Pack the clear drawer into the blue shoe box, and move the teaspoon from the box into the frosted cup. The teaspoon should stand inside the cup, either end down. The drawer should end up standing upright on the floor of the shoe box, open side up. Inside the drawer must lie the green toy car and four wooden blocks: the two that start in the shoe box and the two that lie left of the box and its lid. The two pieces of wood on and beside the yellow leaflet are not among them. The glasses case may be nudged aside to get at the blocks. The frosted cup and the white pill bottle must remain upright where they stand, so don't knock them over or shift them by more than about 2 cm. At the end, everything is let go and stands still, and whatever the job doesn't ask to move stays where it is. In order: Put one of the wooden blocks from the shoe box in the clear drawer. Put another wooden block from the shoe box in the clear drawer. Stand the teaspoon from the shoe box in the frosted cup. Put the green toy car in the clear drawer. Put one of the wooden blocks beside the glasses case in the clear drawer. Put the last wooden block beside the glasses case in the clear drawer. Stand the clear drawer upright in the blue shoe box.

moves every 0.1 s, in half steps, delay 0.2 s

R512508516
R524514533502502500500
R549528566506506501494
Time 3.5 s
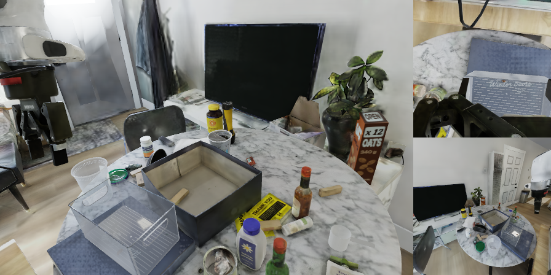C528 R426561340501596473416515552088e370469255

R570538593508512501495
R589548617510518501489
R601554631512520501494
R606558640512522501486
R608560644514524502491
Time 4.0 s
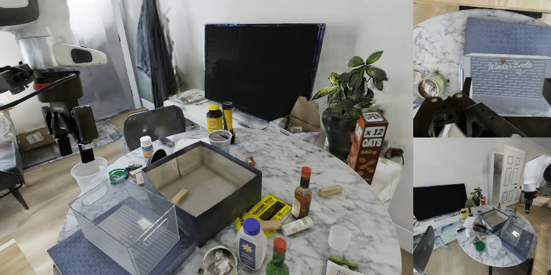C528 R434566352501598480418512556080e376463266

R610560646514526502485
R610560646516526500493
R612562646514524500488
R612562644514524500494
R608560640512520497491
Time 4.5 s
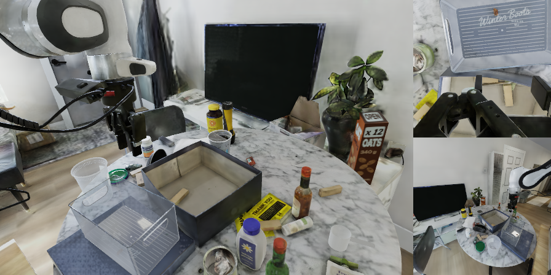C528 R452577376499600491427505568060e395458290

R607558636510518497500
R591550614506514497500
R575540594504510498500
R553524561500506498500
R538510537
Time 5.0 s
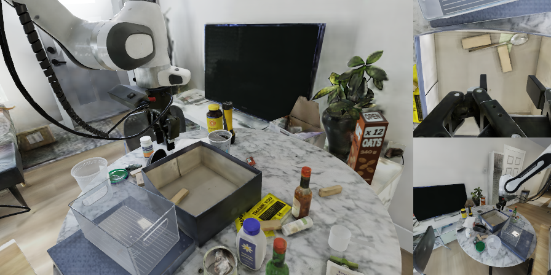C528 R467587398499600499434500575051e412463309

R526502519
R517496508
R514494504
R512496501
R510498499
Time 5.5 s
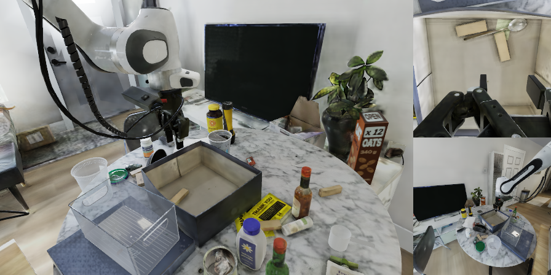C528 R472590404499600500435499576051e418466315

R506500499
hold
hold
hold
hold
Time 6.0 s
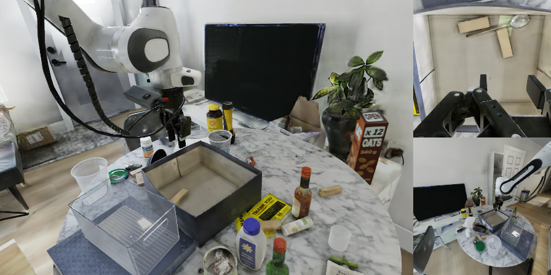C528 R473589405500600500436500577051e418466315

hold
hold
R498518504500496500500
R495536507500494500500
R492572515502484500500
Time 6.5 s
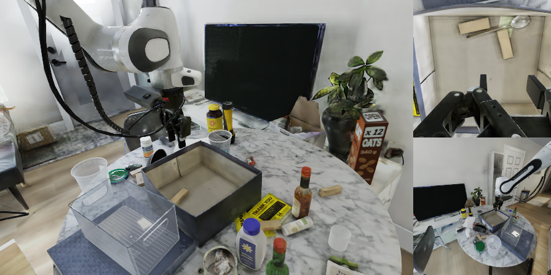C528 R473589404500600499436501577051e419467315

R489602527502476500500
R485632539504466498500
R485652543506458501500
R485652544506458501500
R489644545506462501500
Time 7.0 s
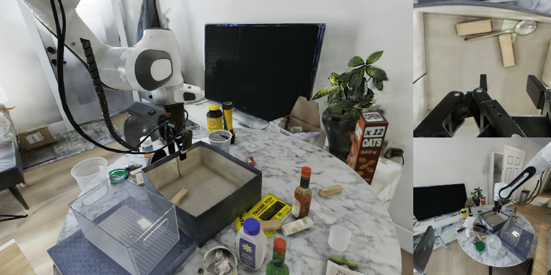C528 R471603405500600497429502570051e423471321

R493616543506472499500
R495590540506480499500
R500552532506488499500
R505524525506492499500
R506506519506494497500
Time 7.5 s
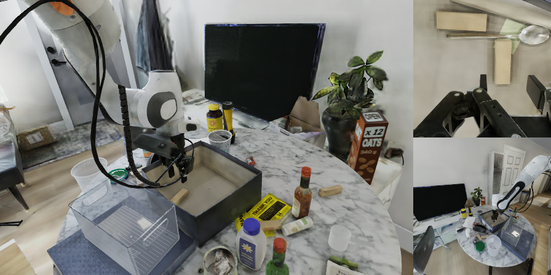C528 R468627410499600496418501557051e432482332

R507498513506494497500
R503496510506494497500
R503498508506494497500
R501498506506496499500
hold
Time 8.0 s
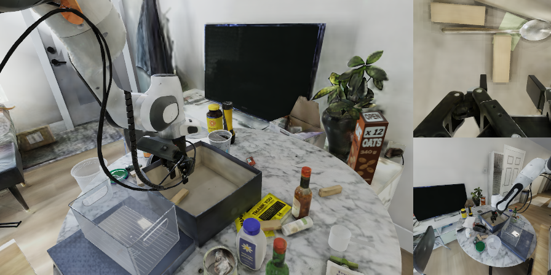C528 R469629412499600498417501556051e433484334

R496502498
R495502495
R495500495
R495500495
R496498498
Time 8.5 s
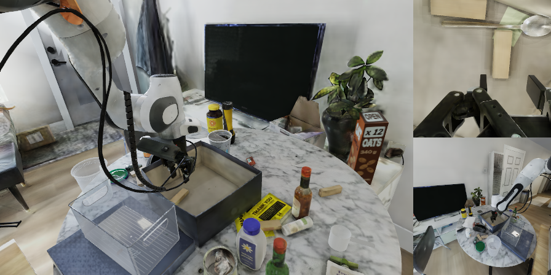C528 R470629413500600500416501554051e433484334

R498496498
R498496500
R500496500
R500496500
R500496500
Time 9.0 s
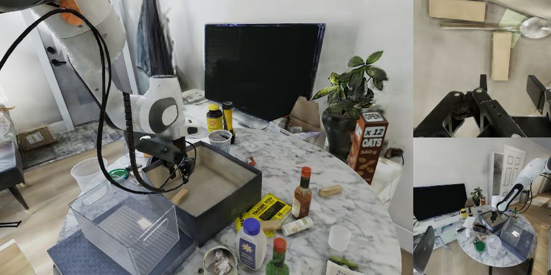C528 R469629413500600500416500554051e433484334

R500496500
hold
hold
hold
hold
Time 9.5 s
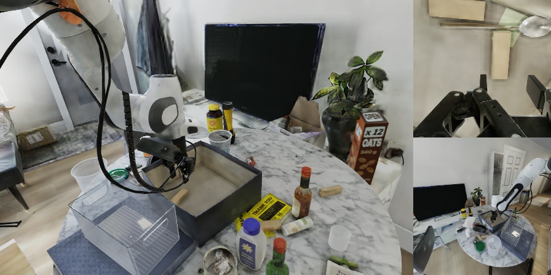C528 R469629413500600500416500555051e433484334

hold
R495518493
R493536489
R492558485
R491576487
R495582493
R498582500
R501568506
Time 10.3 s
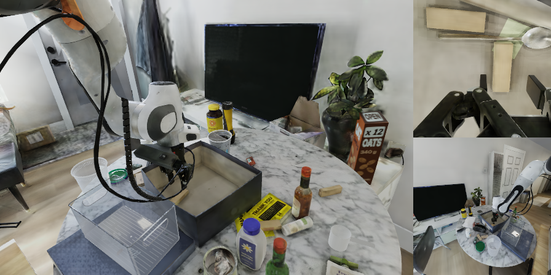C528 R467634410499600499416499555051e434486335

R505554511
R508538515
R510524517
R512518520
R512516518
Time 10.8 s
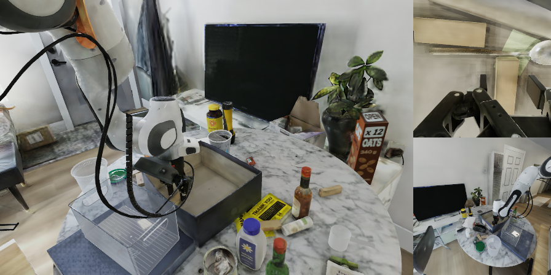C528 R466643408498600500417498555051e436490338

R510516517
R510516515
R508516515498498496460
R507512511498500496460
R503508506498500498460
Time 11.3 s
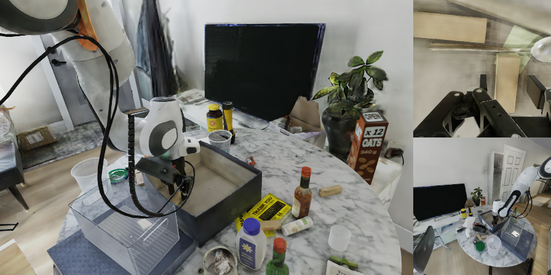C528 R467644409499600500416499554050e436491339

R502502502500500500462
R500498500500500500471
R500498498500500500475
R500498496500500500476
R498498496500500500475
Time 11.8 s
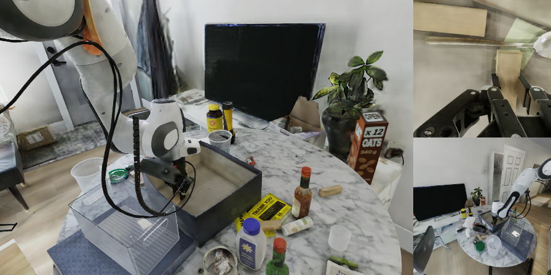C528 R467646410500600499416500554025e436493341

R498498496
R498498496
R498498496
R498498496
R498498496
R498498496
R498498496
R498498496
R498498496
R498498496
R498498496
R498498496
R498498498
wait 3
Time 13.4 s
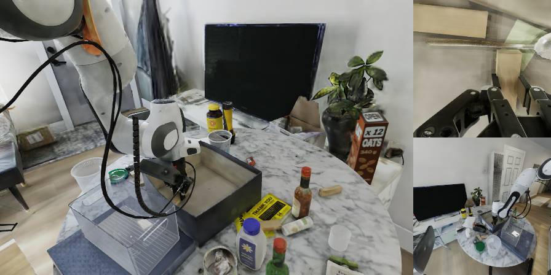C528 R467646410500600499416500554025e436493340

hold
R500474502
R500452502
R500408502
R496370498
R493336493
R489316491
R485308488497502506490
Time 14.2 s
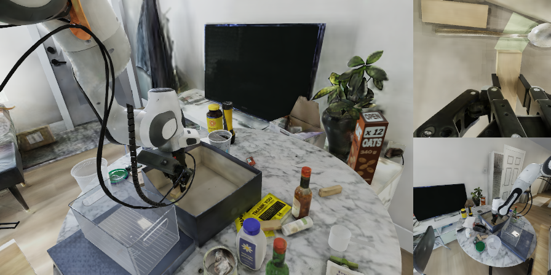C528 R469635411502600501416501554025e433487336

R481310488497500508490
R472314481499498510490
R465320474501498510490
R437338452501498510490
R414354431501498510490
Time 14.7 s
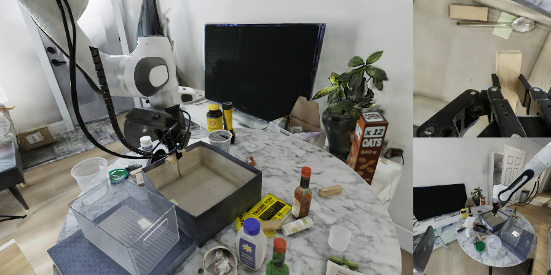C528 R469601411503600500417502556025e422471321

R388380408501498510490
R372396394503498510490
R365408385503498510490
R361410381505498509490
R359434381505496509490
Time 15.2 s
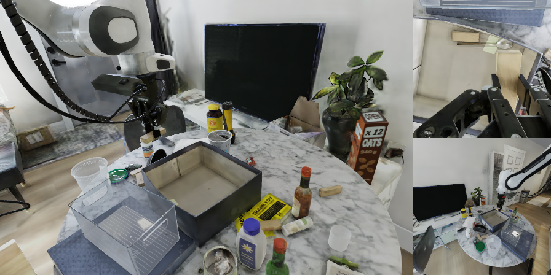C528 R456577398500600500418500557025e405460302

R359458383507496509490
R390528412507496509490
R420590442507496509490
R454640476507496509490
R474668501507496509490
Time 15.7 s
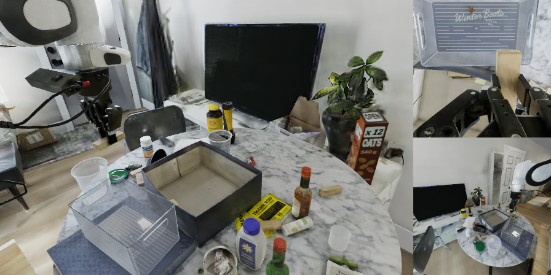C528 R435571378498600500419498558025e386459281

R484672516507496509490
R485670526505498511490
R486652531505498511490
R488638533503498510490
R492624533503498508490
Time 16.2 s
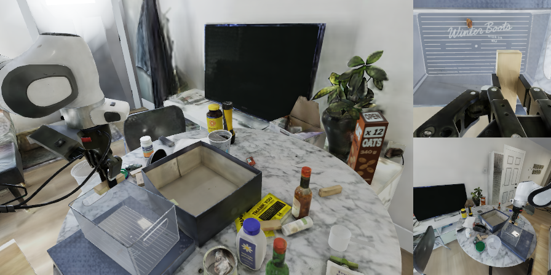C528 R432600372497600502419496558025e393458291

R496616532503496506490
R500610530502496504490
R504608531
R506600531
R506594533
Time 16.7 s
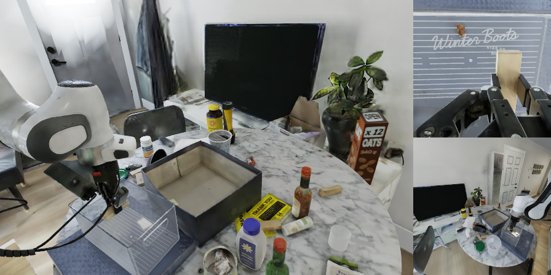C528 R430621372495600503418494557025e408462310

R506576533
R504562533
R506540533
R506524531
R509514529
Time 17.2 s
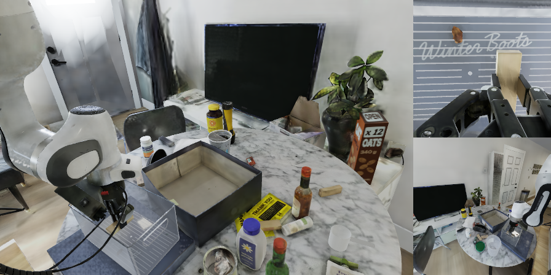C528 R430634372494600503418493557025e418470323

R509510527
R507508525
R507508525
R506508521502500500514
R504508515500500500513
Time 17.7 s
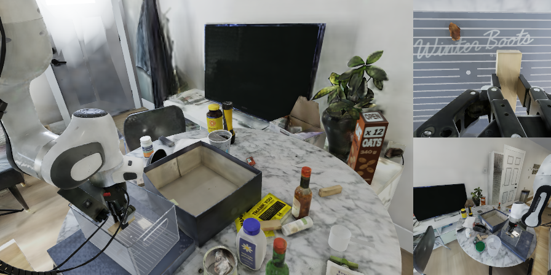C528 R430636374494600503418493557025e419471325

R501506506500500500513
R500504502500500500506
hold
hold
R500496498
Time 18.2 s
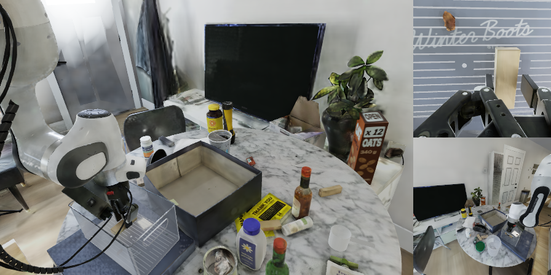C528 R431637376494600503418493557038e420473327

R500496498
R500496498
R500496498
R500496498
R500496498
R500496498
R500496498
R500496498
R500496498
R500496498
R498498496
R498498496
R498500496
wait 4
R500480500
R498462500
R500430500
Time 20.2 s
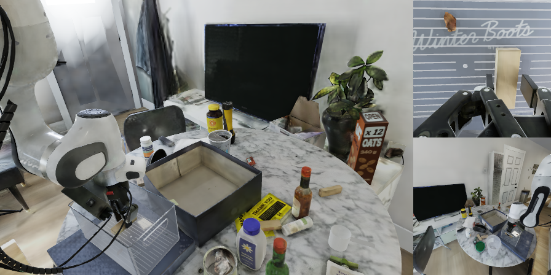C528 R431637376494600504418493557038e419472326

R500404496
R508370497
R516346498496500502500
R532332502492498503508
R543326507489498505508
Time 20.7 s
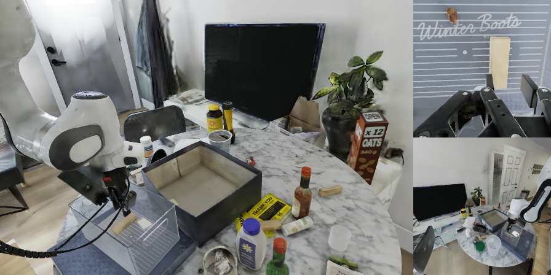C528 R432624378494600504419493558038e413466316

R568336524487498507516
R586350538487498510509
R613384550482498514518
R636416558480498514510
R647472566476498517521
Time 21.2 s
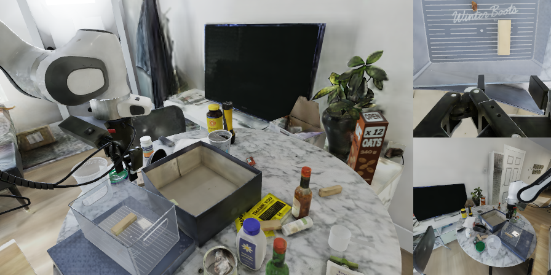C528 R443594380494600497420497560056e401459299

R653522573474498519513
R631590570474496519520
R609640565476496519511
R574678553482496518510
R549692544486498514500
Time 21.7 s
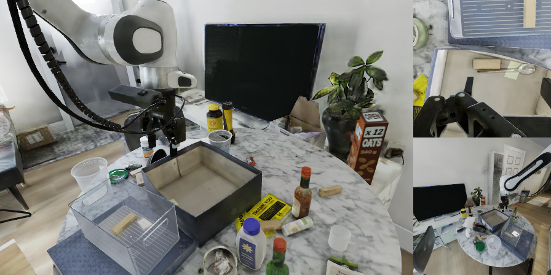C528 R468588387490598486421501561082e415464309

R530688536491498509500
R520680533496498503500
R513648530
R509620527
R507576525
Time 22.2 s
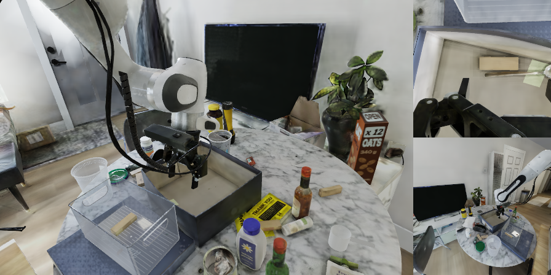C528 R475619390483596479421499561088e434479325

R508544521
R508524519
R508516517
R506516515
R505518513
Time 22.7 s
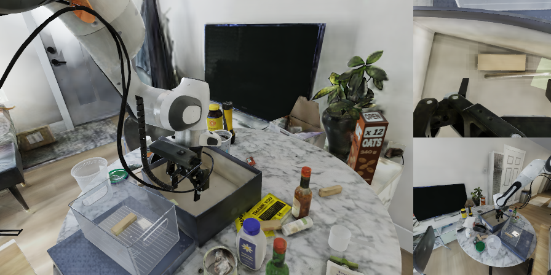C528 R475629391482596479421499561088e439485330

R503518510
R501516508
R501512506
R504506502
hold
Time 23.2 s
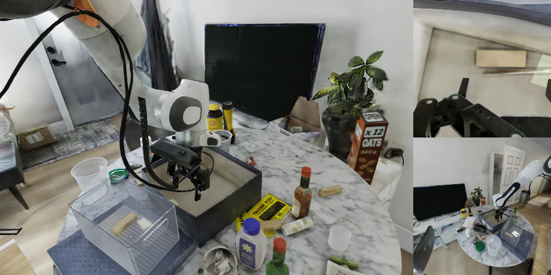C528 R476631393483596478420500560088e439487332

hold
R500496498
R498496498
R496496498
R496496498
R496496498
R496496498
R496496498
R496496498
R496496498
R496496498
R496496498
R496498498
R496498498
hold
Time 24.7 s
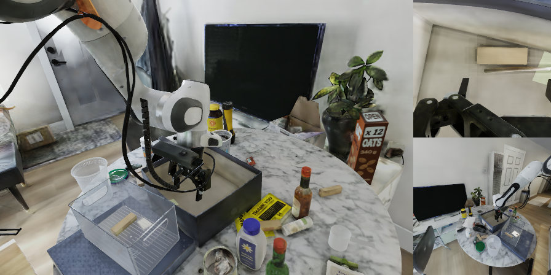C528 R476631393484596478420500560088e439487333

hold
hold
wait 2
R493520491
R484538480
R479552473
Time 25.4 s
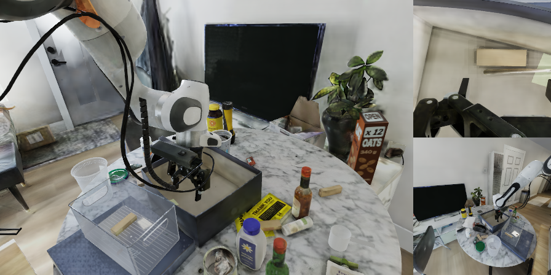C528 R476631393484596478420500560088e439487332

R479560471
R486556478
R494552485
R499546490
R503544492
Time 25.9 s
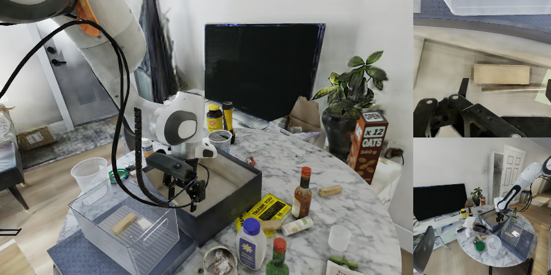C528 R471638388483596478420499560088e439488333

R505542495
R505542495
R506534497
R508526499
R510518501
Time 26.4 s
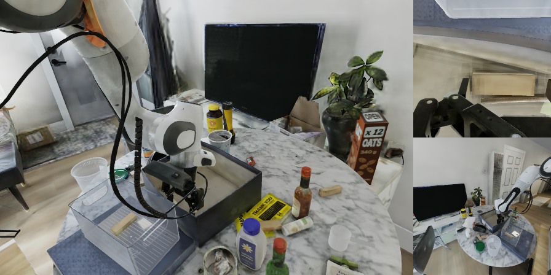C528 R470644387483596479420499560088e441490334

R510514501
R510514501
R510514501
R510512501496502498460
R507510505498502498460
R505508507498500498460
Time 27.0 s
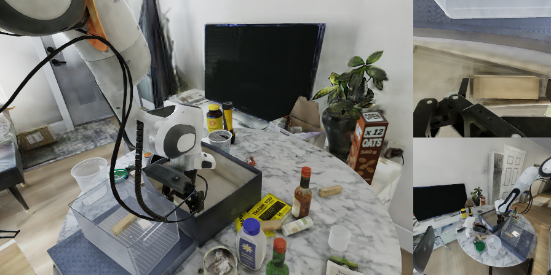C528 R470645386483596479420499560087e441491334

R503504506498500500460
R502504504498500500460
R500504502498500500460
R500504500498500502460
R500504500
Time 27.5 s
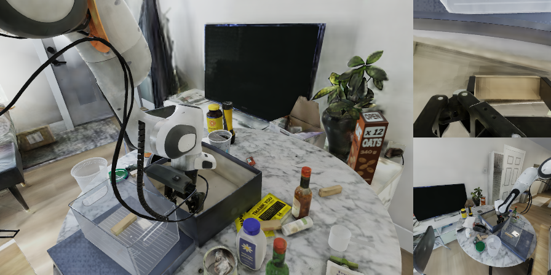C528 R471646387484596478420501560075e441492335

R500504500
R498504500
R498504500
R498504500
R498504500
R498504500
R498504500
R498504500
R498504500
R498504500
R498504500
R509502511
R519502522
R526502531
R530502532
R521502523
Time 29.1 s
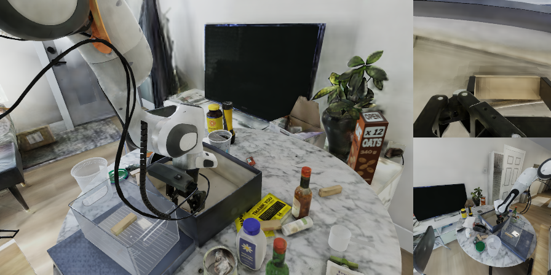C528 R473646389484596478420501560075e442493336

R513500512
R504478502
R500454498
R497408496
R495362493
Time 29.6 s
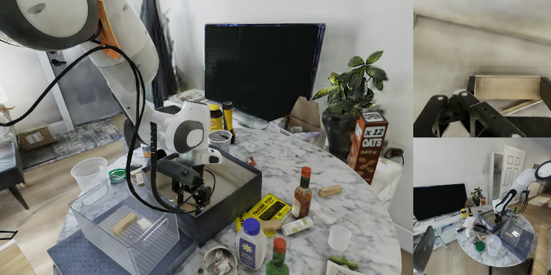C528 R477646393485596479421501561075e442495337

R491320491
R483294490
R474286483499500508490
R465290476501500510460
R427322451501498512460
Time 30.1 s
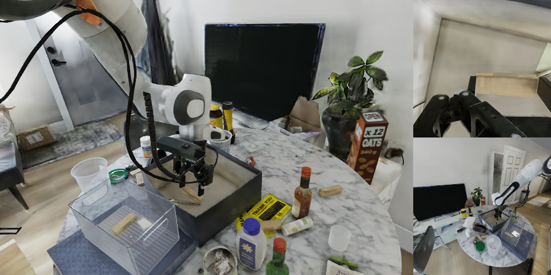C528 R480624395487596477421504561070e437486332

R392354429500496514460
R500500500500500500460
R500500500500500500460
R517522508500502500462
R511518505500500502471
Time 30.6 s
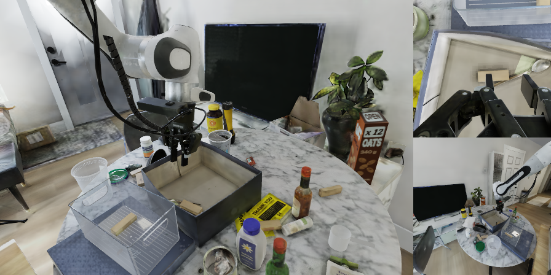C528 R475599393487596476421504561034e427473322

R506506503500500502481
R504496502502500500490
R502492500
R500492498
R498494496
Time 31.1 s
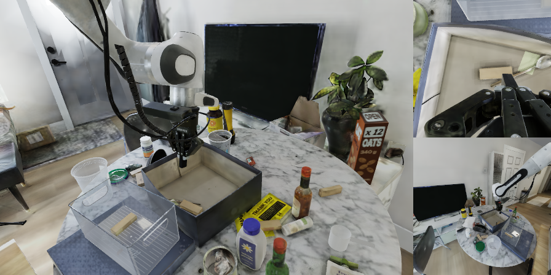C528 R477602394486596476421504561000e429475324

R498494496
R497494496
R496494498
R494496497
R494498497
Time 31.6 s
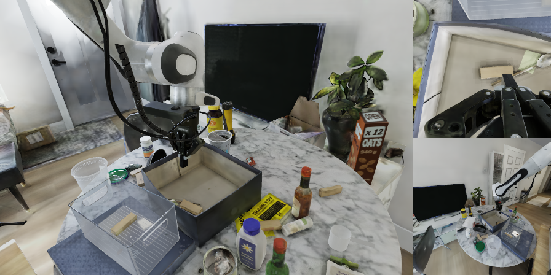C528 R477602394487596476421504562000e429475324

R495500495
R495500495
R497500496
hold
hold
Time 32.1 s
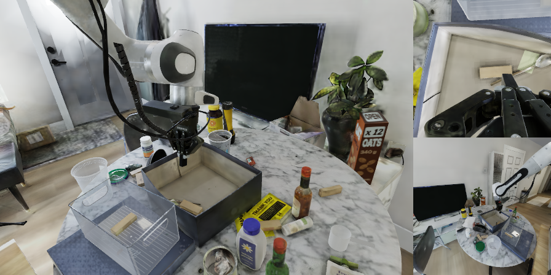C528 R477601394487596477421504562000e429474323

hold
hold
hold
R504512500502486500514
R506522501504474500500
R510536501510450499508
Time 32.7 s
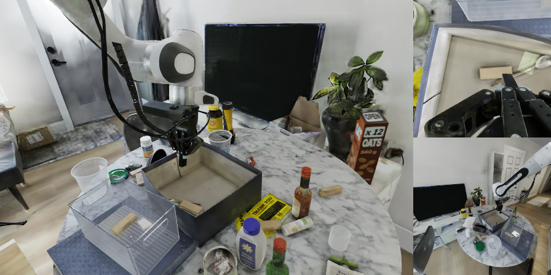C528 R477601394487596477421504561001e429474323

R514546502514432498500
R514552500516418498504
R512552499518410500508
R512550499518406502514
R514546500520404504507
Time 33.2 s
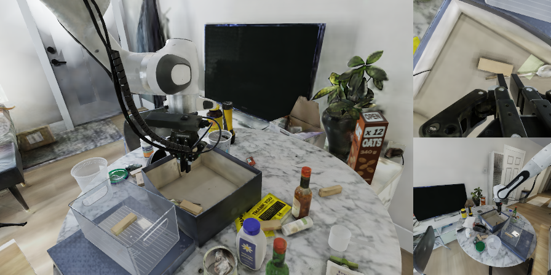C528 R478607394495598482404500529015e429474323

R514544500517402508513
R514546502517402510507
R516550504517402512515
R515554508514402514511
R517560508512404516515
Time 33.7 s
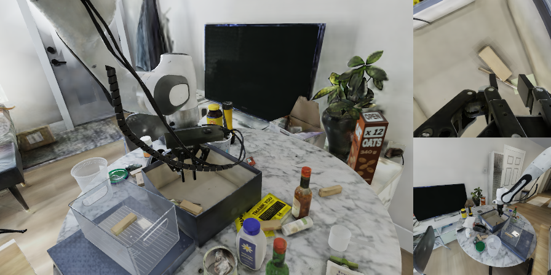C528 R480615394499600492405496468032e433475320

R517562510512408516508
R520564515509430513509
R524566519507450511500
R521552523503470506500
R517536524503484504500
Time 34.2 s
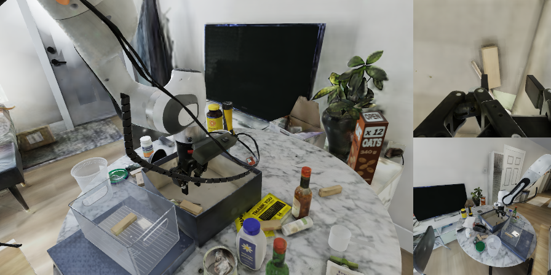C528 R481623392493600497437493423049e441479318

R513522524502492502500
R512512520
R512510518
R512510514
R511512511
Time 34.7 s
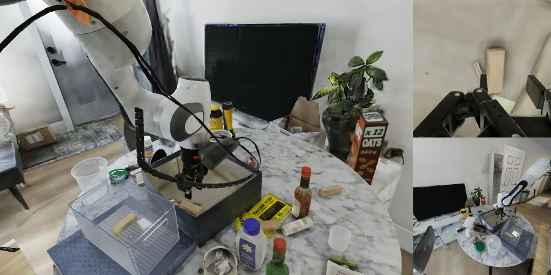C528 R482627393491600498445493417050e445483319

R507510507
R502508502
hold
R498498496
R498496496
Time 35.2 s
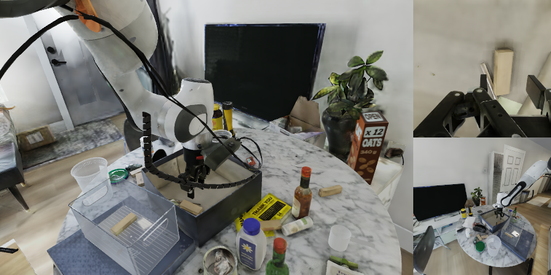C528 R484629395491600498445494416050e446485320

R498494496
R498494496
R498494496
R498496496
R498496498
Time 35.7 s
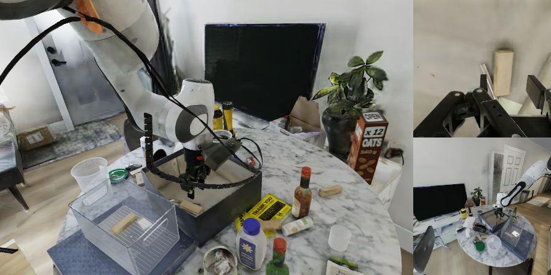C528 R484629395490600498445493416050e447485320

R498496498
R498496498
R498496498
R498496498
R496498498
R496500498
R496500498
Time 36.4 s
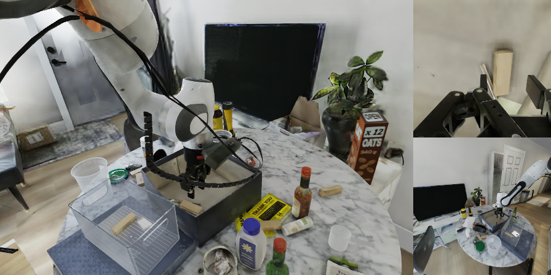C528 R484629395491600498446493416050e447485320

R496500498
R497520492
R497538488
R500562486502500500500
R505580489
R508586497
R509586505
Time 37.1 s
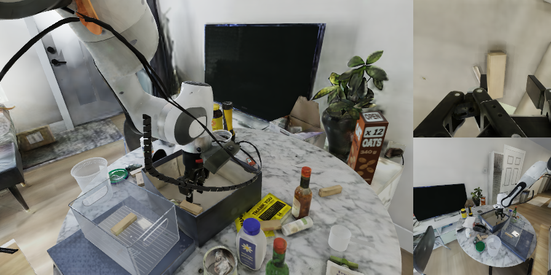C528 R482632392490599496446491416050e447486321

R509572511
R510558517
R514542520
R516528522
R518522520
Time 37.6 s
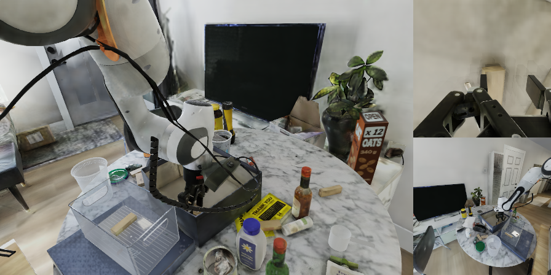C528 R481642390489599496447491416050e451491323

R518518520
R516518518
R514520518
R512518516504502498460
R507516511502500498460
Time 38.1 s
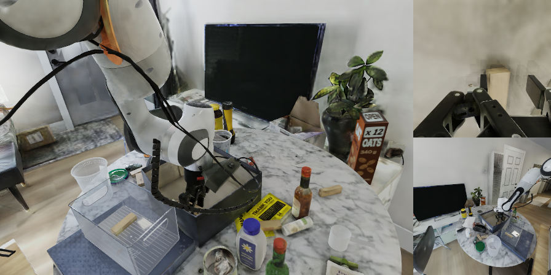C528 R482643391489599497447492416050e452492323

R505508507502500500460
R504502502500500500462
R502498500500500500472
R500498498500500500473
R498498498500500500473
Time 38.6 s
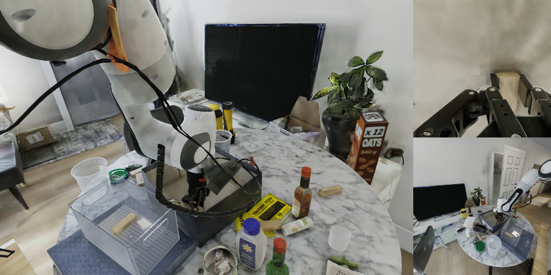C528 R484646393490600498446493416028e453494324

R496498498500500500473
R496498498
R496498498
R496498498
R496498498
R496498498
R498498498
R496498498
R496498498
R498498498
R498498498
R498498498
R498498498
R498498498
R498498498
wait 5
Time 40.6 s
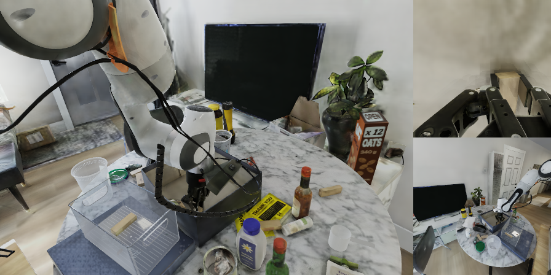C528 R483646392490599498446493416028e452494324

hold
R502476500
R502454500
R502420500
R496394498
R493358491
R489334489497500506490
R488316484497498506490
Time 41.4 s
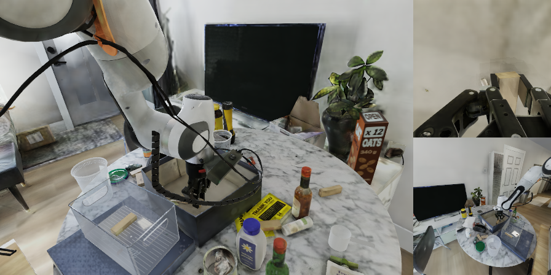C528 R485636394493600500446496416028e449488321

R486310484497498506490
R469316474497512508490
R454326466497528508490
R426354449499552508490
R407378437499572506490
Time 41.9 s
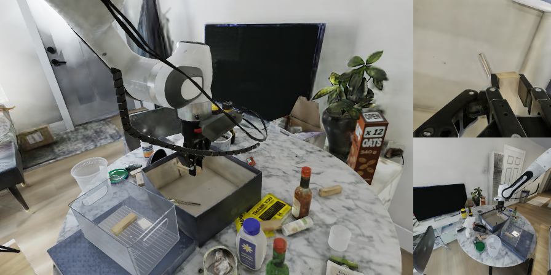C528 R485604394493600499442495419028e434472312

R388404424500586504490
R379422417498592504490
R377430417498596502490
R379434417498596502490
R380434421500596502490
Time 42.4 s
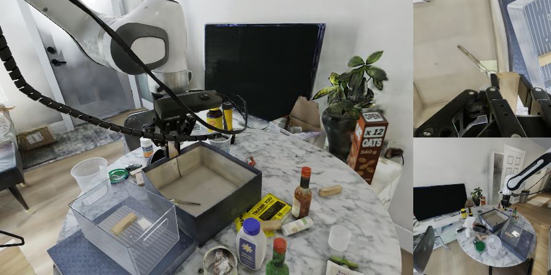C528 R470585384491600503411493454028e408461303

R380432425500596500490
R382440428500596500490
R383450432502596498490
R396498441502592498490
R409542449502586498490
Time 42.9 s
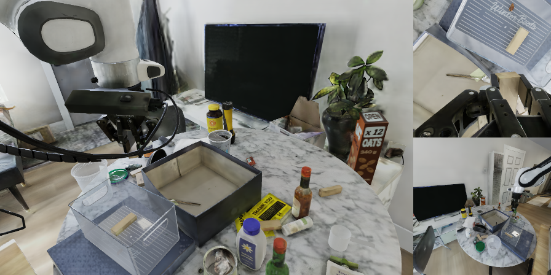C528 R451575371493600506401493515028e378460291

R438600466502558500490
R465638486502532500490
R484660502502514502490
R486670516503506506490
R485660528503502510490
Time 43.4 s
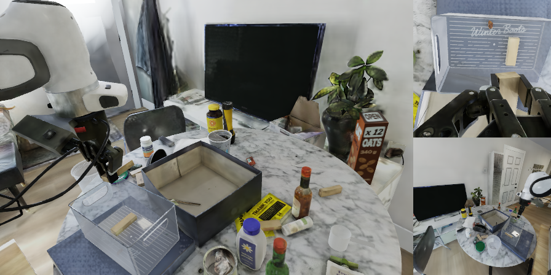C528 R439587360501600508416497554028e362466285

R482648534504500515490
R481634538504500515490
R483628538504500515490
R481620540506500515490
R479618540508500515490e721554587
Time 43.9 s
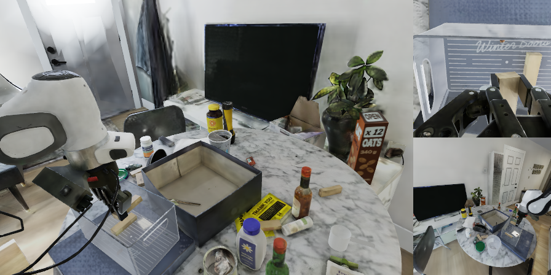C528 R440613358504600506417500556028e389460300

R482614536509502513490e678566596
R484612530505502511490e636574611
R489600527501500508490e598570608
R497586524499500506490
R505560523
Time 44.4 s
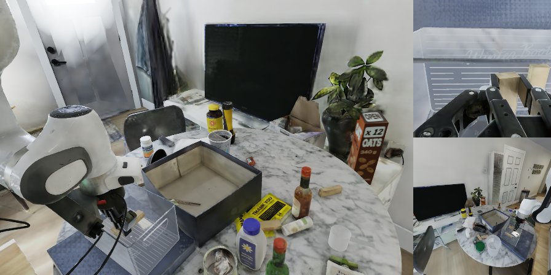C528 R437628360500600510417494556028e417465311

R510538521
R512522520
R510514517
R510510517
R508510515
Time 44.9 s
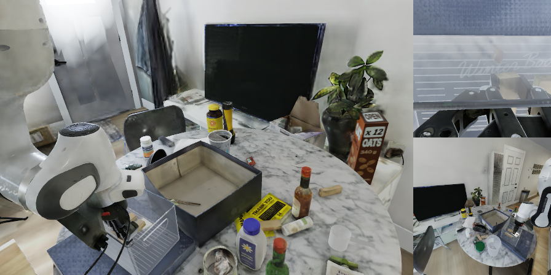C528 R436636361498600510418493556028e424471320

R507510513498498500514
R503510508498498502510
R502508504498500502510
hold
hold
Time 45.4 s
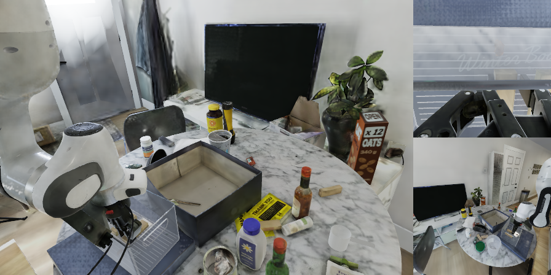C528 R437637363498599510417493555036e425472322

R498498496
R499496494
R500496496
R500496496
R500494498
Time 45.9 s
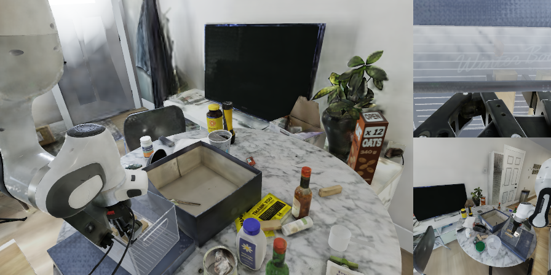C528 R437638363497600509417493556037e426472322

R500494498
R500494500
R500494500
R500496500
hold
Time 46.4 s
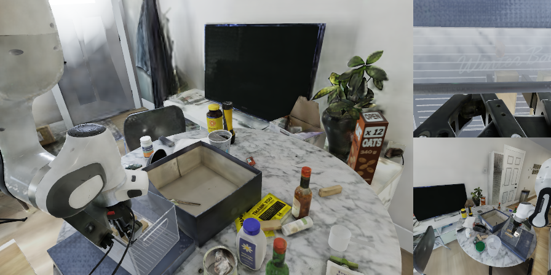C528 R437638363497600509418493556037e426472322

hold
hold
hold
hold
hold
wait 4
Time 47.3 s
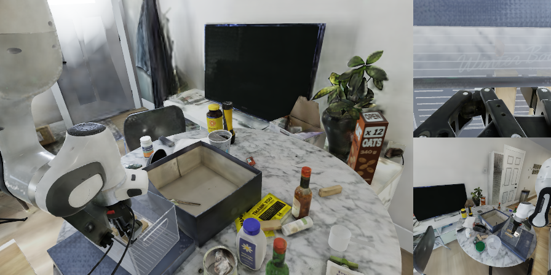C528 R437637363497600509417493556037e425472321

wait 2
R500482500
R500468500
R500434500
R502406498
R514366500
R524334499e217436410
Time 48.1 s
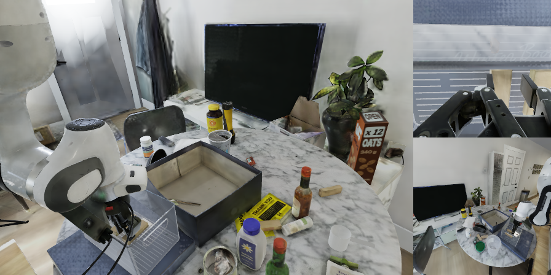C528 R436633364496599510417491555037e423469317

R545318513492508499500e192456433
R553300532490514503500e200476452
R565314560482536512500e290490489
R575342583476558519500e418500512
R578400592473572527500
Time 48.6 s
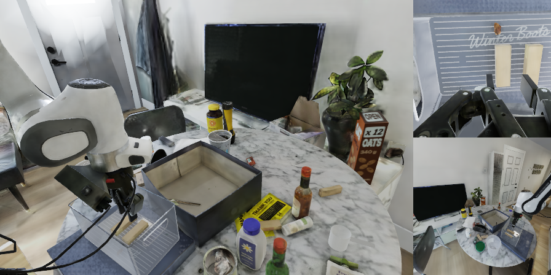C528 R443613364495600504422493562037e404460305

R559454578483558526500
R552488585490558535500
R536498583500548534500
R552512607501560542495
R572524625500572548495
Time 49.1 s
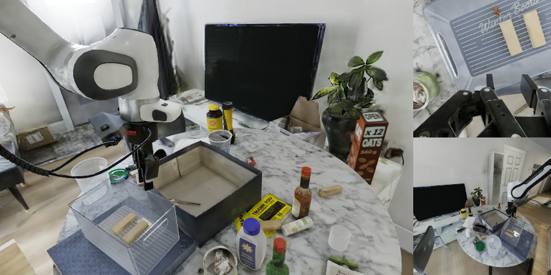C528 R457598370488598487448505585037e403461306

R591548636499584558495
R598574641500590564500
R595608634502588567500
R587632629502584565500
R565654612504560551500
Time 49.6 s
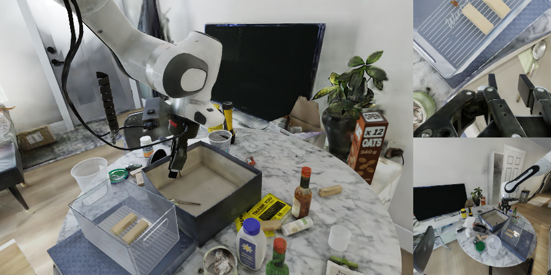C528 R473601384463593496490500599032e442474300

R545666600504538537500
R521648579503520525500
R505628563502510514500
R500586550501506508500e522576551
R501554538502504504500e509546539
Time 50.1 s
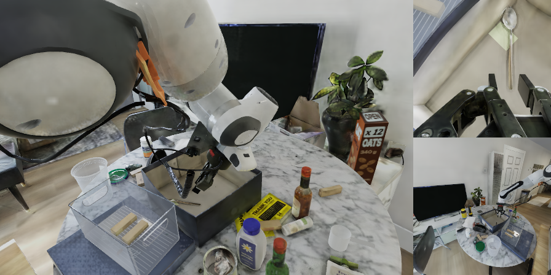C528 R484625395444582511519500598032e466501305

R504532533
R501522528
R497520526
R493522521
R491522521
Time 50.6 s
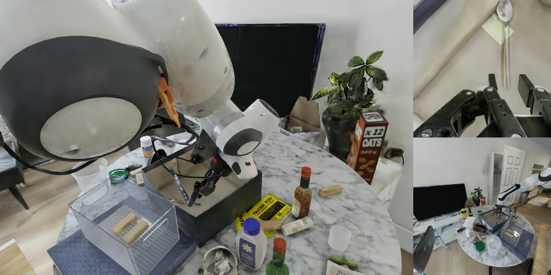C528 R485631398443581511520501598032e468508308

R494518517
R499512512
R503504506
R504500502
R502496500
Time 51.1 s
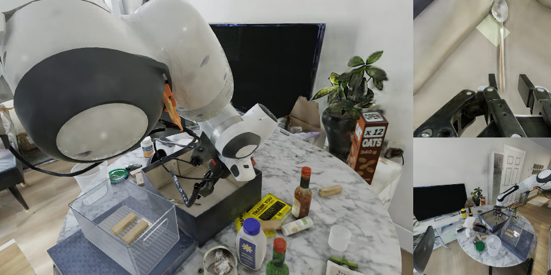C528 R484634401441580512521501598032e468510311

R500496498
R498496498
R498496498
R498496498
R498496498
R496496498
R498496498
R496496498
R496496498
R496496498
R498496496
R498498496
R498498496
R497500496
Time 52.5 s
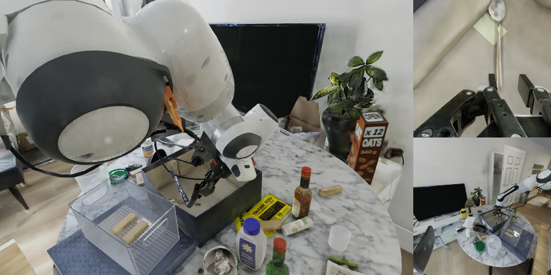C528 R485634401442580513521500598032e469511311

hold
hold
hold
hold
hold
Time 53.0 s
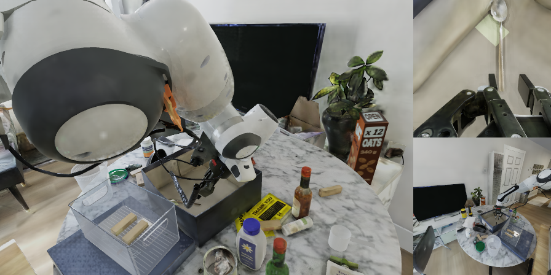C528 R484634400441580513521500598032e469510310

R485512506
R467524510
R450540514
R442552515
R448554516
R458552515
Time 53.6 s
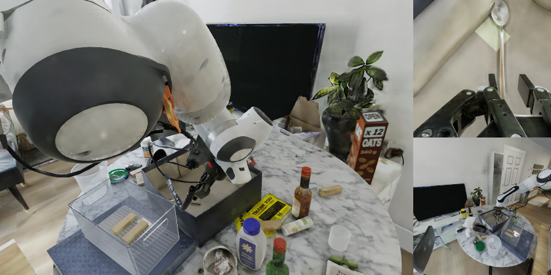C528 R480636401442580513521499598032e469510311

R474546513
R485540510496504498500
R493536507494504497500
R493534507494504497500
R497528506
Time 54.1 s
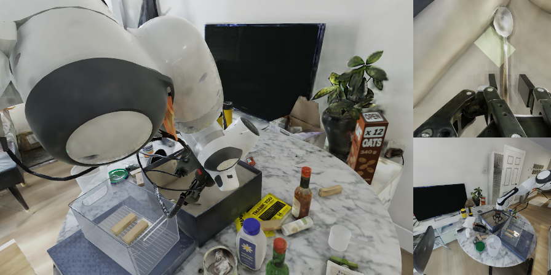C528 R473642403441580514521498598032e469512312

R499524506
R501520506
R503520506
R503518504
R503516504
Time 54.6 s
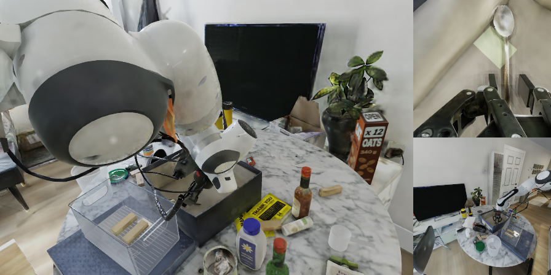C528 R472644403442580514522499598032e469513313

R504514502498498500469
R504510502500498500469
R504506500500498502471
R502504496500498502481
R501504490500498502490
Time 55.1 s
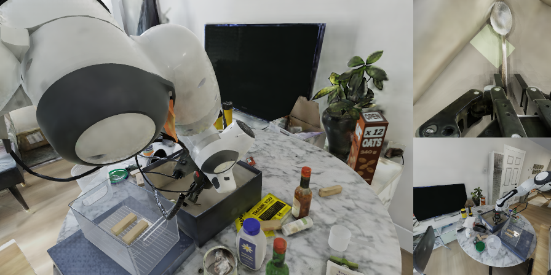C528 R472646405443581513522500598015e468514315

R499504490500498502493
R499504490500498502493
R499504490500498502493
R499504490
R499504490
R499504490
R499504490
R499504490
R499504490
R499504490
R499504490
R499504490
R499504490
R499504490
R499504490
R503492492
R504480497
R508468499
R510456503
R509446505
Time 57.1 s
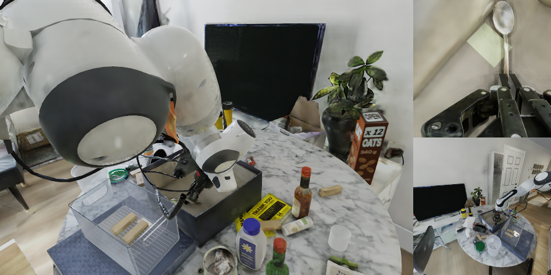C528 R472646405443581513522500598008e468514315

R507436507
R505428509
R503422506
R505412507
R505406509
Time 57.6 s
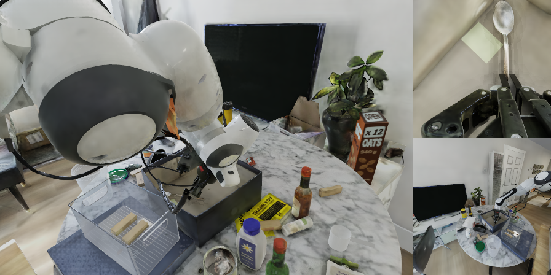C528 R475642407443581513522499598008e468513315

R510382513498496500493
R514362520496494498493
R517338524495486489493
R521322529494478481493
R497320528494466469493e419388525
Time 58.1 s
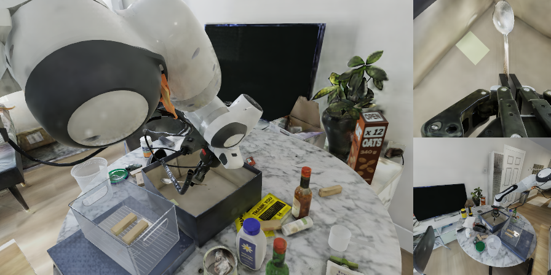C528 R479629411444582512520499598008e465508315

R471326527493458461493e402378527
R421354517495454455493
R387382503495450453493
R361412483498450451493
R352432472502450450493
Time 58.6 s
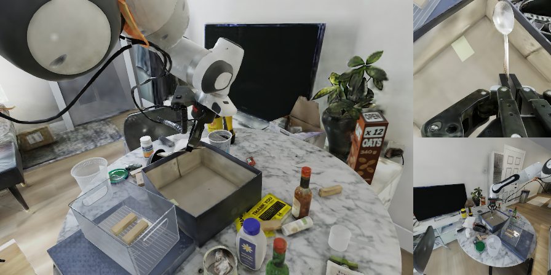C528 R476602421459591502500498600008e454493320

R353444466506452448493
R353448462508454449493
R358450461512454447493
R360450459514454447493
R364450460518454448493
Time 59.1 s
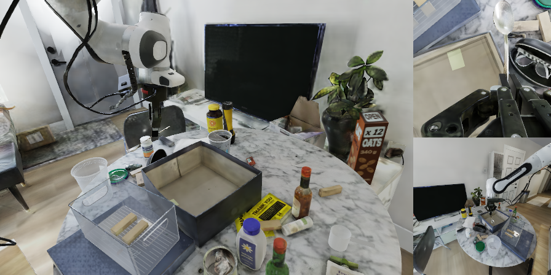C528 R449590425485599498468497595008e434475319

R368452460520454448493
R372452461522456448493
R376454461524456449493
R379458464528458451493
R383462466530458453493
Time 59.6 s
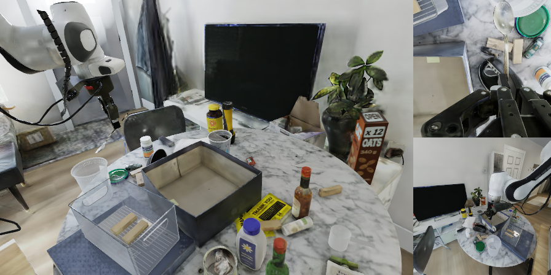C528 R419581427509599512441495580008e409463312

R399502468534456454493e369492436
R417538470536456454493e399502468
R453550468526470467493
R485566472516480480493
R511576477512486487493
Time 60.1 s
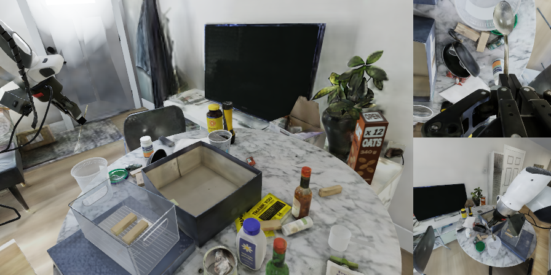C528 R394577427525589538419498559008e387460304

R518610484514482486493e352556563
R518642480510486487493e298594587
R525674473504492484493
R536682468498500480493
R543674473496504479493
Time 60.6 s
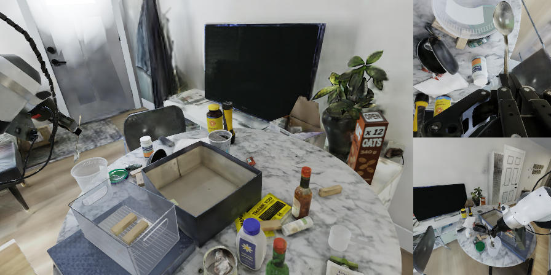C528 R388587428520583553412492547008e377464310

R545642481496506481493
R542614489498506486493
R537586496499504490493
R532568498499504494493
R531552496498504496493
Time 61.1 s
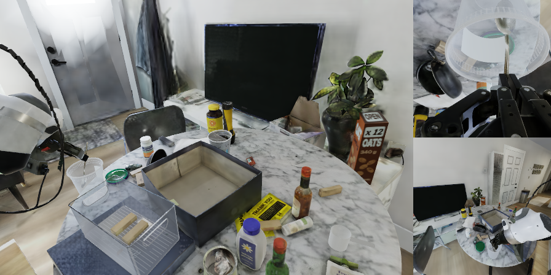C528 R389609424525582552411498546008e351482321

R529542493498504496493
R527534493
R527532491
R527532491498506498514
R527532489498506498513
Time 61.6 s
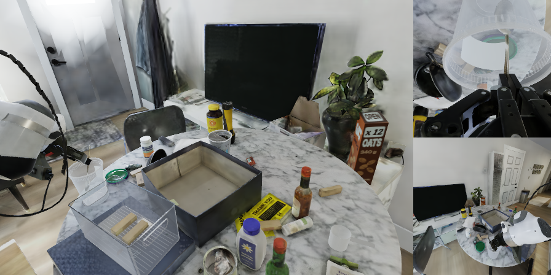C528 R390613425526581553411499546008e346488324

R523530489498504498513
R517522492
R509512493
R502502496
R498496498
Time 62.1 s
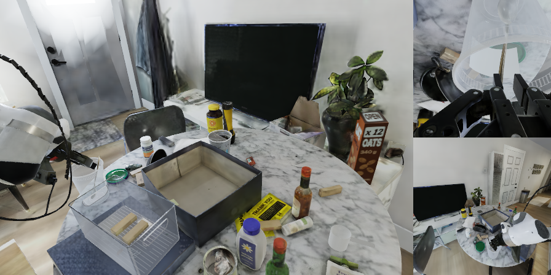C528 R393617424528581552412500548021e344491326

R496494498
R496494498
R496494498
R496494498
R496494498
R496494498
R498496498
R500498496
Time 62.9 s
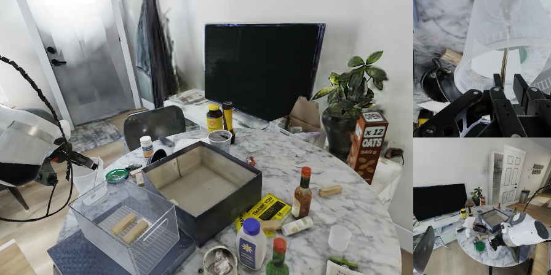C528 R393617424528581552412500547021e343492326

R502498496
R504500497
R504500497
hold
hold
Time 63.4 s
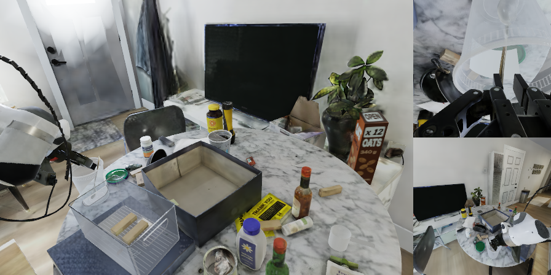C528 R393617424528581552412499548021e344491326

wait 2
R502482502
R502462502
R502434504
R502412504496500502500
R509408513487516509500e678356461
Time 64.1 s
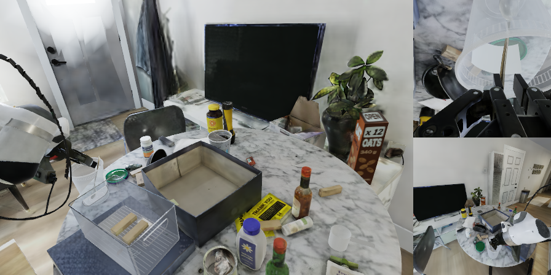C528 R393614424529580552412500548021e346489325

R509422513484520512500
R510412531477536521500
R517422558474548531508
R529432582471562537508
R538458605475568541511
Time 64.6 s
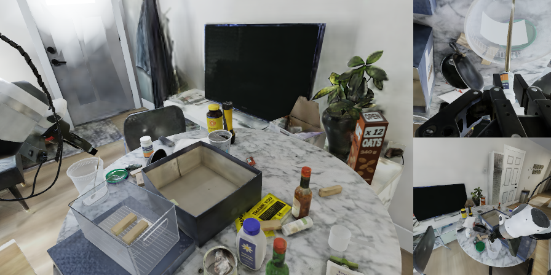C528 R397602426535584540421504561021e365473321

R546494618475570539500
R551538629477570538508
R556574640480568534500
R556606642484568534507e487658674
R554626639486568535500e502676669
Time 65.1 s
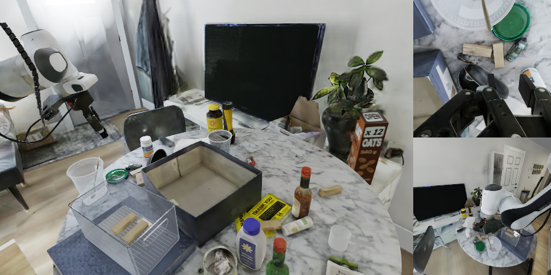C528 R405595440521597512456498590036e382473330

R542642622490558531505
R530648604493546525500
R517632577496530516500
R510610556499518508500e500614564
R501568542500512504500e493580539
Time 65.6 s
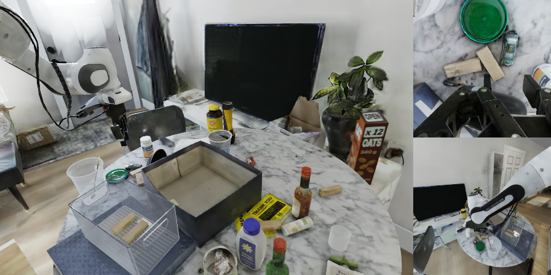C528 R414615456503600500491500600043e382494353

R498534536502506502500
R500510530
R505500525
R508498519
R508500517
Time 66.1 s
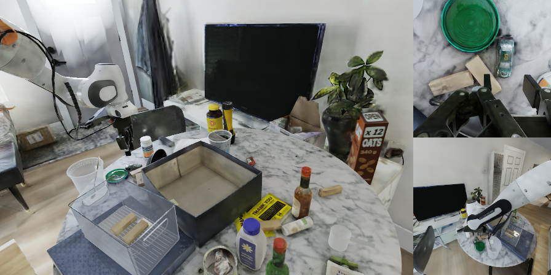C528 R413626460500600499497501600043e382505359

R508504515
R507508511
R505508507
R504506502
hold
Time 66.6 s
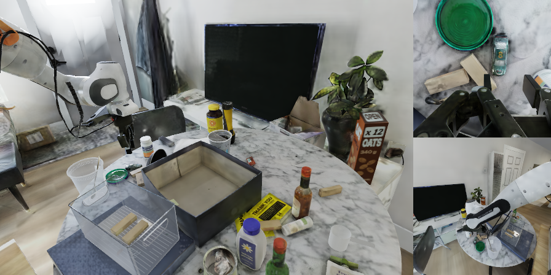C528 R414626462500600500497500600043e382507359

hold
R498496500
R498496498
R496496498
R496498498
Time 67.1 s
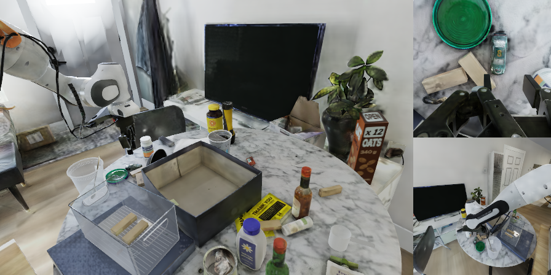C528 R415627462500600500497500600043e382508360

R496498498
R496498498
R496498498
R496498498
R496498498
R498496498
R498496498
R500498498
R500498496
R500500496
R500500496
R500500496
R500500496
R496520498
R492540499
R488562503
R489580509502498500500
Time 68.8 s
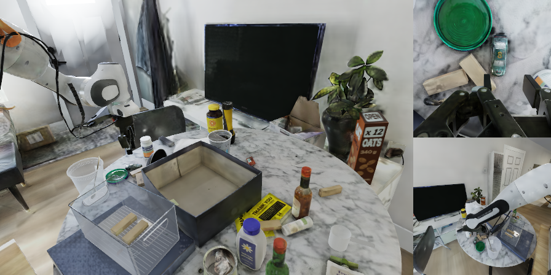C528 R414627462499600499498501600043e382508360

R494582515e480568520
R501578522504498497500e478572519
R507564527507498495500
R509552529507496491500
R508544531507496491500
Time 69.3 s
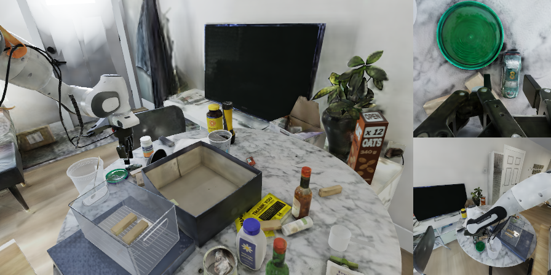C528 R410638459495600497498503600043e382512362

R511538529507496491500
R511538529507496491500
R511538527507496491500e481554510
R511532527507496493500e481548508
R513524528505496491500
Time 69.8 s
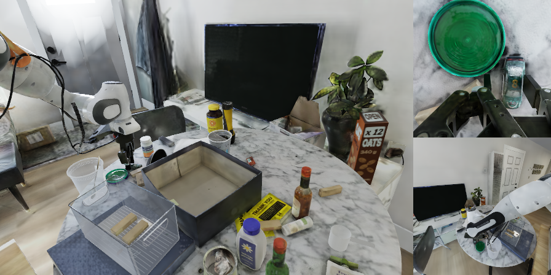C528 R410643459495600497498503600043e381517363

R511518525505496491500
R510518521503496490500
R510516519503496492500
R510516517503496492500
R508516515503498494460
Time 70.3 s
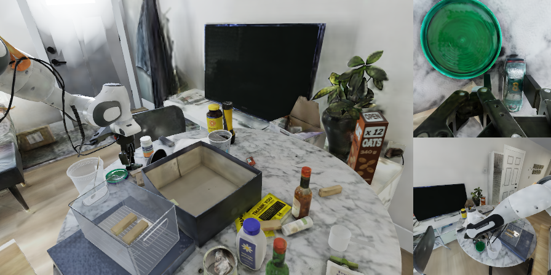C528 R410645461496600498498502600043e380520364

R505516509501498494460
R504516502500498496460
R505518495498500498470
R505520491498500500479
R505520491498500500482
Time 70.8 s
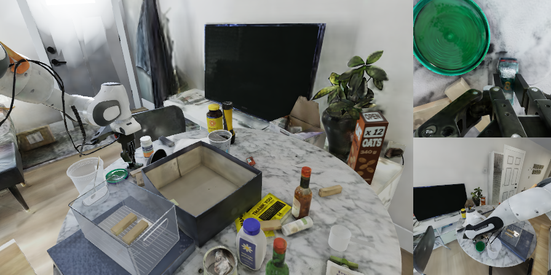C528 R411644464498600500497500600020e378522364

R505520491498500500482
R505520491498500500482
R505520491
R505520491
R505520491
R505520491
R505520491
R505520491
R505520491
R505520491
R505520491
R505520491
R505520491
R505520491
R505502491
R505486491
R503468490
R503452490
R501420488
R498392486
R496350483
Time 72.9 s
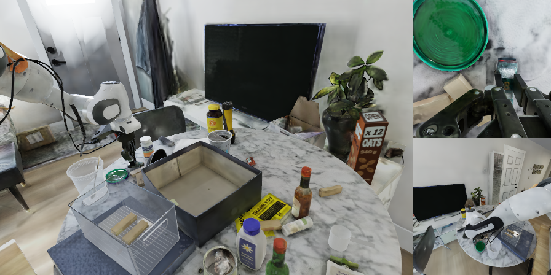C528 R412642465500600501496499600019e378521363

R497320475e483388456
R498302470494494503490e486382448
R498298464494490503490
R502306448492484503490
R512318431490480503490
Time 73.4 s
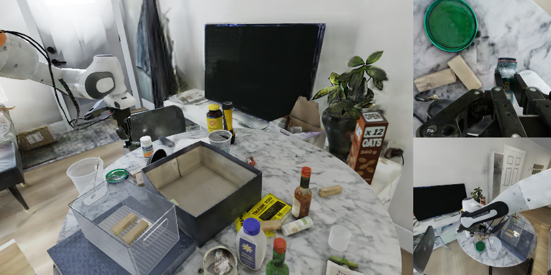C528 R411617468500600502494498600019e375510359

R531350389490474503490
R546380354490472503490
R554418319490470503490e502360381
R553446295489470505490e510360368
R548464286489468507490
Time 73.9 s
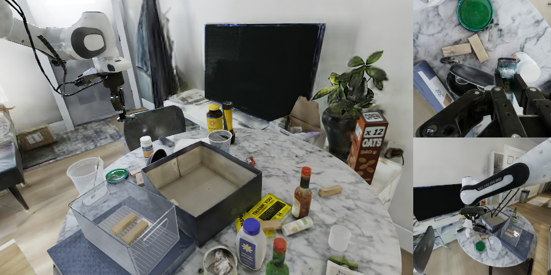C528 R416586459502600500480500598019e375492348

R546476286491466507490
R541484287493464507490
R534486297495464509490
R509504342496472514490e618408353
R487524370496474520490e590436386
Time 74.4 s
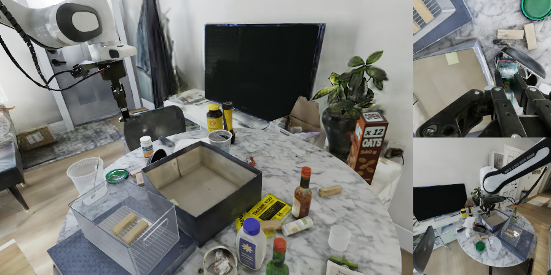C528 R432573428508600495463508593019e377473328

R483534391496476518490
R507524372493470507490
R528512348492466501490
R541502326492464497490
R551494307491466493490
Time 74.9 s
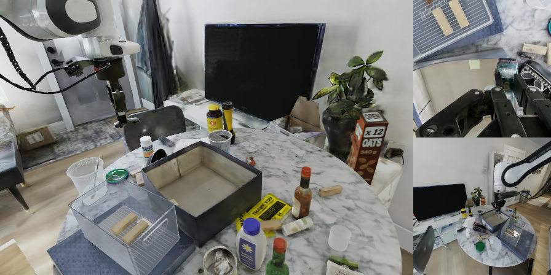C528 R436570407500600495450504586019e385462308

R550490297489466491490
R547514292487466492490
R543542294487464494490
R526606332486466496490
R511660372486468498490
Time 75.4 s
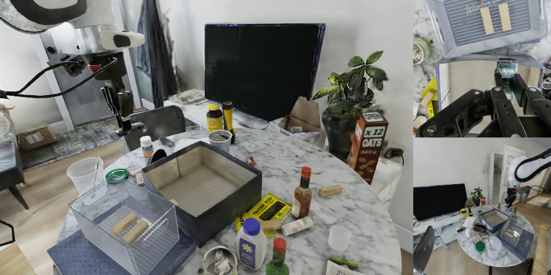C528 R448563380505600495432507573019e369463297

R498704417488470499490e568478524
R488726444488474501490e619468550
R483724460490478503490
R482714468489482507490
R479698471491490509490
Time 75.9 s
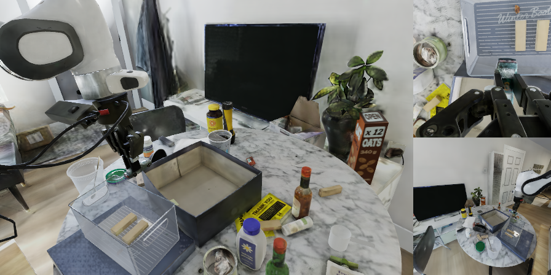C528 R453585364511599494422512561019e371463296

R474686479493494511490
R465674490498496514490
R455666503504496515490e824556484
R452656512508498515490e794572487
R448654512508498515490e762588499
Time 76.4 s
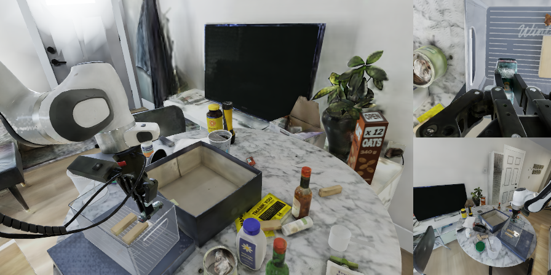C528 R457611359515598487419520556019e401461305

R443644507506498517490e714588511
R437628505504498519490e667582522
R435594508502496516490
R439558509503494512490
R443534505501494508490
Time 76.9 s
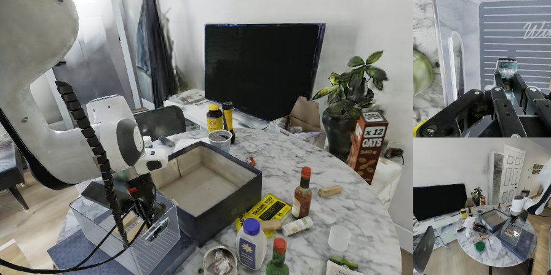C528 R458629360513599489420517557019e433468304

R446522500501494506490
R446518496499492506490
R448518496499492506490
R450518494499494506514
R461514491499496506512
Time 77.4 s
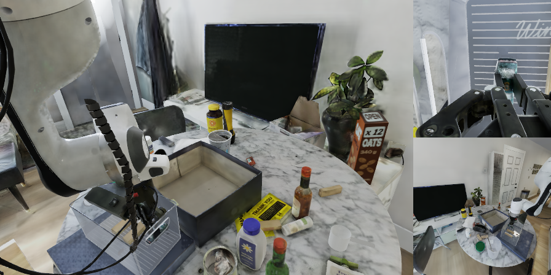C528 R456632361511599490419515557019e439472305

R475508493502498504512
R490502497502500502505
hold
R502496500
R504496500
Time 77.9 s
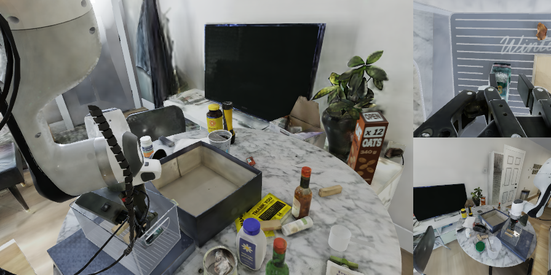C528 R450635361509599490418513555031e440473306

R504496498
R504498498
R502498498
hold
hold
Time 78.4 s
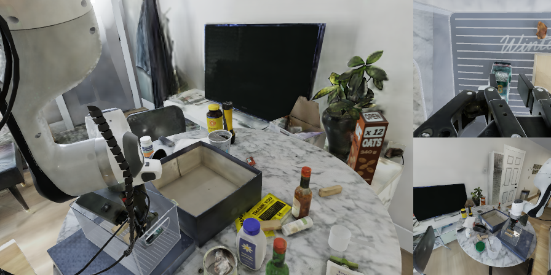C528 R451635361508599490418512556031e440473306

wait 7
R502484498
R502468500
R500448498
R500432498
R501422494
R503416490
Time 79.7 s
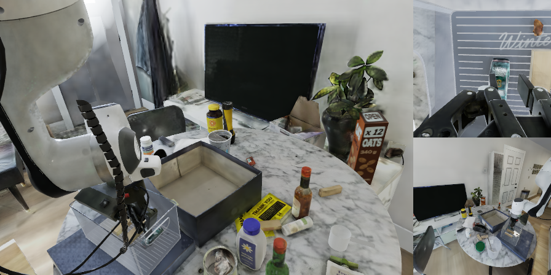C528 R450631361508599491418512557031e436471304

R503416490
R505418489497496496500
R509420491497496494500
R511418495497496492500e299484514
R507402509499498490500
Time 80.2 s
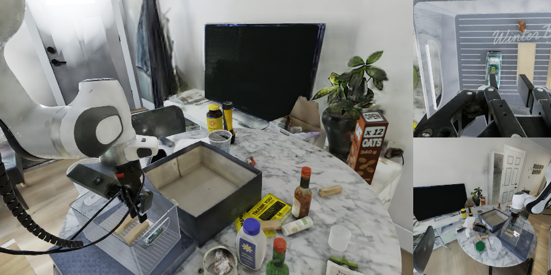C528 R449618362504600491419509558031e414462303

R497388526499500492500
R483386554503504494500
R472388579504506498500
R459416612506510501507
R450444631505514505507
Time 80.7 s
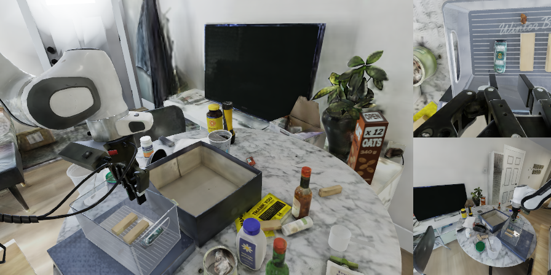C528 R451602364511599491421515560031e385461304

R443480638505516507507
R446504637505516511500
R453522627505514513500e694492527
R458526614506512517500e760502501
R466520599510510519500
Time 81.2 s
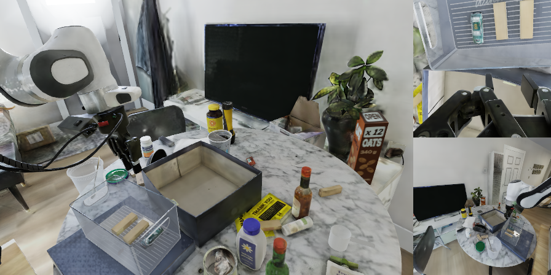C528 R446595383519598491427520565039e384462306

R461524604511512523500
R461530610509514523500
R455544622506514519500
R448558629502516516500
R447572639499516512506
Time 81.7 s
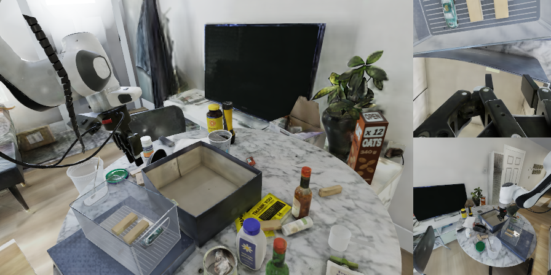C528 R442599398519598496430516569039e414463308

R450580647497516510506
R454588654495516507507
R458594654495518507500
R460600654493516505500e531638649
R462604653494516503500e509644648
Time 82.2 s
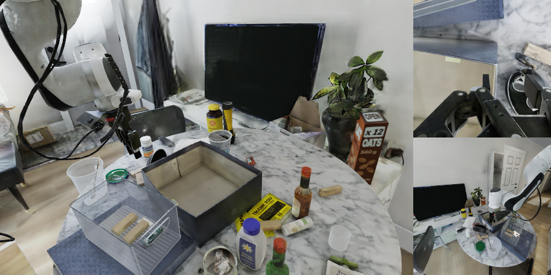C528 R434607422516599499435511575046e433477323

R464606649492514501500
R462606647492512501500
R469598623492510501500
R478590600490508501500
R489574561490506501500
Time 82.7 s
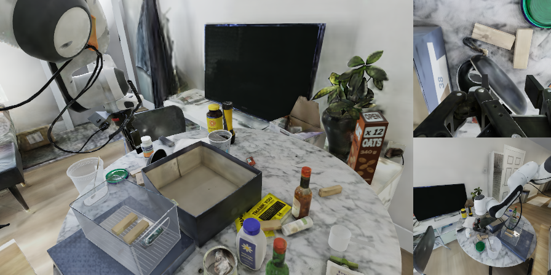C528 R426618449514599501440508579047e434496344

R498558530490506499500
R503546508490504499500
R504538497490502499500
R501534492488502499500
R499534490488500499500
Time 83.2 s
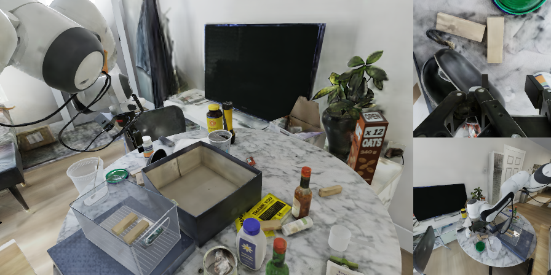C528 R424624460513599501442507581047e432508352

R495532493490500499500
R494526497494500499500
R496514500
hold
R502494498
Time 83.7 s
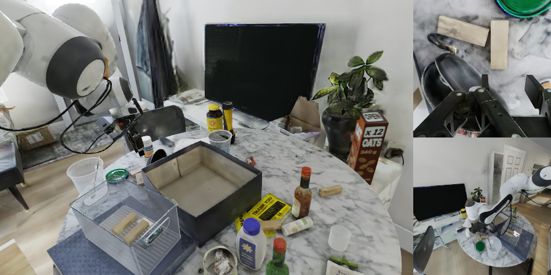C528 R424629459515599496443512581047e431511354

R502492498
R500494496
R499496494
R499496494
R499496494
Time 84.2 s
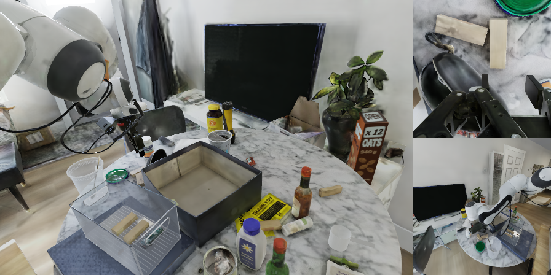C528 R424629460515599496443512581047e430512355

R499496494
R499496494
R499496494
R499496494
R499498494
R499498494
R498500496
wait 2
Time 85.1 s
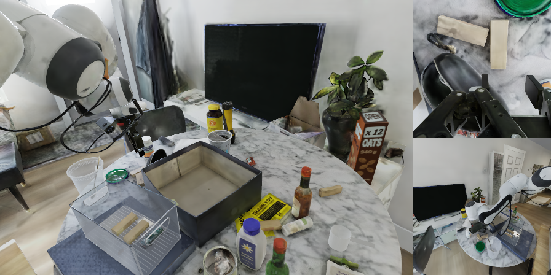C528 R424629459515599496443512581047e430511355

hold
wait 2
R500518498502500500505
R498538496502498500505
R499554494
R498566498
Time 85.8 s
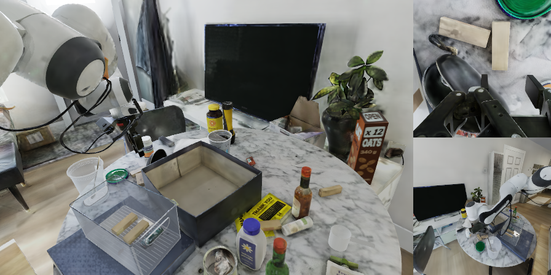C528 R424629458515599495443513581050e431511355

R500568504
R499568510506498501500
R500564516508498499500
R500560518508498497500
R500552520506498497500
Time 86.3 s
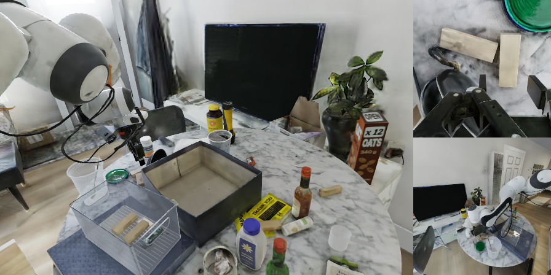C528 R424638454513599494442513580052e432514355

R499548522506500497500
R499536524507500495500
R501528528509500495500
R502520530509500495500
R502518530509502495500
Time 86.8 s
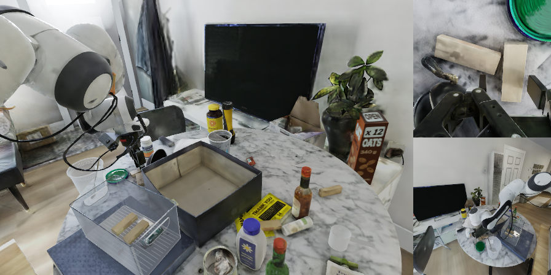C528 R423644453512599493441512580052e432517356

R503518529507502495500
R503518529507502495500
R501518524506502497460
R500514518504500498460
R501508510502500498460
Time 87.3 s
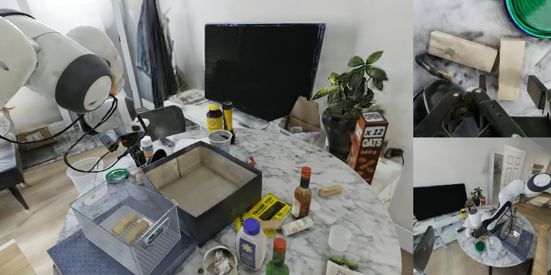C528 R424645455514599496441512580051e432518357

R502502504500500500460
R502496500500500500470
R500496498500500500475
R500496496500500500475
R500498496500500500475
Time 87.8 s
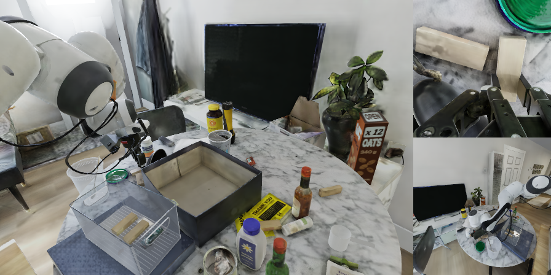C528 R424646457514599497442511580026e431521358

R500498496
R500498496
R500498496
R500498496
R500498496
R500498496
R500498496
R500498496
R500498496
R500496496
R500496496
R500496496
R500496496
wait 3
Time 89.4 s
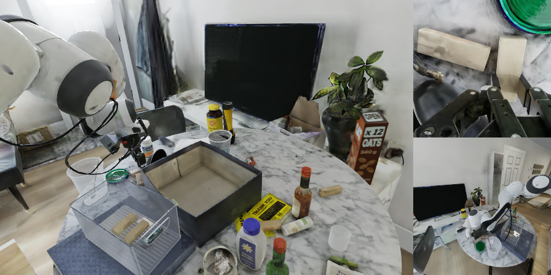C528 R424646457514599497442511580026e431520357

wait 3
R500486502
R500470502
R500444502
R498424498
R495402493
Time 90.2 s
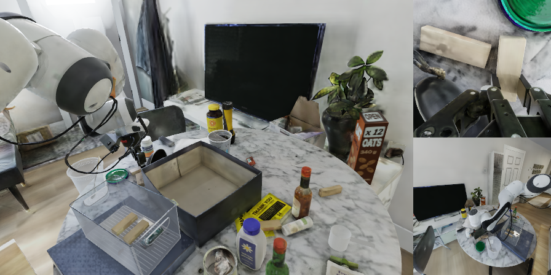C528 R424644457515599498442510580025e431518357

R493388487494500501490
R494374479492500503490
R493366475492498503490
R496362463492494503490e487404454
R500362452492490503490e487400444
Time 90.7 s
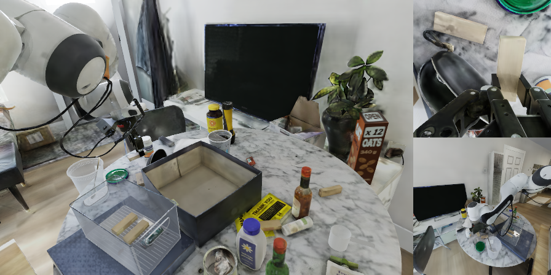C528 R425627459516599501442509581025e432508353

R507370428490488501490
R509378410490488501490
R515394389492486501490
R517408373492486503490
R520426361494484503490
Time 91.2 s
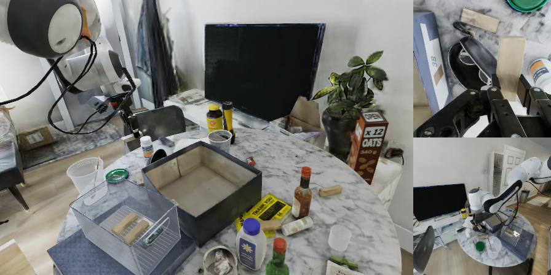C528 R426604453516599501439509579025e430492342

R521440357496484502490
R521448357498484502490
R521452357498484500490
R521450359500484500490e371404386
R522448362500482498490e327412393
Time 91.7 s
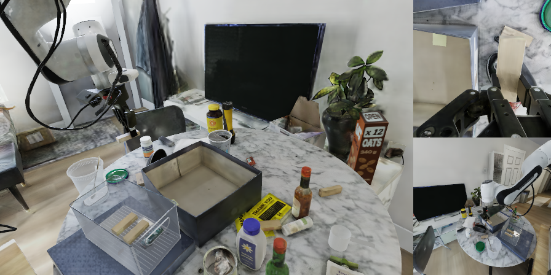C528 R431593430515599499434511575025e426474324

R526444364503482494490
R528438366503482490490
R532432369505482489490
R533432373505482489490e288490404
R529446377505480491490e320504406
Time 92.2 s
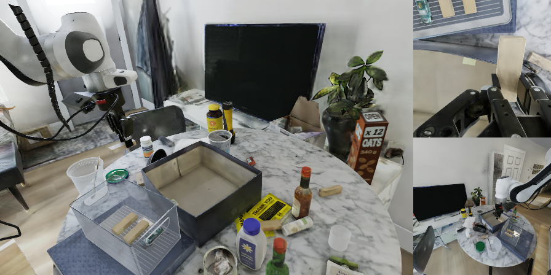C528 R436588405511599499429509570025e403461307

R523460378505478491490
R515496389507476493490
R510528400506476497490
R500566432506476499490
R495594457504478500490
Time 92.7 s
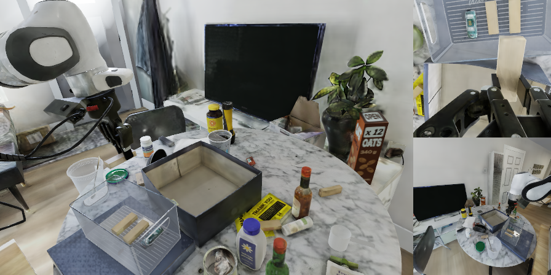C528 R444584379516599500425512565025e377460294

R487600488504480502490
R482596512503482506490
R485588528501484506490
R486582537501486506490
R485570541501490508490
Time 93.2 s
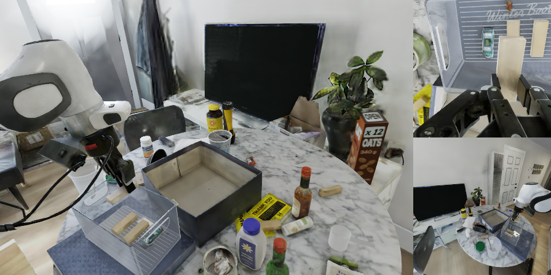C528 R446599366519598503422514560025e379460294

R483560544503492508490
R484550546505492509490
R486544549505494507490
R486540551507494509490
R489534557509496509490
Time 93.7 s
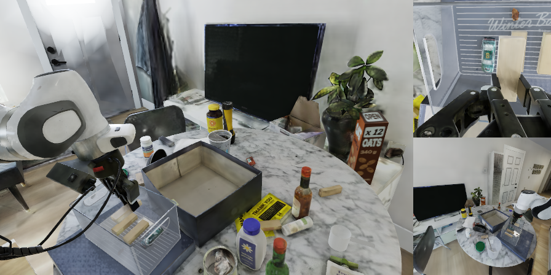C528 R446612365520598501420516558025e394460304

R492536564511496509490e700532477
R498544564511498509490e700544481
R505554557507500507490e684554494
R508560553503500506490
R508560553
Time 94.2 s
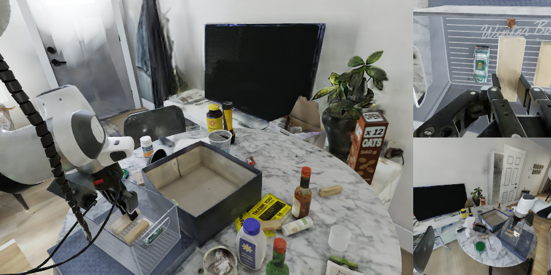C528 R443620365518598503418514556025e415462304

R512556552
R514546550
R518540549
R521526547
R521514545
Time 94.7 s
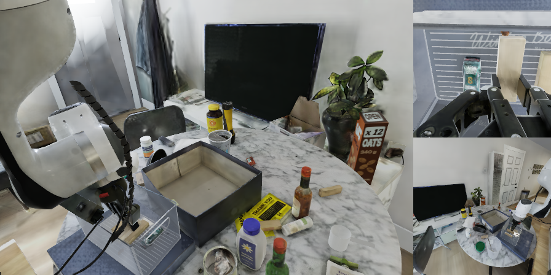C528 R441630366515599503418510557025e434470305

R521506545503498494490
R523502543503498494490
R523500541503496494490
R524500539503496494490
R520500535503498494514
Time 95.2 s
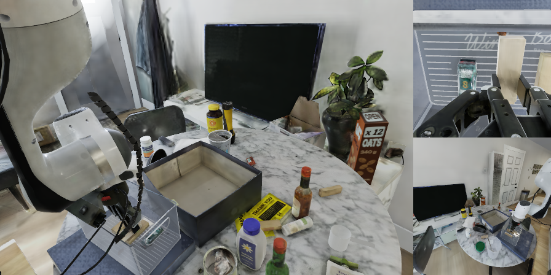C528 R441632367514599503419509557025e439473306

R511502523502498496513
R505502513500500498513
R500502502500500500506
hold
R500498496
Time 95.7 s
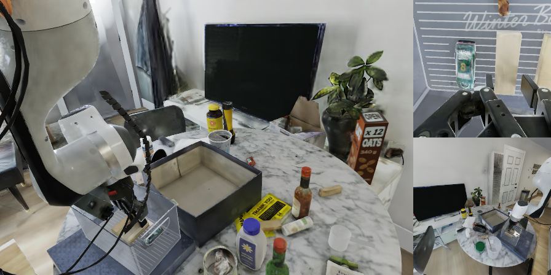C528 R444632372516599504418511556038e441474307

R500498496
R500498496
R500498496
R500498496
R500498496
R500498496
R500498496
R500498496
R500498496
R498498498
R498498498
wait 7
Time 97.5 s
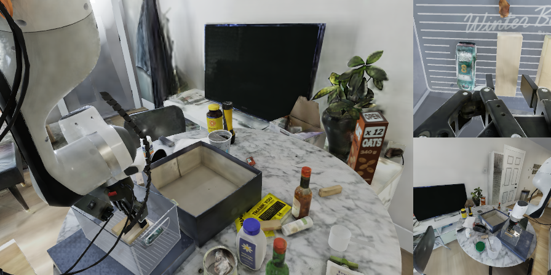C528 R444633371516599504418511556038e440474307

hold
R498482502
R498466502
R498446502
R500434498
R503426494
R503422492
R505428489
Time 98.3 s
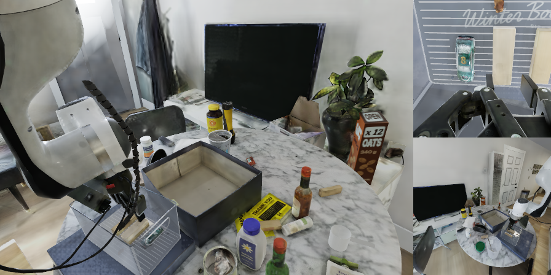C528 R443626373515599505419510557038e434470305

R508436487498498496500
R510442483497498494500
R514442486497498494500e312476510
R513436491499498492500e334484494
R510428503503498492500e356490475
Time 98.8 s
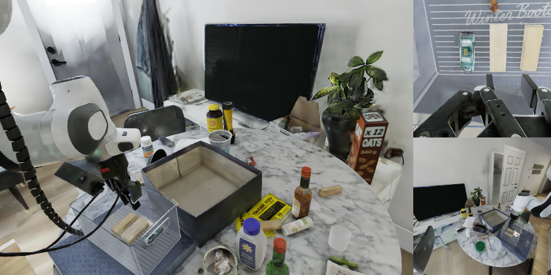C528 R443616372512599503419508559038e411461304

R503414508501500494505
R497410510498504500505
R490414517495508505508
R484416530495510509500
R471434573494516513510
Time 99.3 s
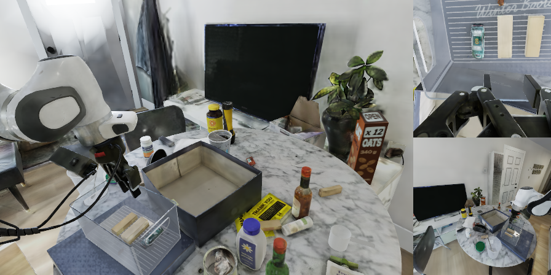C528 R445604372517598504422511562043e388460301

R459448610494522517507
R449478639493526521512
R449502655493528523506
R453520662493530525511
R454528668496532532506
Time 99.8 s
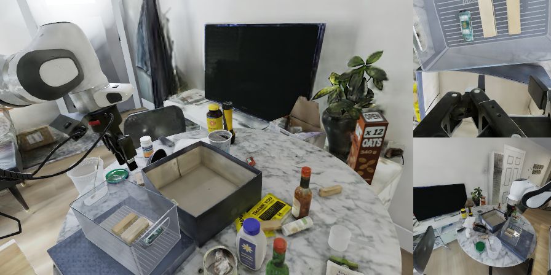C528 R442592385518598499430513570057e385460300

R453528676498532534512
R455530676500534536508
R453536674496534536512
R452542667492532531506
R456566654491532527511
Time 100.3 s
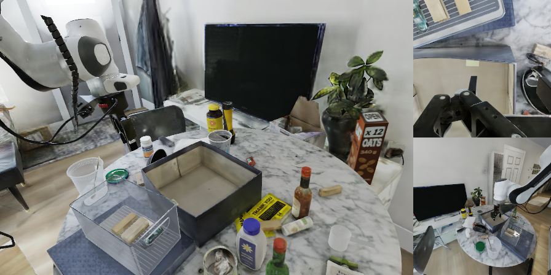C528 R436592412511599498443508582072e416465313

R459588642489530525506
R469626605489528523509
R479656574490524519500
R489674541490516515500
R493678525493510511500
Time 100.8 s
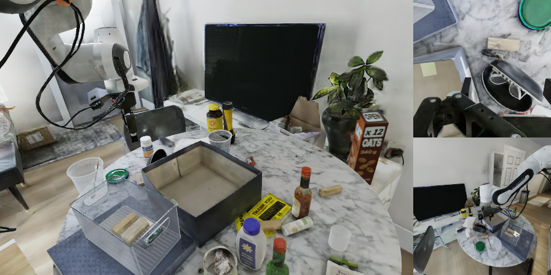C528 R429601437499600498458502591086e433482330

R492654517495506509500
R492630513495504507500
R490588513495502505500e501558542
R493556511e496540532
R493536509
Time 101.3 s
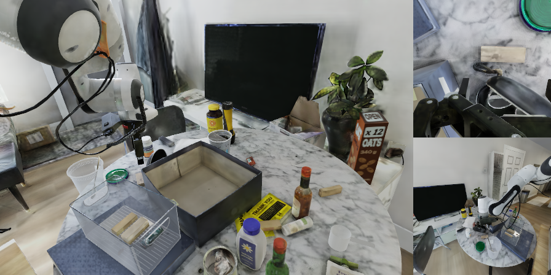C528 R429626439494600495463502593088e439496341

R491526505
R492526501
R490528497496500503500
R490528497495500505500
R490522499495502505500
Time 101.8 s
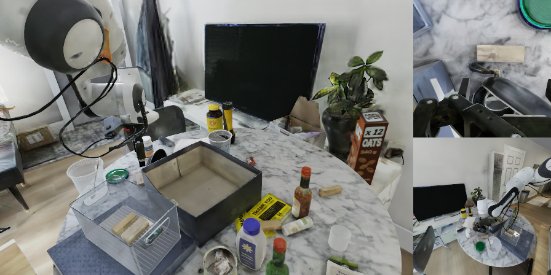C528 R429628441495600495463502593088e439499343

R492512501
R496502502
R500496500
R500494496
R501494494
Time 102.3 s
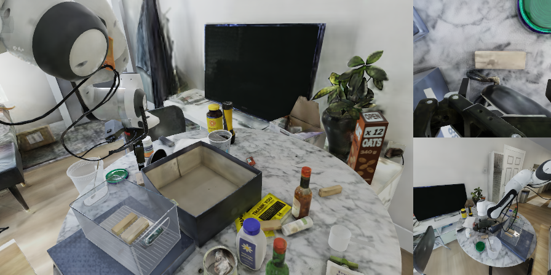C528 R428632441492600494465503593088e439502345

R501496492
R501496494
R500496496
R500494496
R500494498
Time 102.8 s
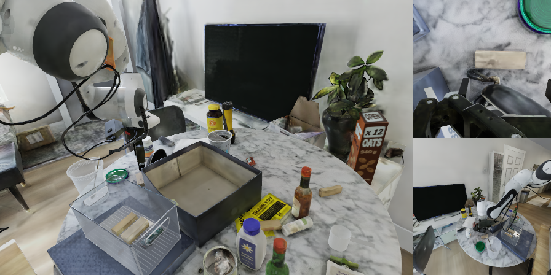C528 R428632441492599493464503593088e439502345

R500494498
R500496498
R498496498
hold
hold
hold
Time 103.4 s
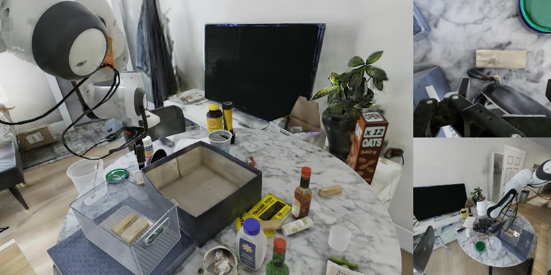C528 R428631441492599493464503593088e439502345

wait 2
R491522493
R481542490500498500500
R477560487
R477574493502498502500
R484574502
R491568509
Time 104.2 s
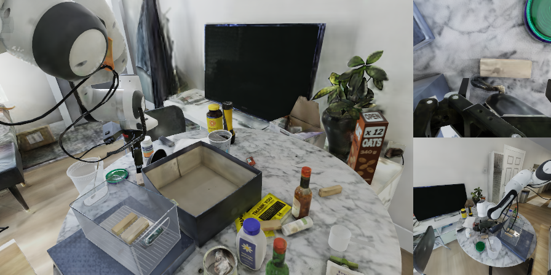C528 R425634438492599491462505592088e438502345

R498560514506500499500
R502554518506500497500
R504550521509500495500
R505548525509500495500
R507540525509502495500
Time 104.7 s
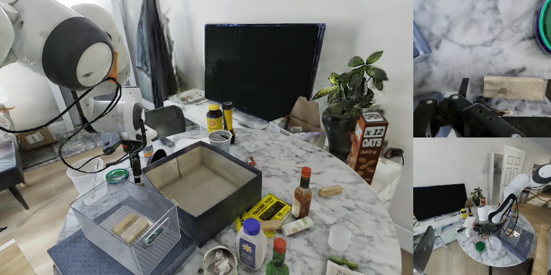C528 R423643435489599489462506592088e439506348

R507532525506502497500
R507526527506502497500
R507522527507502495500
R507520525507502495500
R507520523507502495500
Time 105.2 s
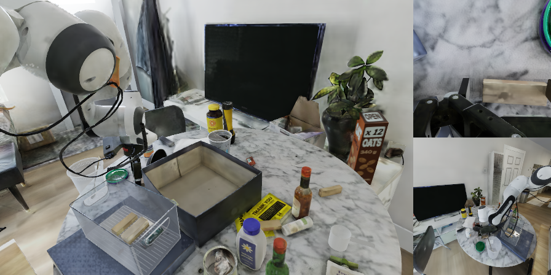C528 R423646436490599490461506592088e439508349

R506520519506502497460
R503516512504502498460
R501510508502502500460
R502502504502502500460
R500502502502500500460
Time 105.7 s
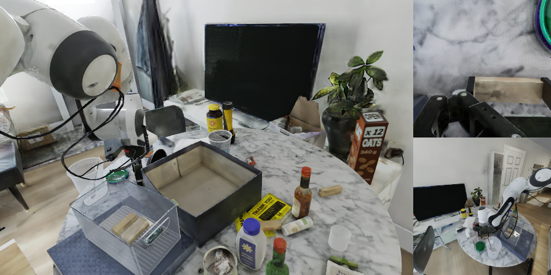C528 R423648438491599492462504592075e439510350

R500502500500500500460
R498502498500500500460
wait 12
R498490498
R498478498
R498458498
R498438498
R500400498
R503370492
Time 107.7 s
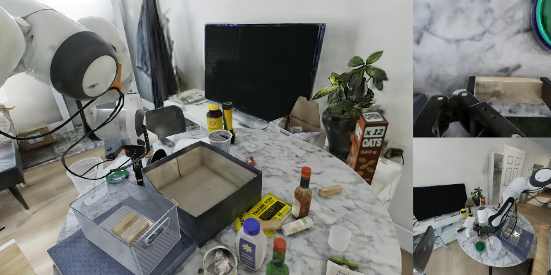C528 R423648439492599493462503593075e439510349

R502344480496498502490
R502330468494496503490
R500328450491490505490
R500332436489484505490e471380424
R499348407489478507490e468378412
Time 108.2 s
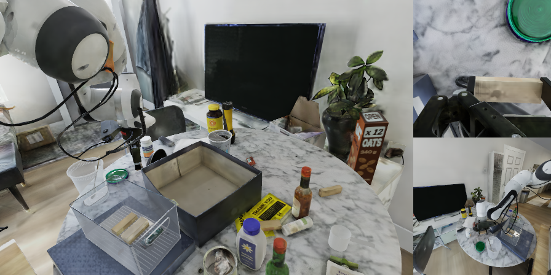C528 R424629444491600497463500593075e438501344

R498362385489474509490
R497388359489472509490
R499410339489470509490
R501438325489470509490
R500456317487472507490
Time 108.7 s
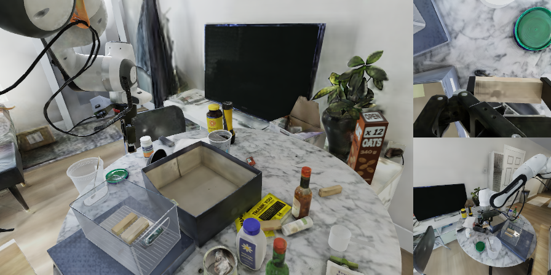C528 R424607434487599494453499588075e436485332

R498468316489472507490
R497474318489472505490
R499478323492472503490e363410415
R501482325492474501490e329416427
R504486327494474499490
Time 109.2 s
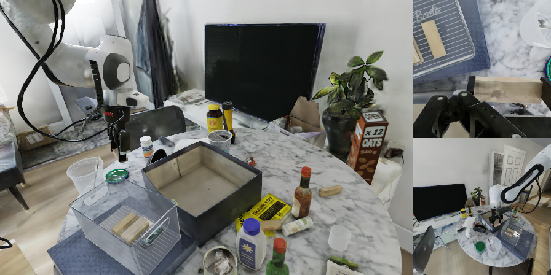C528 R423601408480597487439498580075e429472316

R508488328494474497490
R512504330493472493490
R516520331493472493490
R512546346491472495490
R512568364492474497490
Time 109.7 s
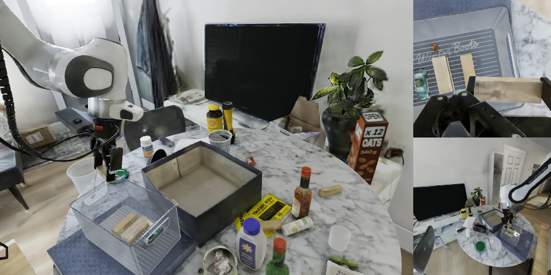C528 R422601382476595481428496570075e409462308

R508580400494480501490
R505584426496484503490
R499580454497488506490
R491574475499492508490
R487568488499498510490
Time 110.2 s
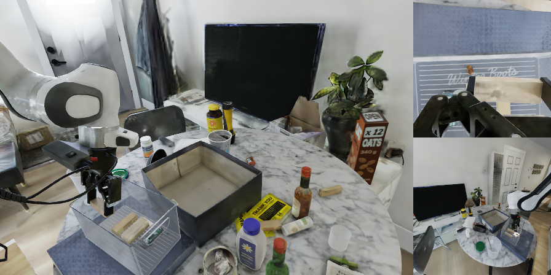C528 R425613362484595474419502559075e404461307

R487562492499500510490
R488558497497502508490
R490552501
R494548503
R496544503
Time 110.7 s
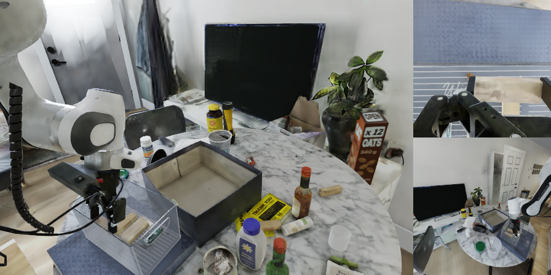C528 R425625360481595474418500557075e425467309

R498542502
R500540502
R502534500
R504530500
R504518500
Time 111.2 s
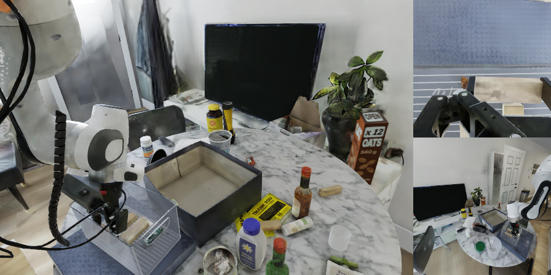C528 R423634360480594474418499558075e436473313

R506508501
R506500501
R506496501
R508494499
R506494499
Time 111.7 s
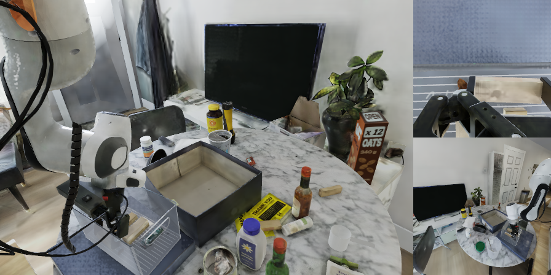C528 R423638360479594473419498558075e439476315

R506494497498498496514
R506496497498498498513
R507496495498498498513
R507496495498498498507
R505496495
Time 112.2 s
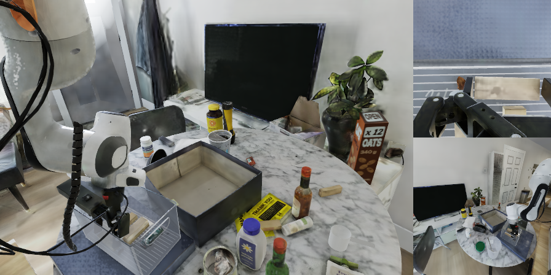C528 R423637361479594474418498558084e439476315

R503496494
R503496494
R501496494
R500498496
R498500496
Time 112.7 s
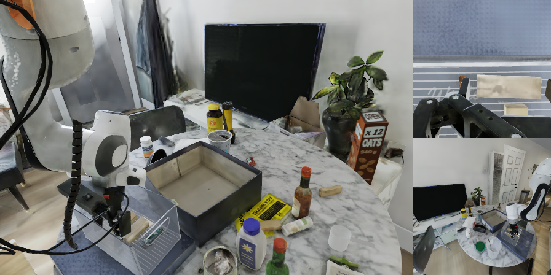C528 R424637360480594473418499557088e439476315

hold
hold
hold
hold
hold
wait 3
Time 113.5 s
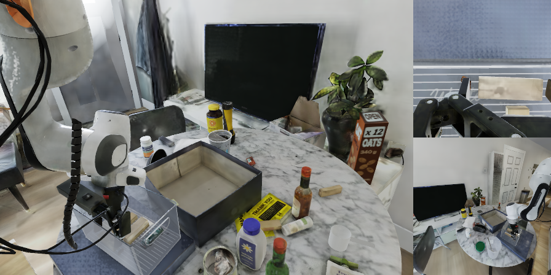C528 R424637360481594472418500557088e438475315

hold
R500486502
R502470502
R504450502
R506434501
R512420501
R516412500
R522408503502518496495
R526406505505536493495
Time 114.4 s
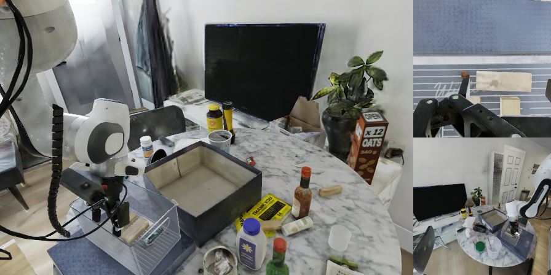C528 R424629362480594473418499558088e432470311

R532414504508554487490
R538424502506562483494
R542436501505568478489
R542442505503572478494
R541448511503578476488
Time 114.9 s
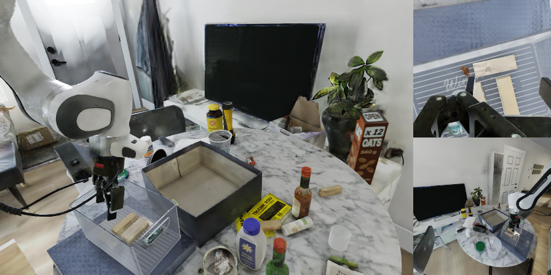C528 R427614365476596484438498579076e410462306

R540450517501584476493
R540454523499590478487e410504491
R539458527499592478493e426506495
R542462533498594480487
R546466540498596480492
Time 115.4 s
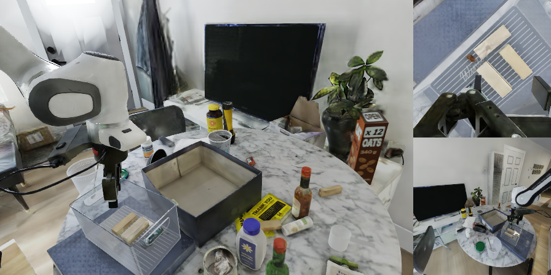C528 R435606368484599494483503599059e388461306

R558470553496596481487
R567472562496594481493
R571478565497572488493
R571484563499550492500
R550490550500528498500
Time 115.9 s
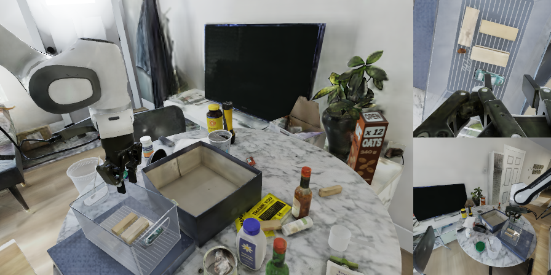C528 R444600373496600496540505591041e382462308

R528492540504516502500
R510494533505508505500
R503494527505506505500
R501494524505504505500
R503494523504502502500
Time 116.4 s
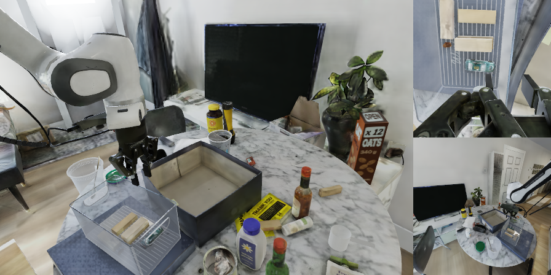C528 R451599377499600494554505584040e386463312

R504494521
R502496514
R501498508
hold
hold
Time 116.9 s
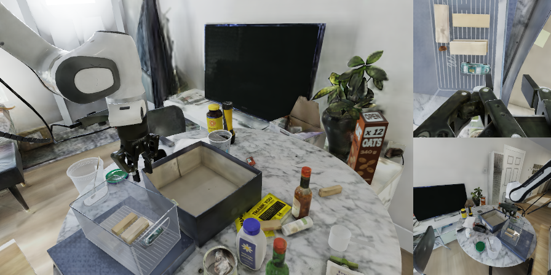C528 R452599380498600496555504583040e388462312

hold
hold
hold
hold
hold
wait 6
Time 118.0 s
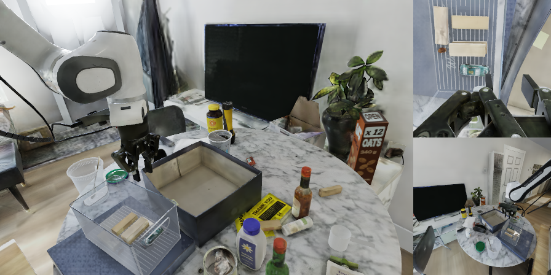C528 R451599380497600496555505583040e389462312

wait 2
R496502498
R496502498
R492520501
R487538505
R487558507
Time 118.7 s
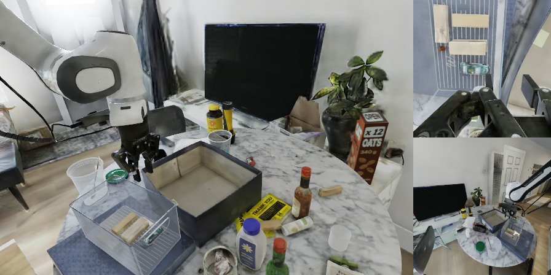C528 R452599380498600496555505583040e389462312

R491550511
R492556515508502503500
R496552518510502503500
R498556520510502503500
R504546517508500501500
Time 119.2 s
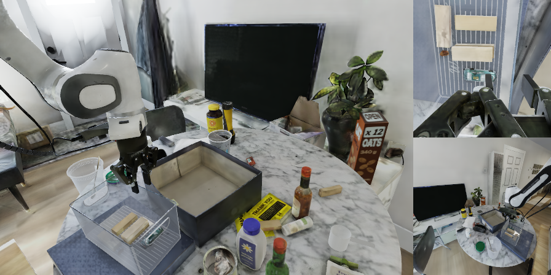C528 R449608379498600492555507583040e392464317

R510538515506498499500
R514522518506496497500
R516508522508496497500
R517498524508496497500
R515492528510498499500
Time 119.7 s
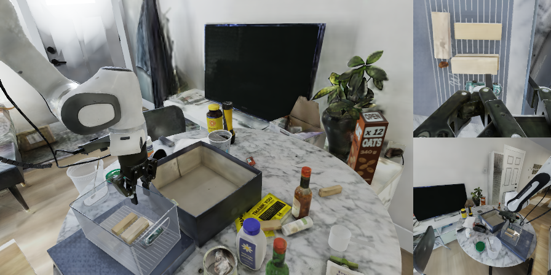C528 R447617378496600492556508582040e392467324

R515490528510498499500
R515490528510498499500
R511492523508498499460
R506494515504498500460
R501498508502500500463
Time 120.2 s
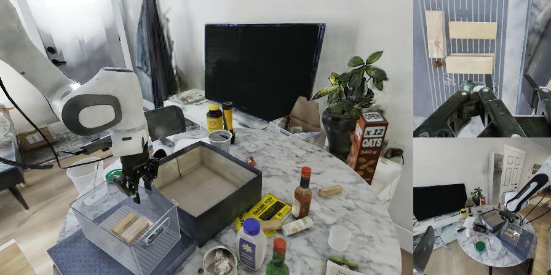C528 R448617380497600495556506583039e392468325

R500500502500500500473
R498502500500500500482
R500502498500500500492
hold
hold
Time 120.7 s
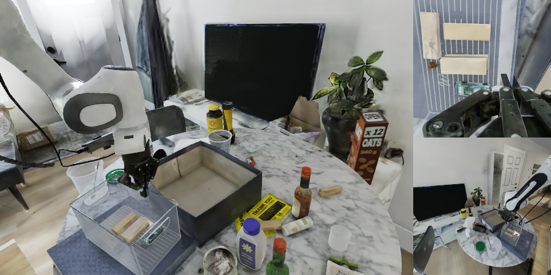C528 R449616381497600497555505583004e392468325

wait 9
R500488498
R500476498
R500462498
R498450498
R490436497
R481428494499502506496
R473426491499504510496
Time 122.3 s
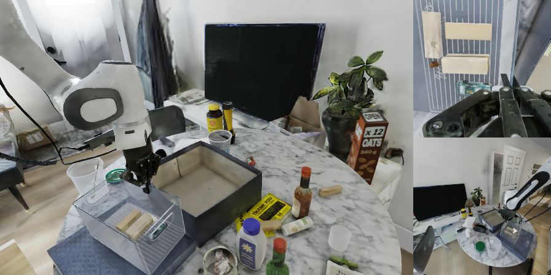C528 R452612382501600497554502584004e392467323

R467442488498504514496
R465440486496504514497
R474426483495504509496
R482404486493506505496
R498382496494506501496
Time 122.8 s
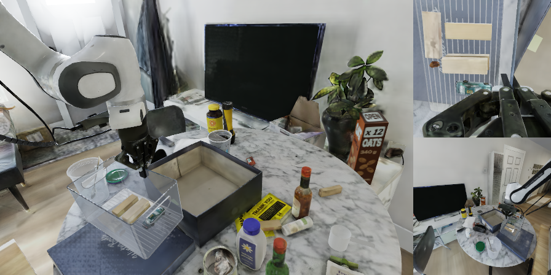C528 R451600383499600499555501583004e392462311

R510368503494506499496
R530378516494508499496
R545394526494510501496
R560424535494512503496
R574448539493514505496
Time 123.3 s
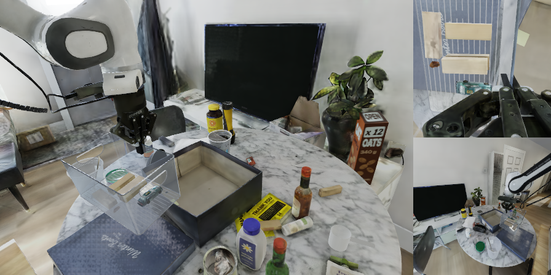C528 R453581386499600500558501582004e381462308

R578468537491514507496
R574480541493514511496
R567482542494514513496
R548482536500512514497
R551478544504514517497
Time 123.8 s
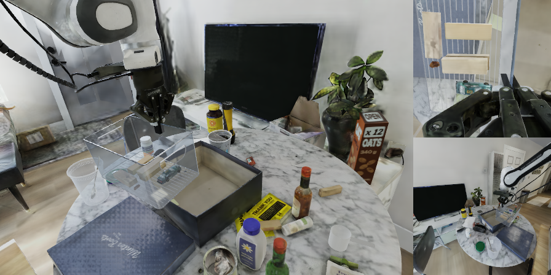C528 R466573394503600496561501579004e394462310

R562480552504514517496
R574484557499514512496
R583494564495516511497
R590502569493518509496
R595518568491518509497
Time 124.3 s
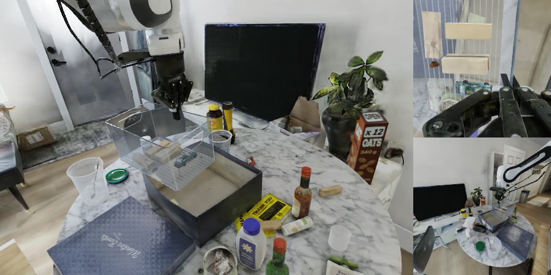C528 R478567404500600501565499576004e425465302

R595534568491518507496
R578576552489518507496
R562612540489518505496
R538642521487518505496
R519656508488516503496
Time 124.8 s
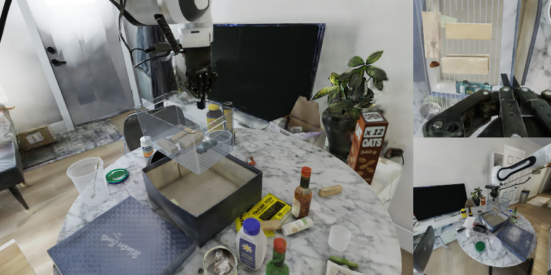C528 R494568417497600503570500571004e444477308

R510658503490514501497
R504656500490510499497
R500654496490508497497e525552541
R499656492490506497496e521552543
R495648489491504495496
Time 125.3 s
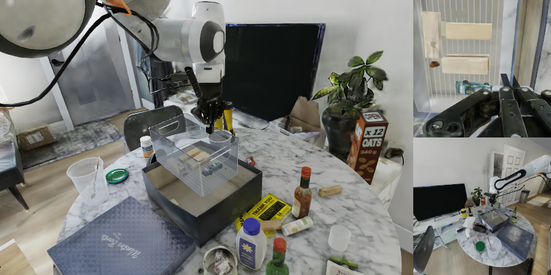C528 R498591420494600501575504566004e454489315

R493640487491504495496
R491620487491502495496
R490604485491502495496
R490586485491502495497
R490572485491502495496
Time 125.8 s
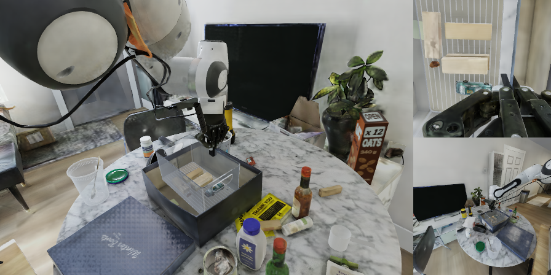C528 R498612420494600502576504565004e458497319

R490562487491502495496
R490556487491502495496
R490548487491502495496
R492542485491502495496
R492538485491502495496
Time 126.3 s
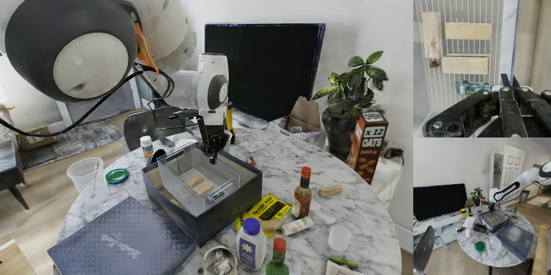C528 R498619420494600502576503565004e459500320

R492536485489502495496
R490536485489502495496
R490534485489502495496
R490532487490500497526
R491522491494500499526
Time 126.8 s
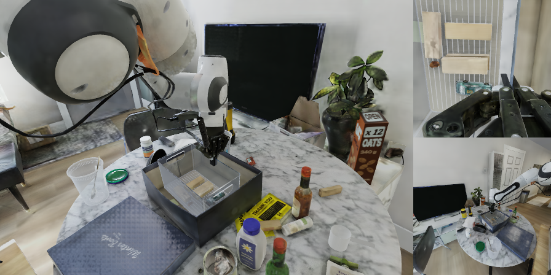C528 R498620420495600501576503565004e459501321

R495512491496500500525
R499508490496500502515
R499508490496500502506
R499506492
R498504498
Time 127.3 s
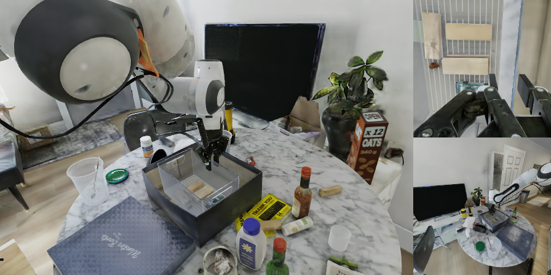C528 R497623419496600498577504564031e459502323

hold
hold
hold
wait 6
R500480500
R498458500
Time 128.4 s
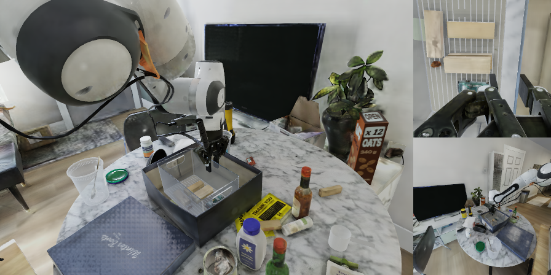C528 R497623418496600497577505564030e459501323

R496424498
R493396493
R482376480502500500513
R472368468502500502513
R457384455500500504518
R448402444500498504509e437402454
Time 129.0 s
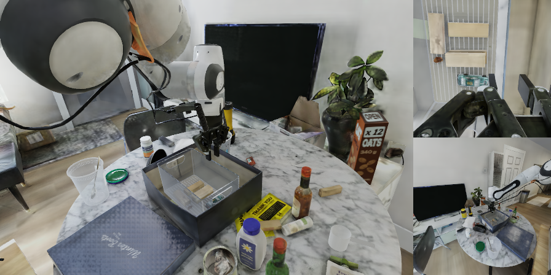C528 R498611421497600498577503564037e457497321

R456438448498498504507e448422466
R465466456
R476486463
R483496470
R489500473
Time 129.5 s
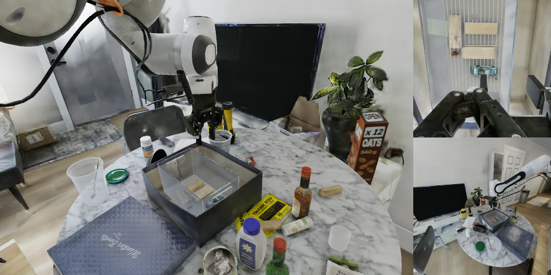C528 R493596417497600498577504564050e451486316

R491498477
R492494481
R495492489
R496494498
R500498504
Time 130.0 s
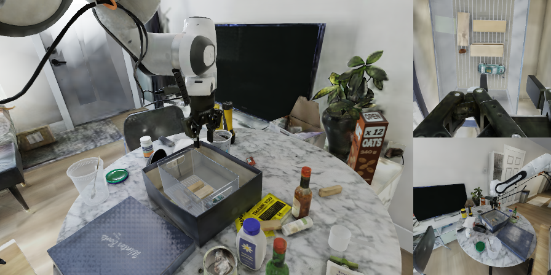C528 R492596414495600496577506564050e449485315

R501502506
R501504506
R501504506
R501504506
R502502504
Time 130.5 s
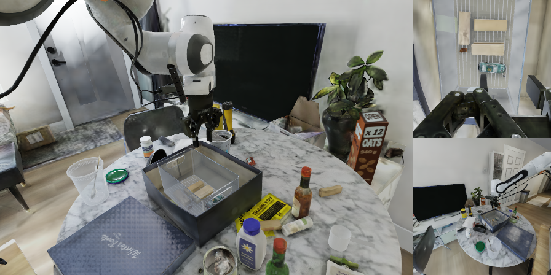C528 R491595413496600497577505564050e448483314

R502502504
R502502504
R502502504
R502502504
R502502504
R502502504
R502502504
R502500504
R502500504
R502500504
hold
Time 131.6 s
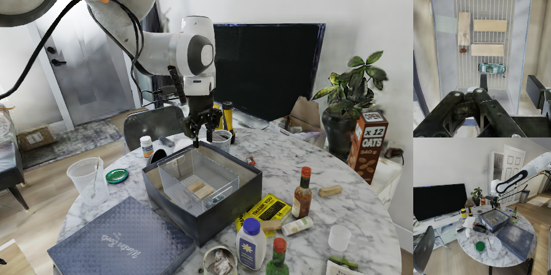C528 R491596413496600497577505564050e448483315

hold
hold
hold
hold
hold
hold
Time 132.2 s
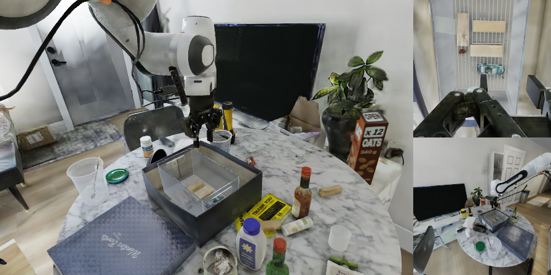C528 R492596414495600498577505564050e449483315

hold
hold
hold
hold
hold
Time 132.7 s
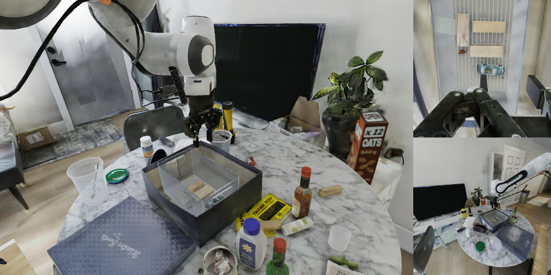C528 R491596414495600498576505564050e449483315

hold
hold
hold
hold
hold
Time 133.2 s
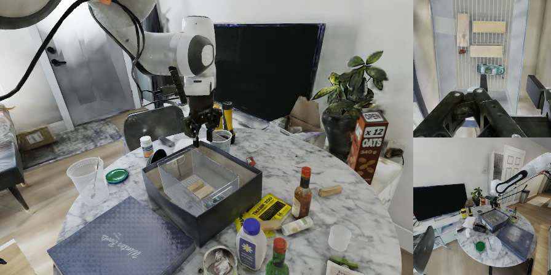C528 R491596414495600498576505564050e449483315

hold
hold
hold
hold
hold
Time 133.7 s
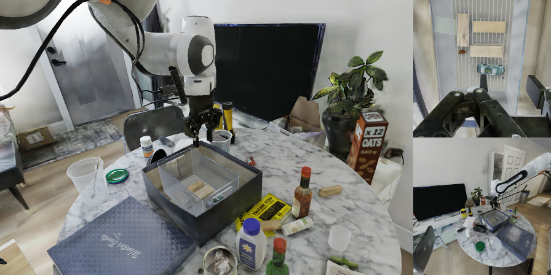C528 R491596414495600498576505564050e449483315

done
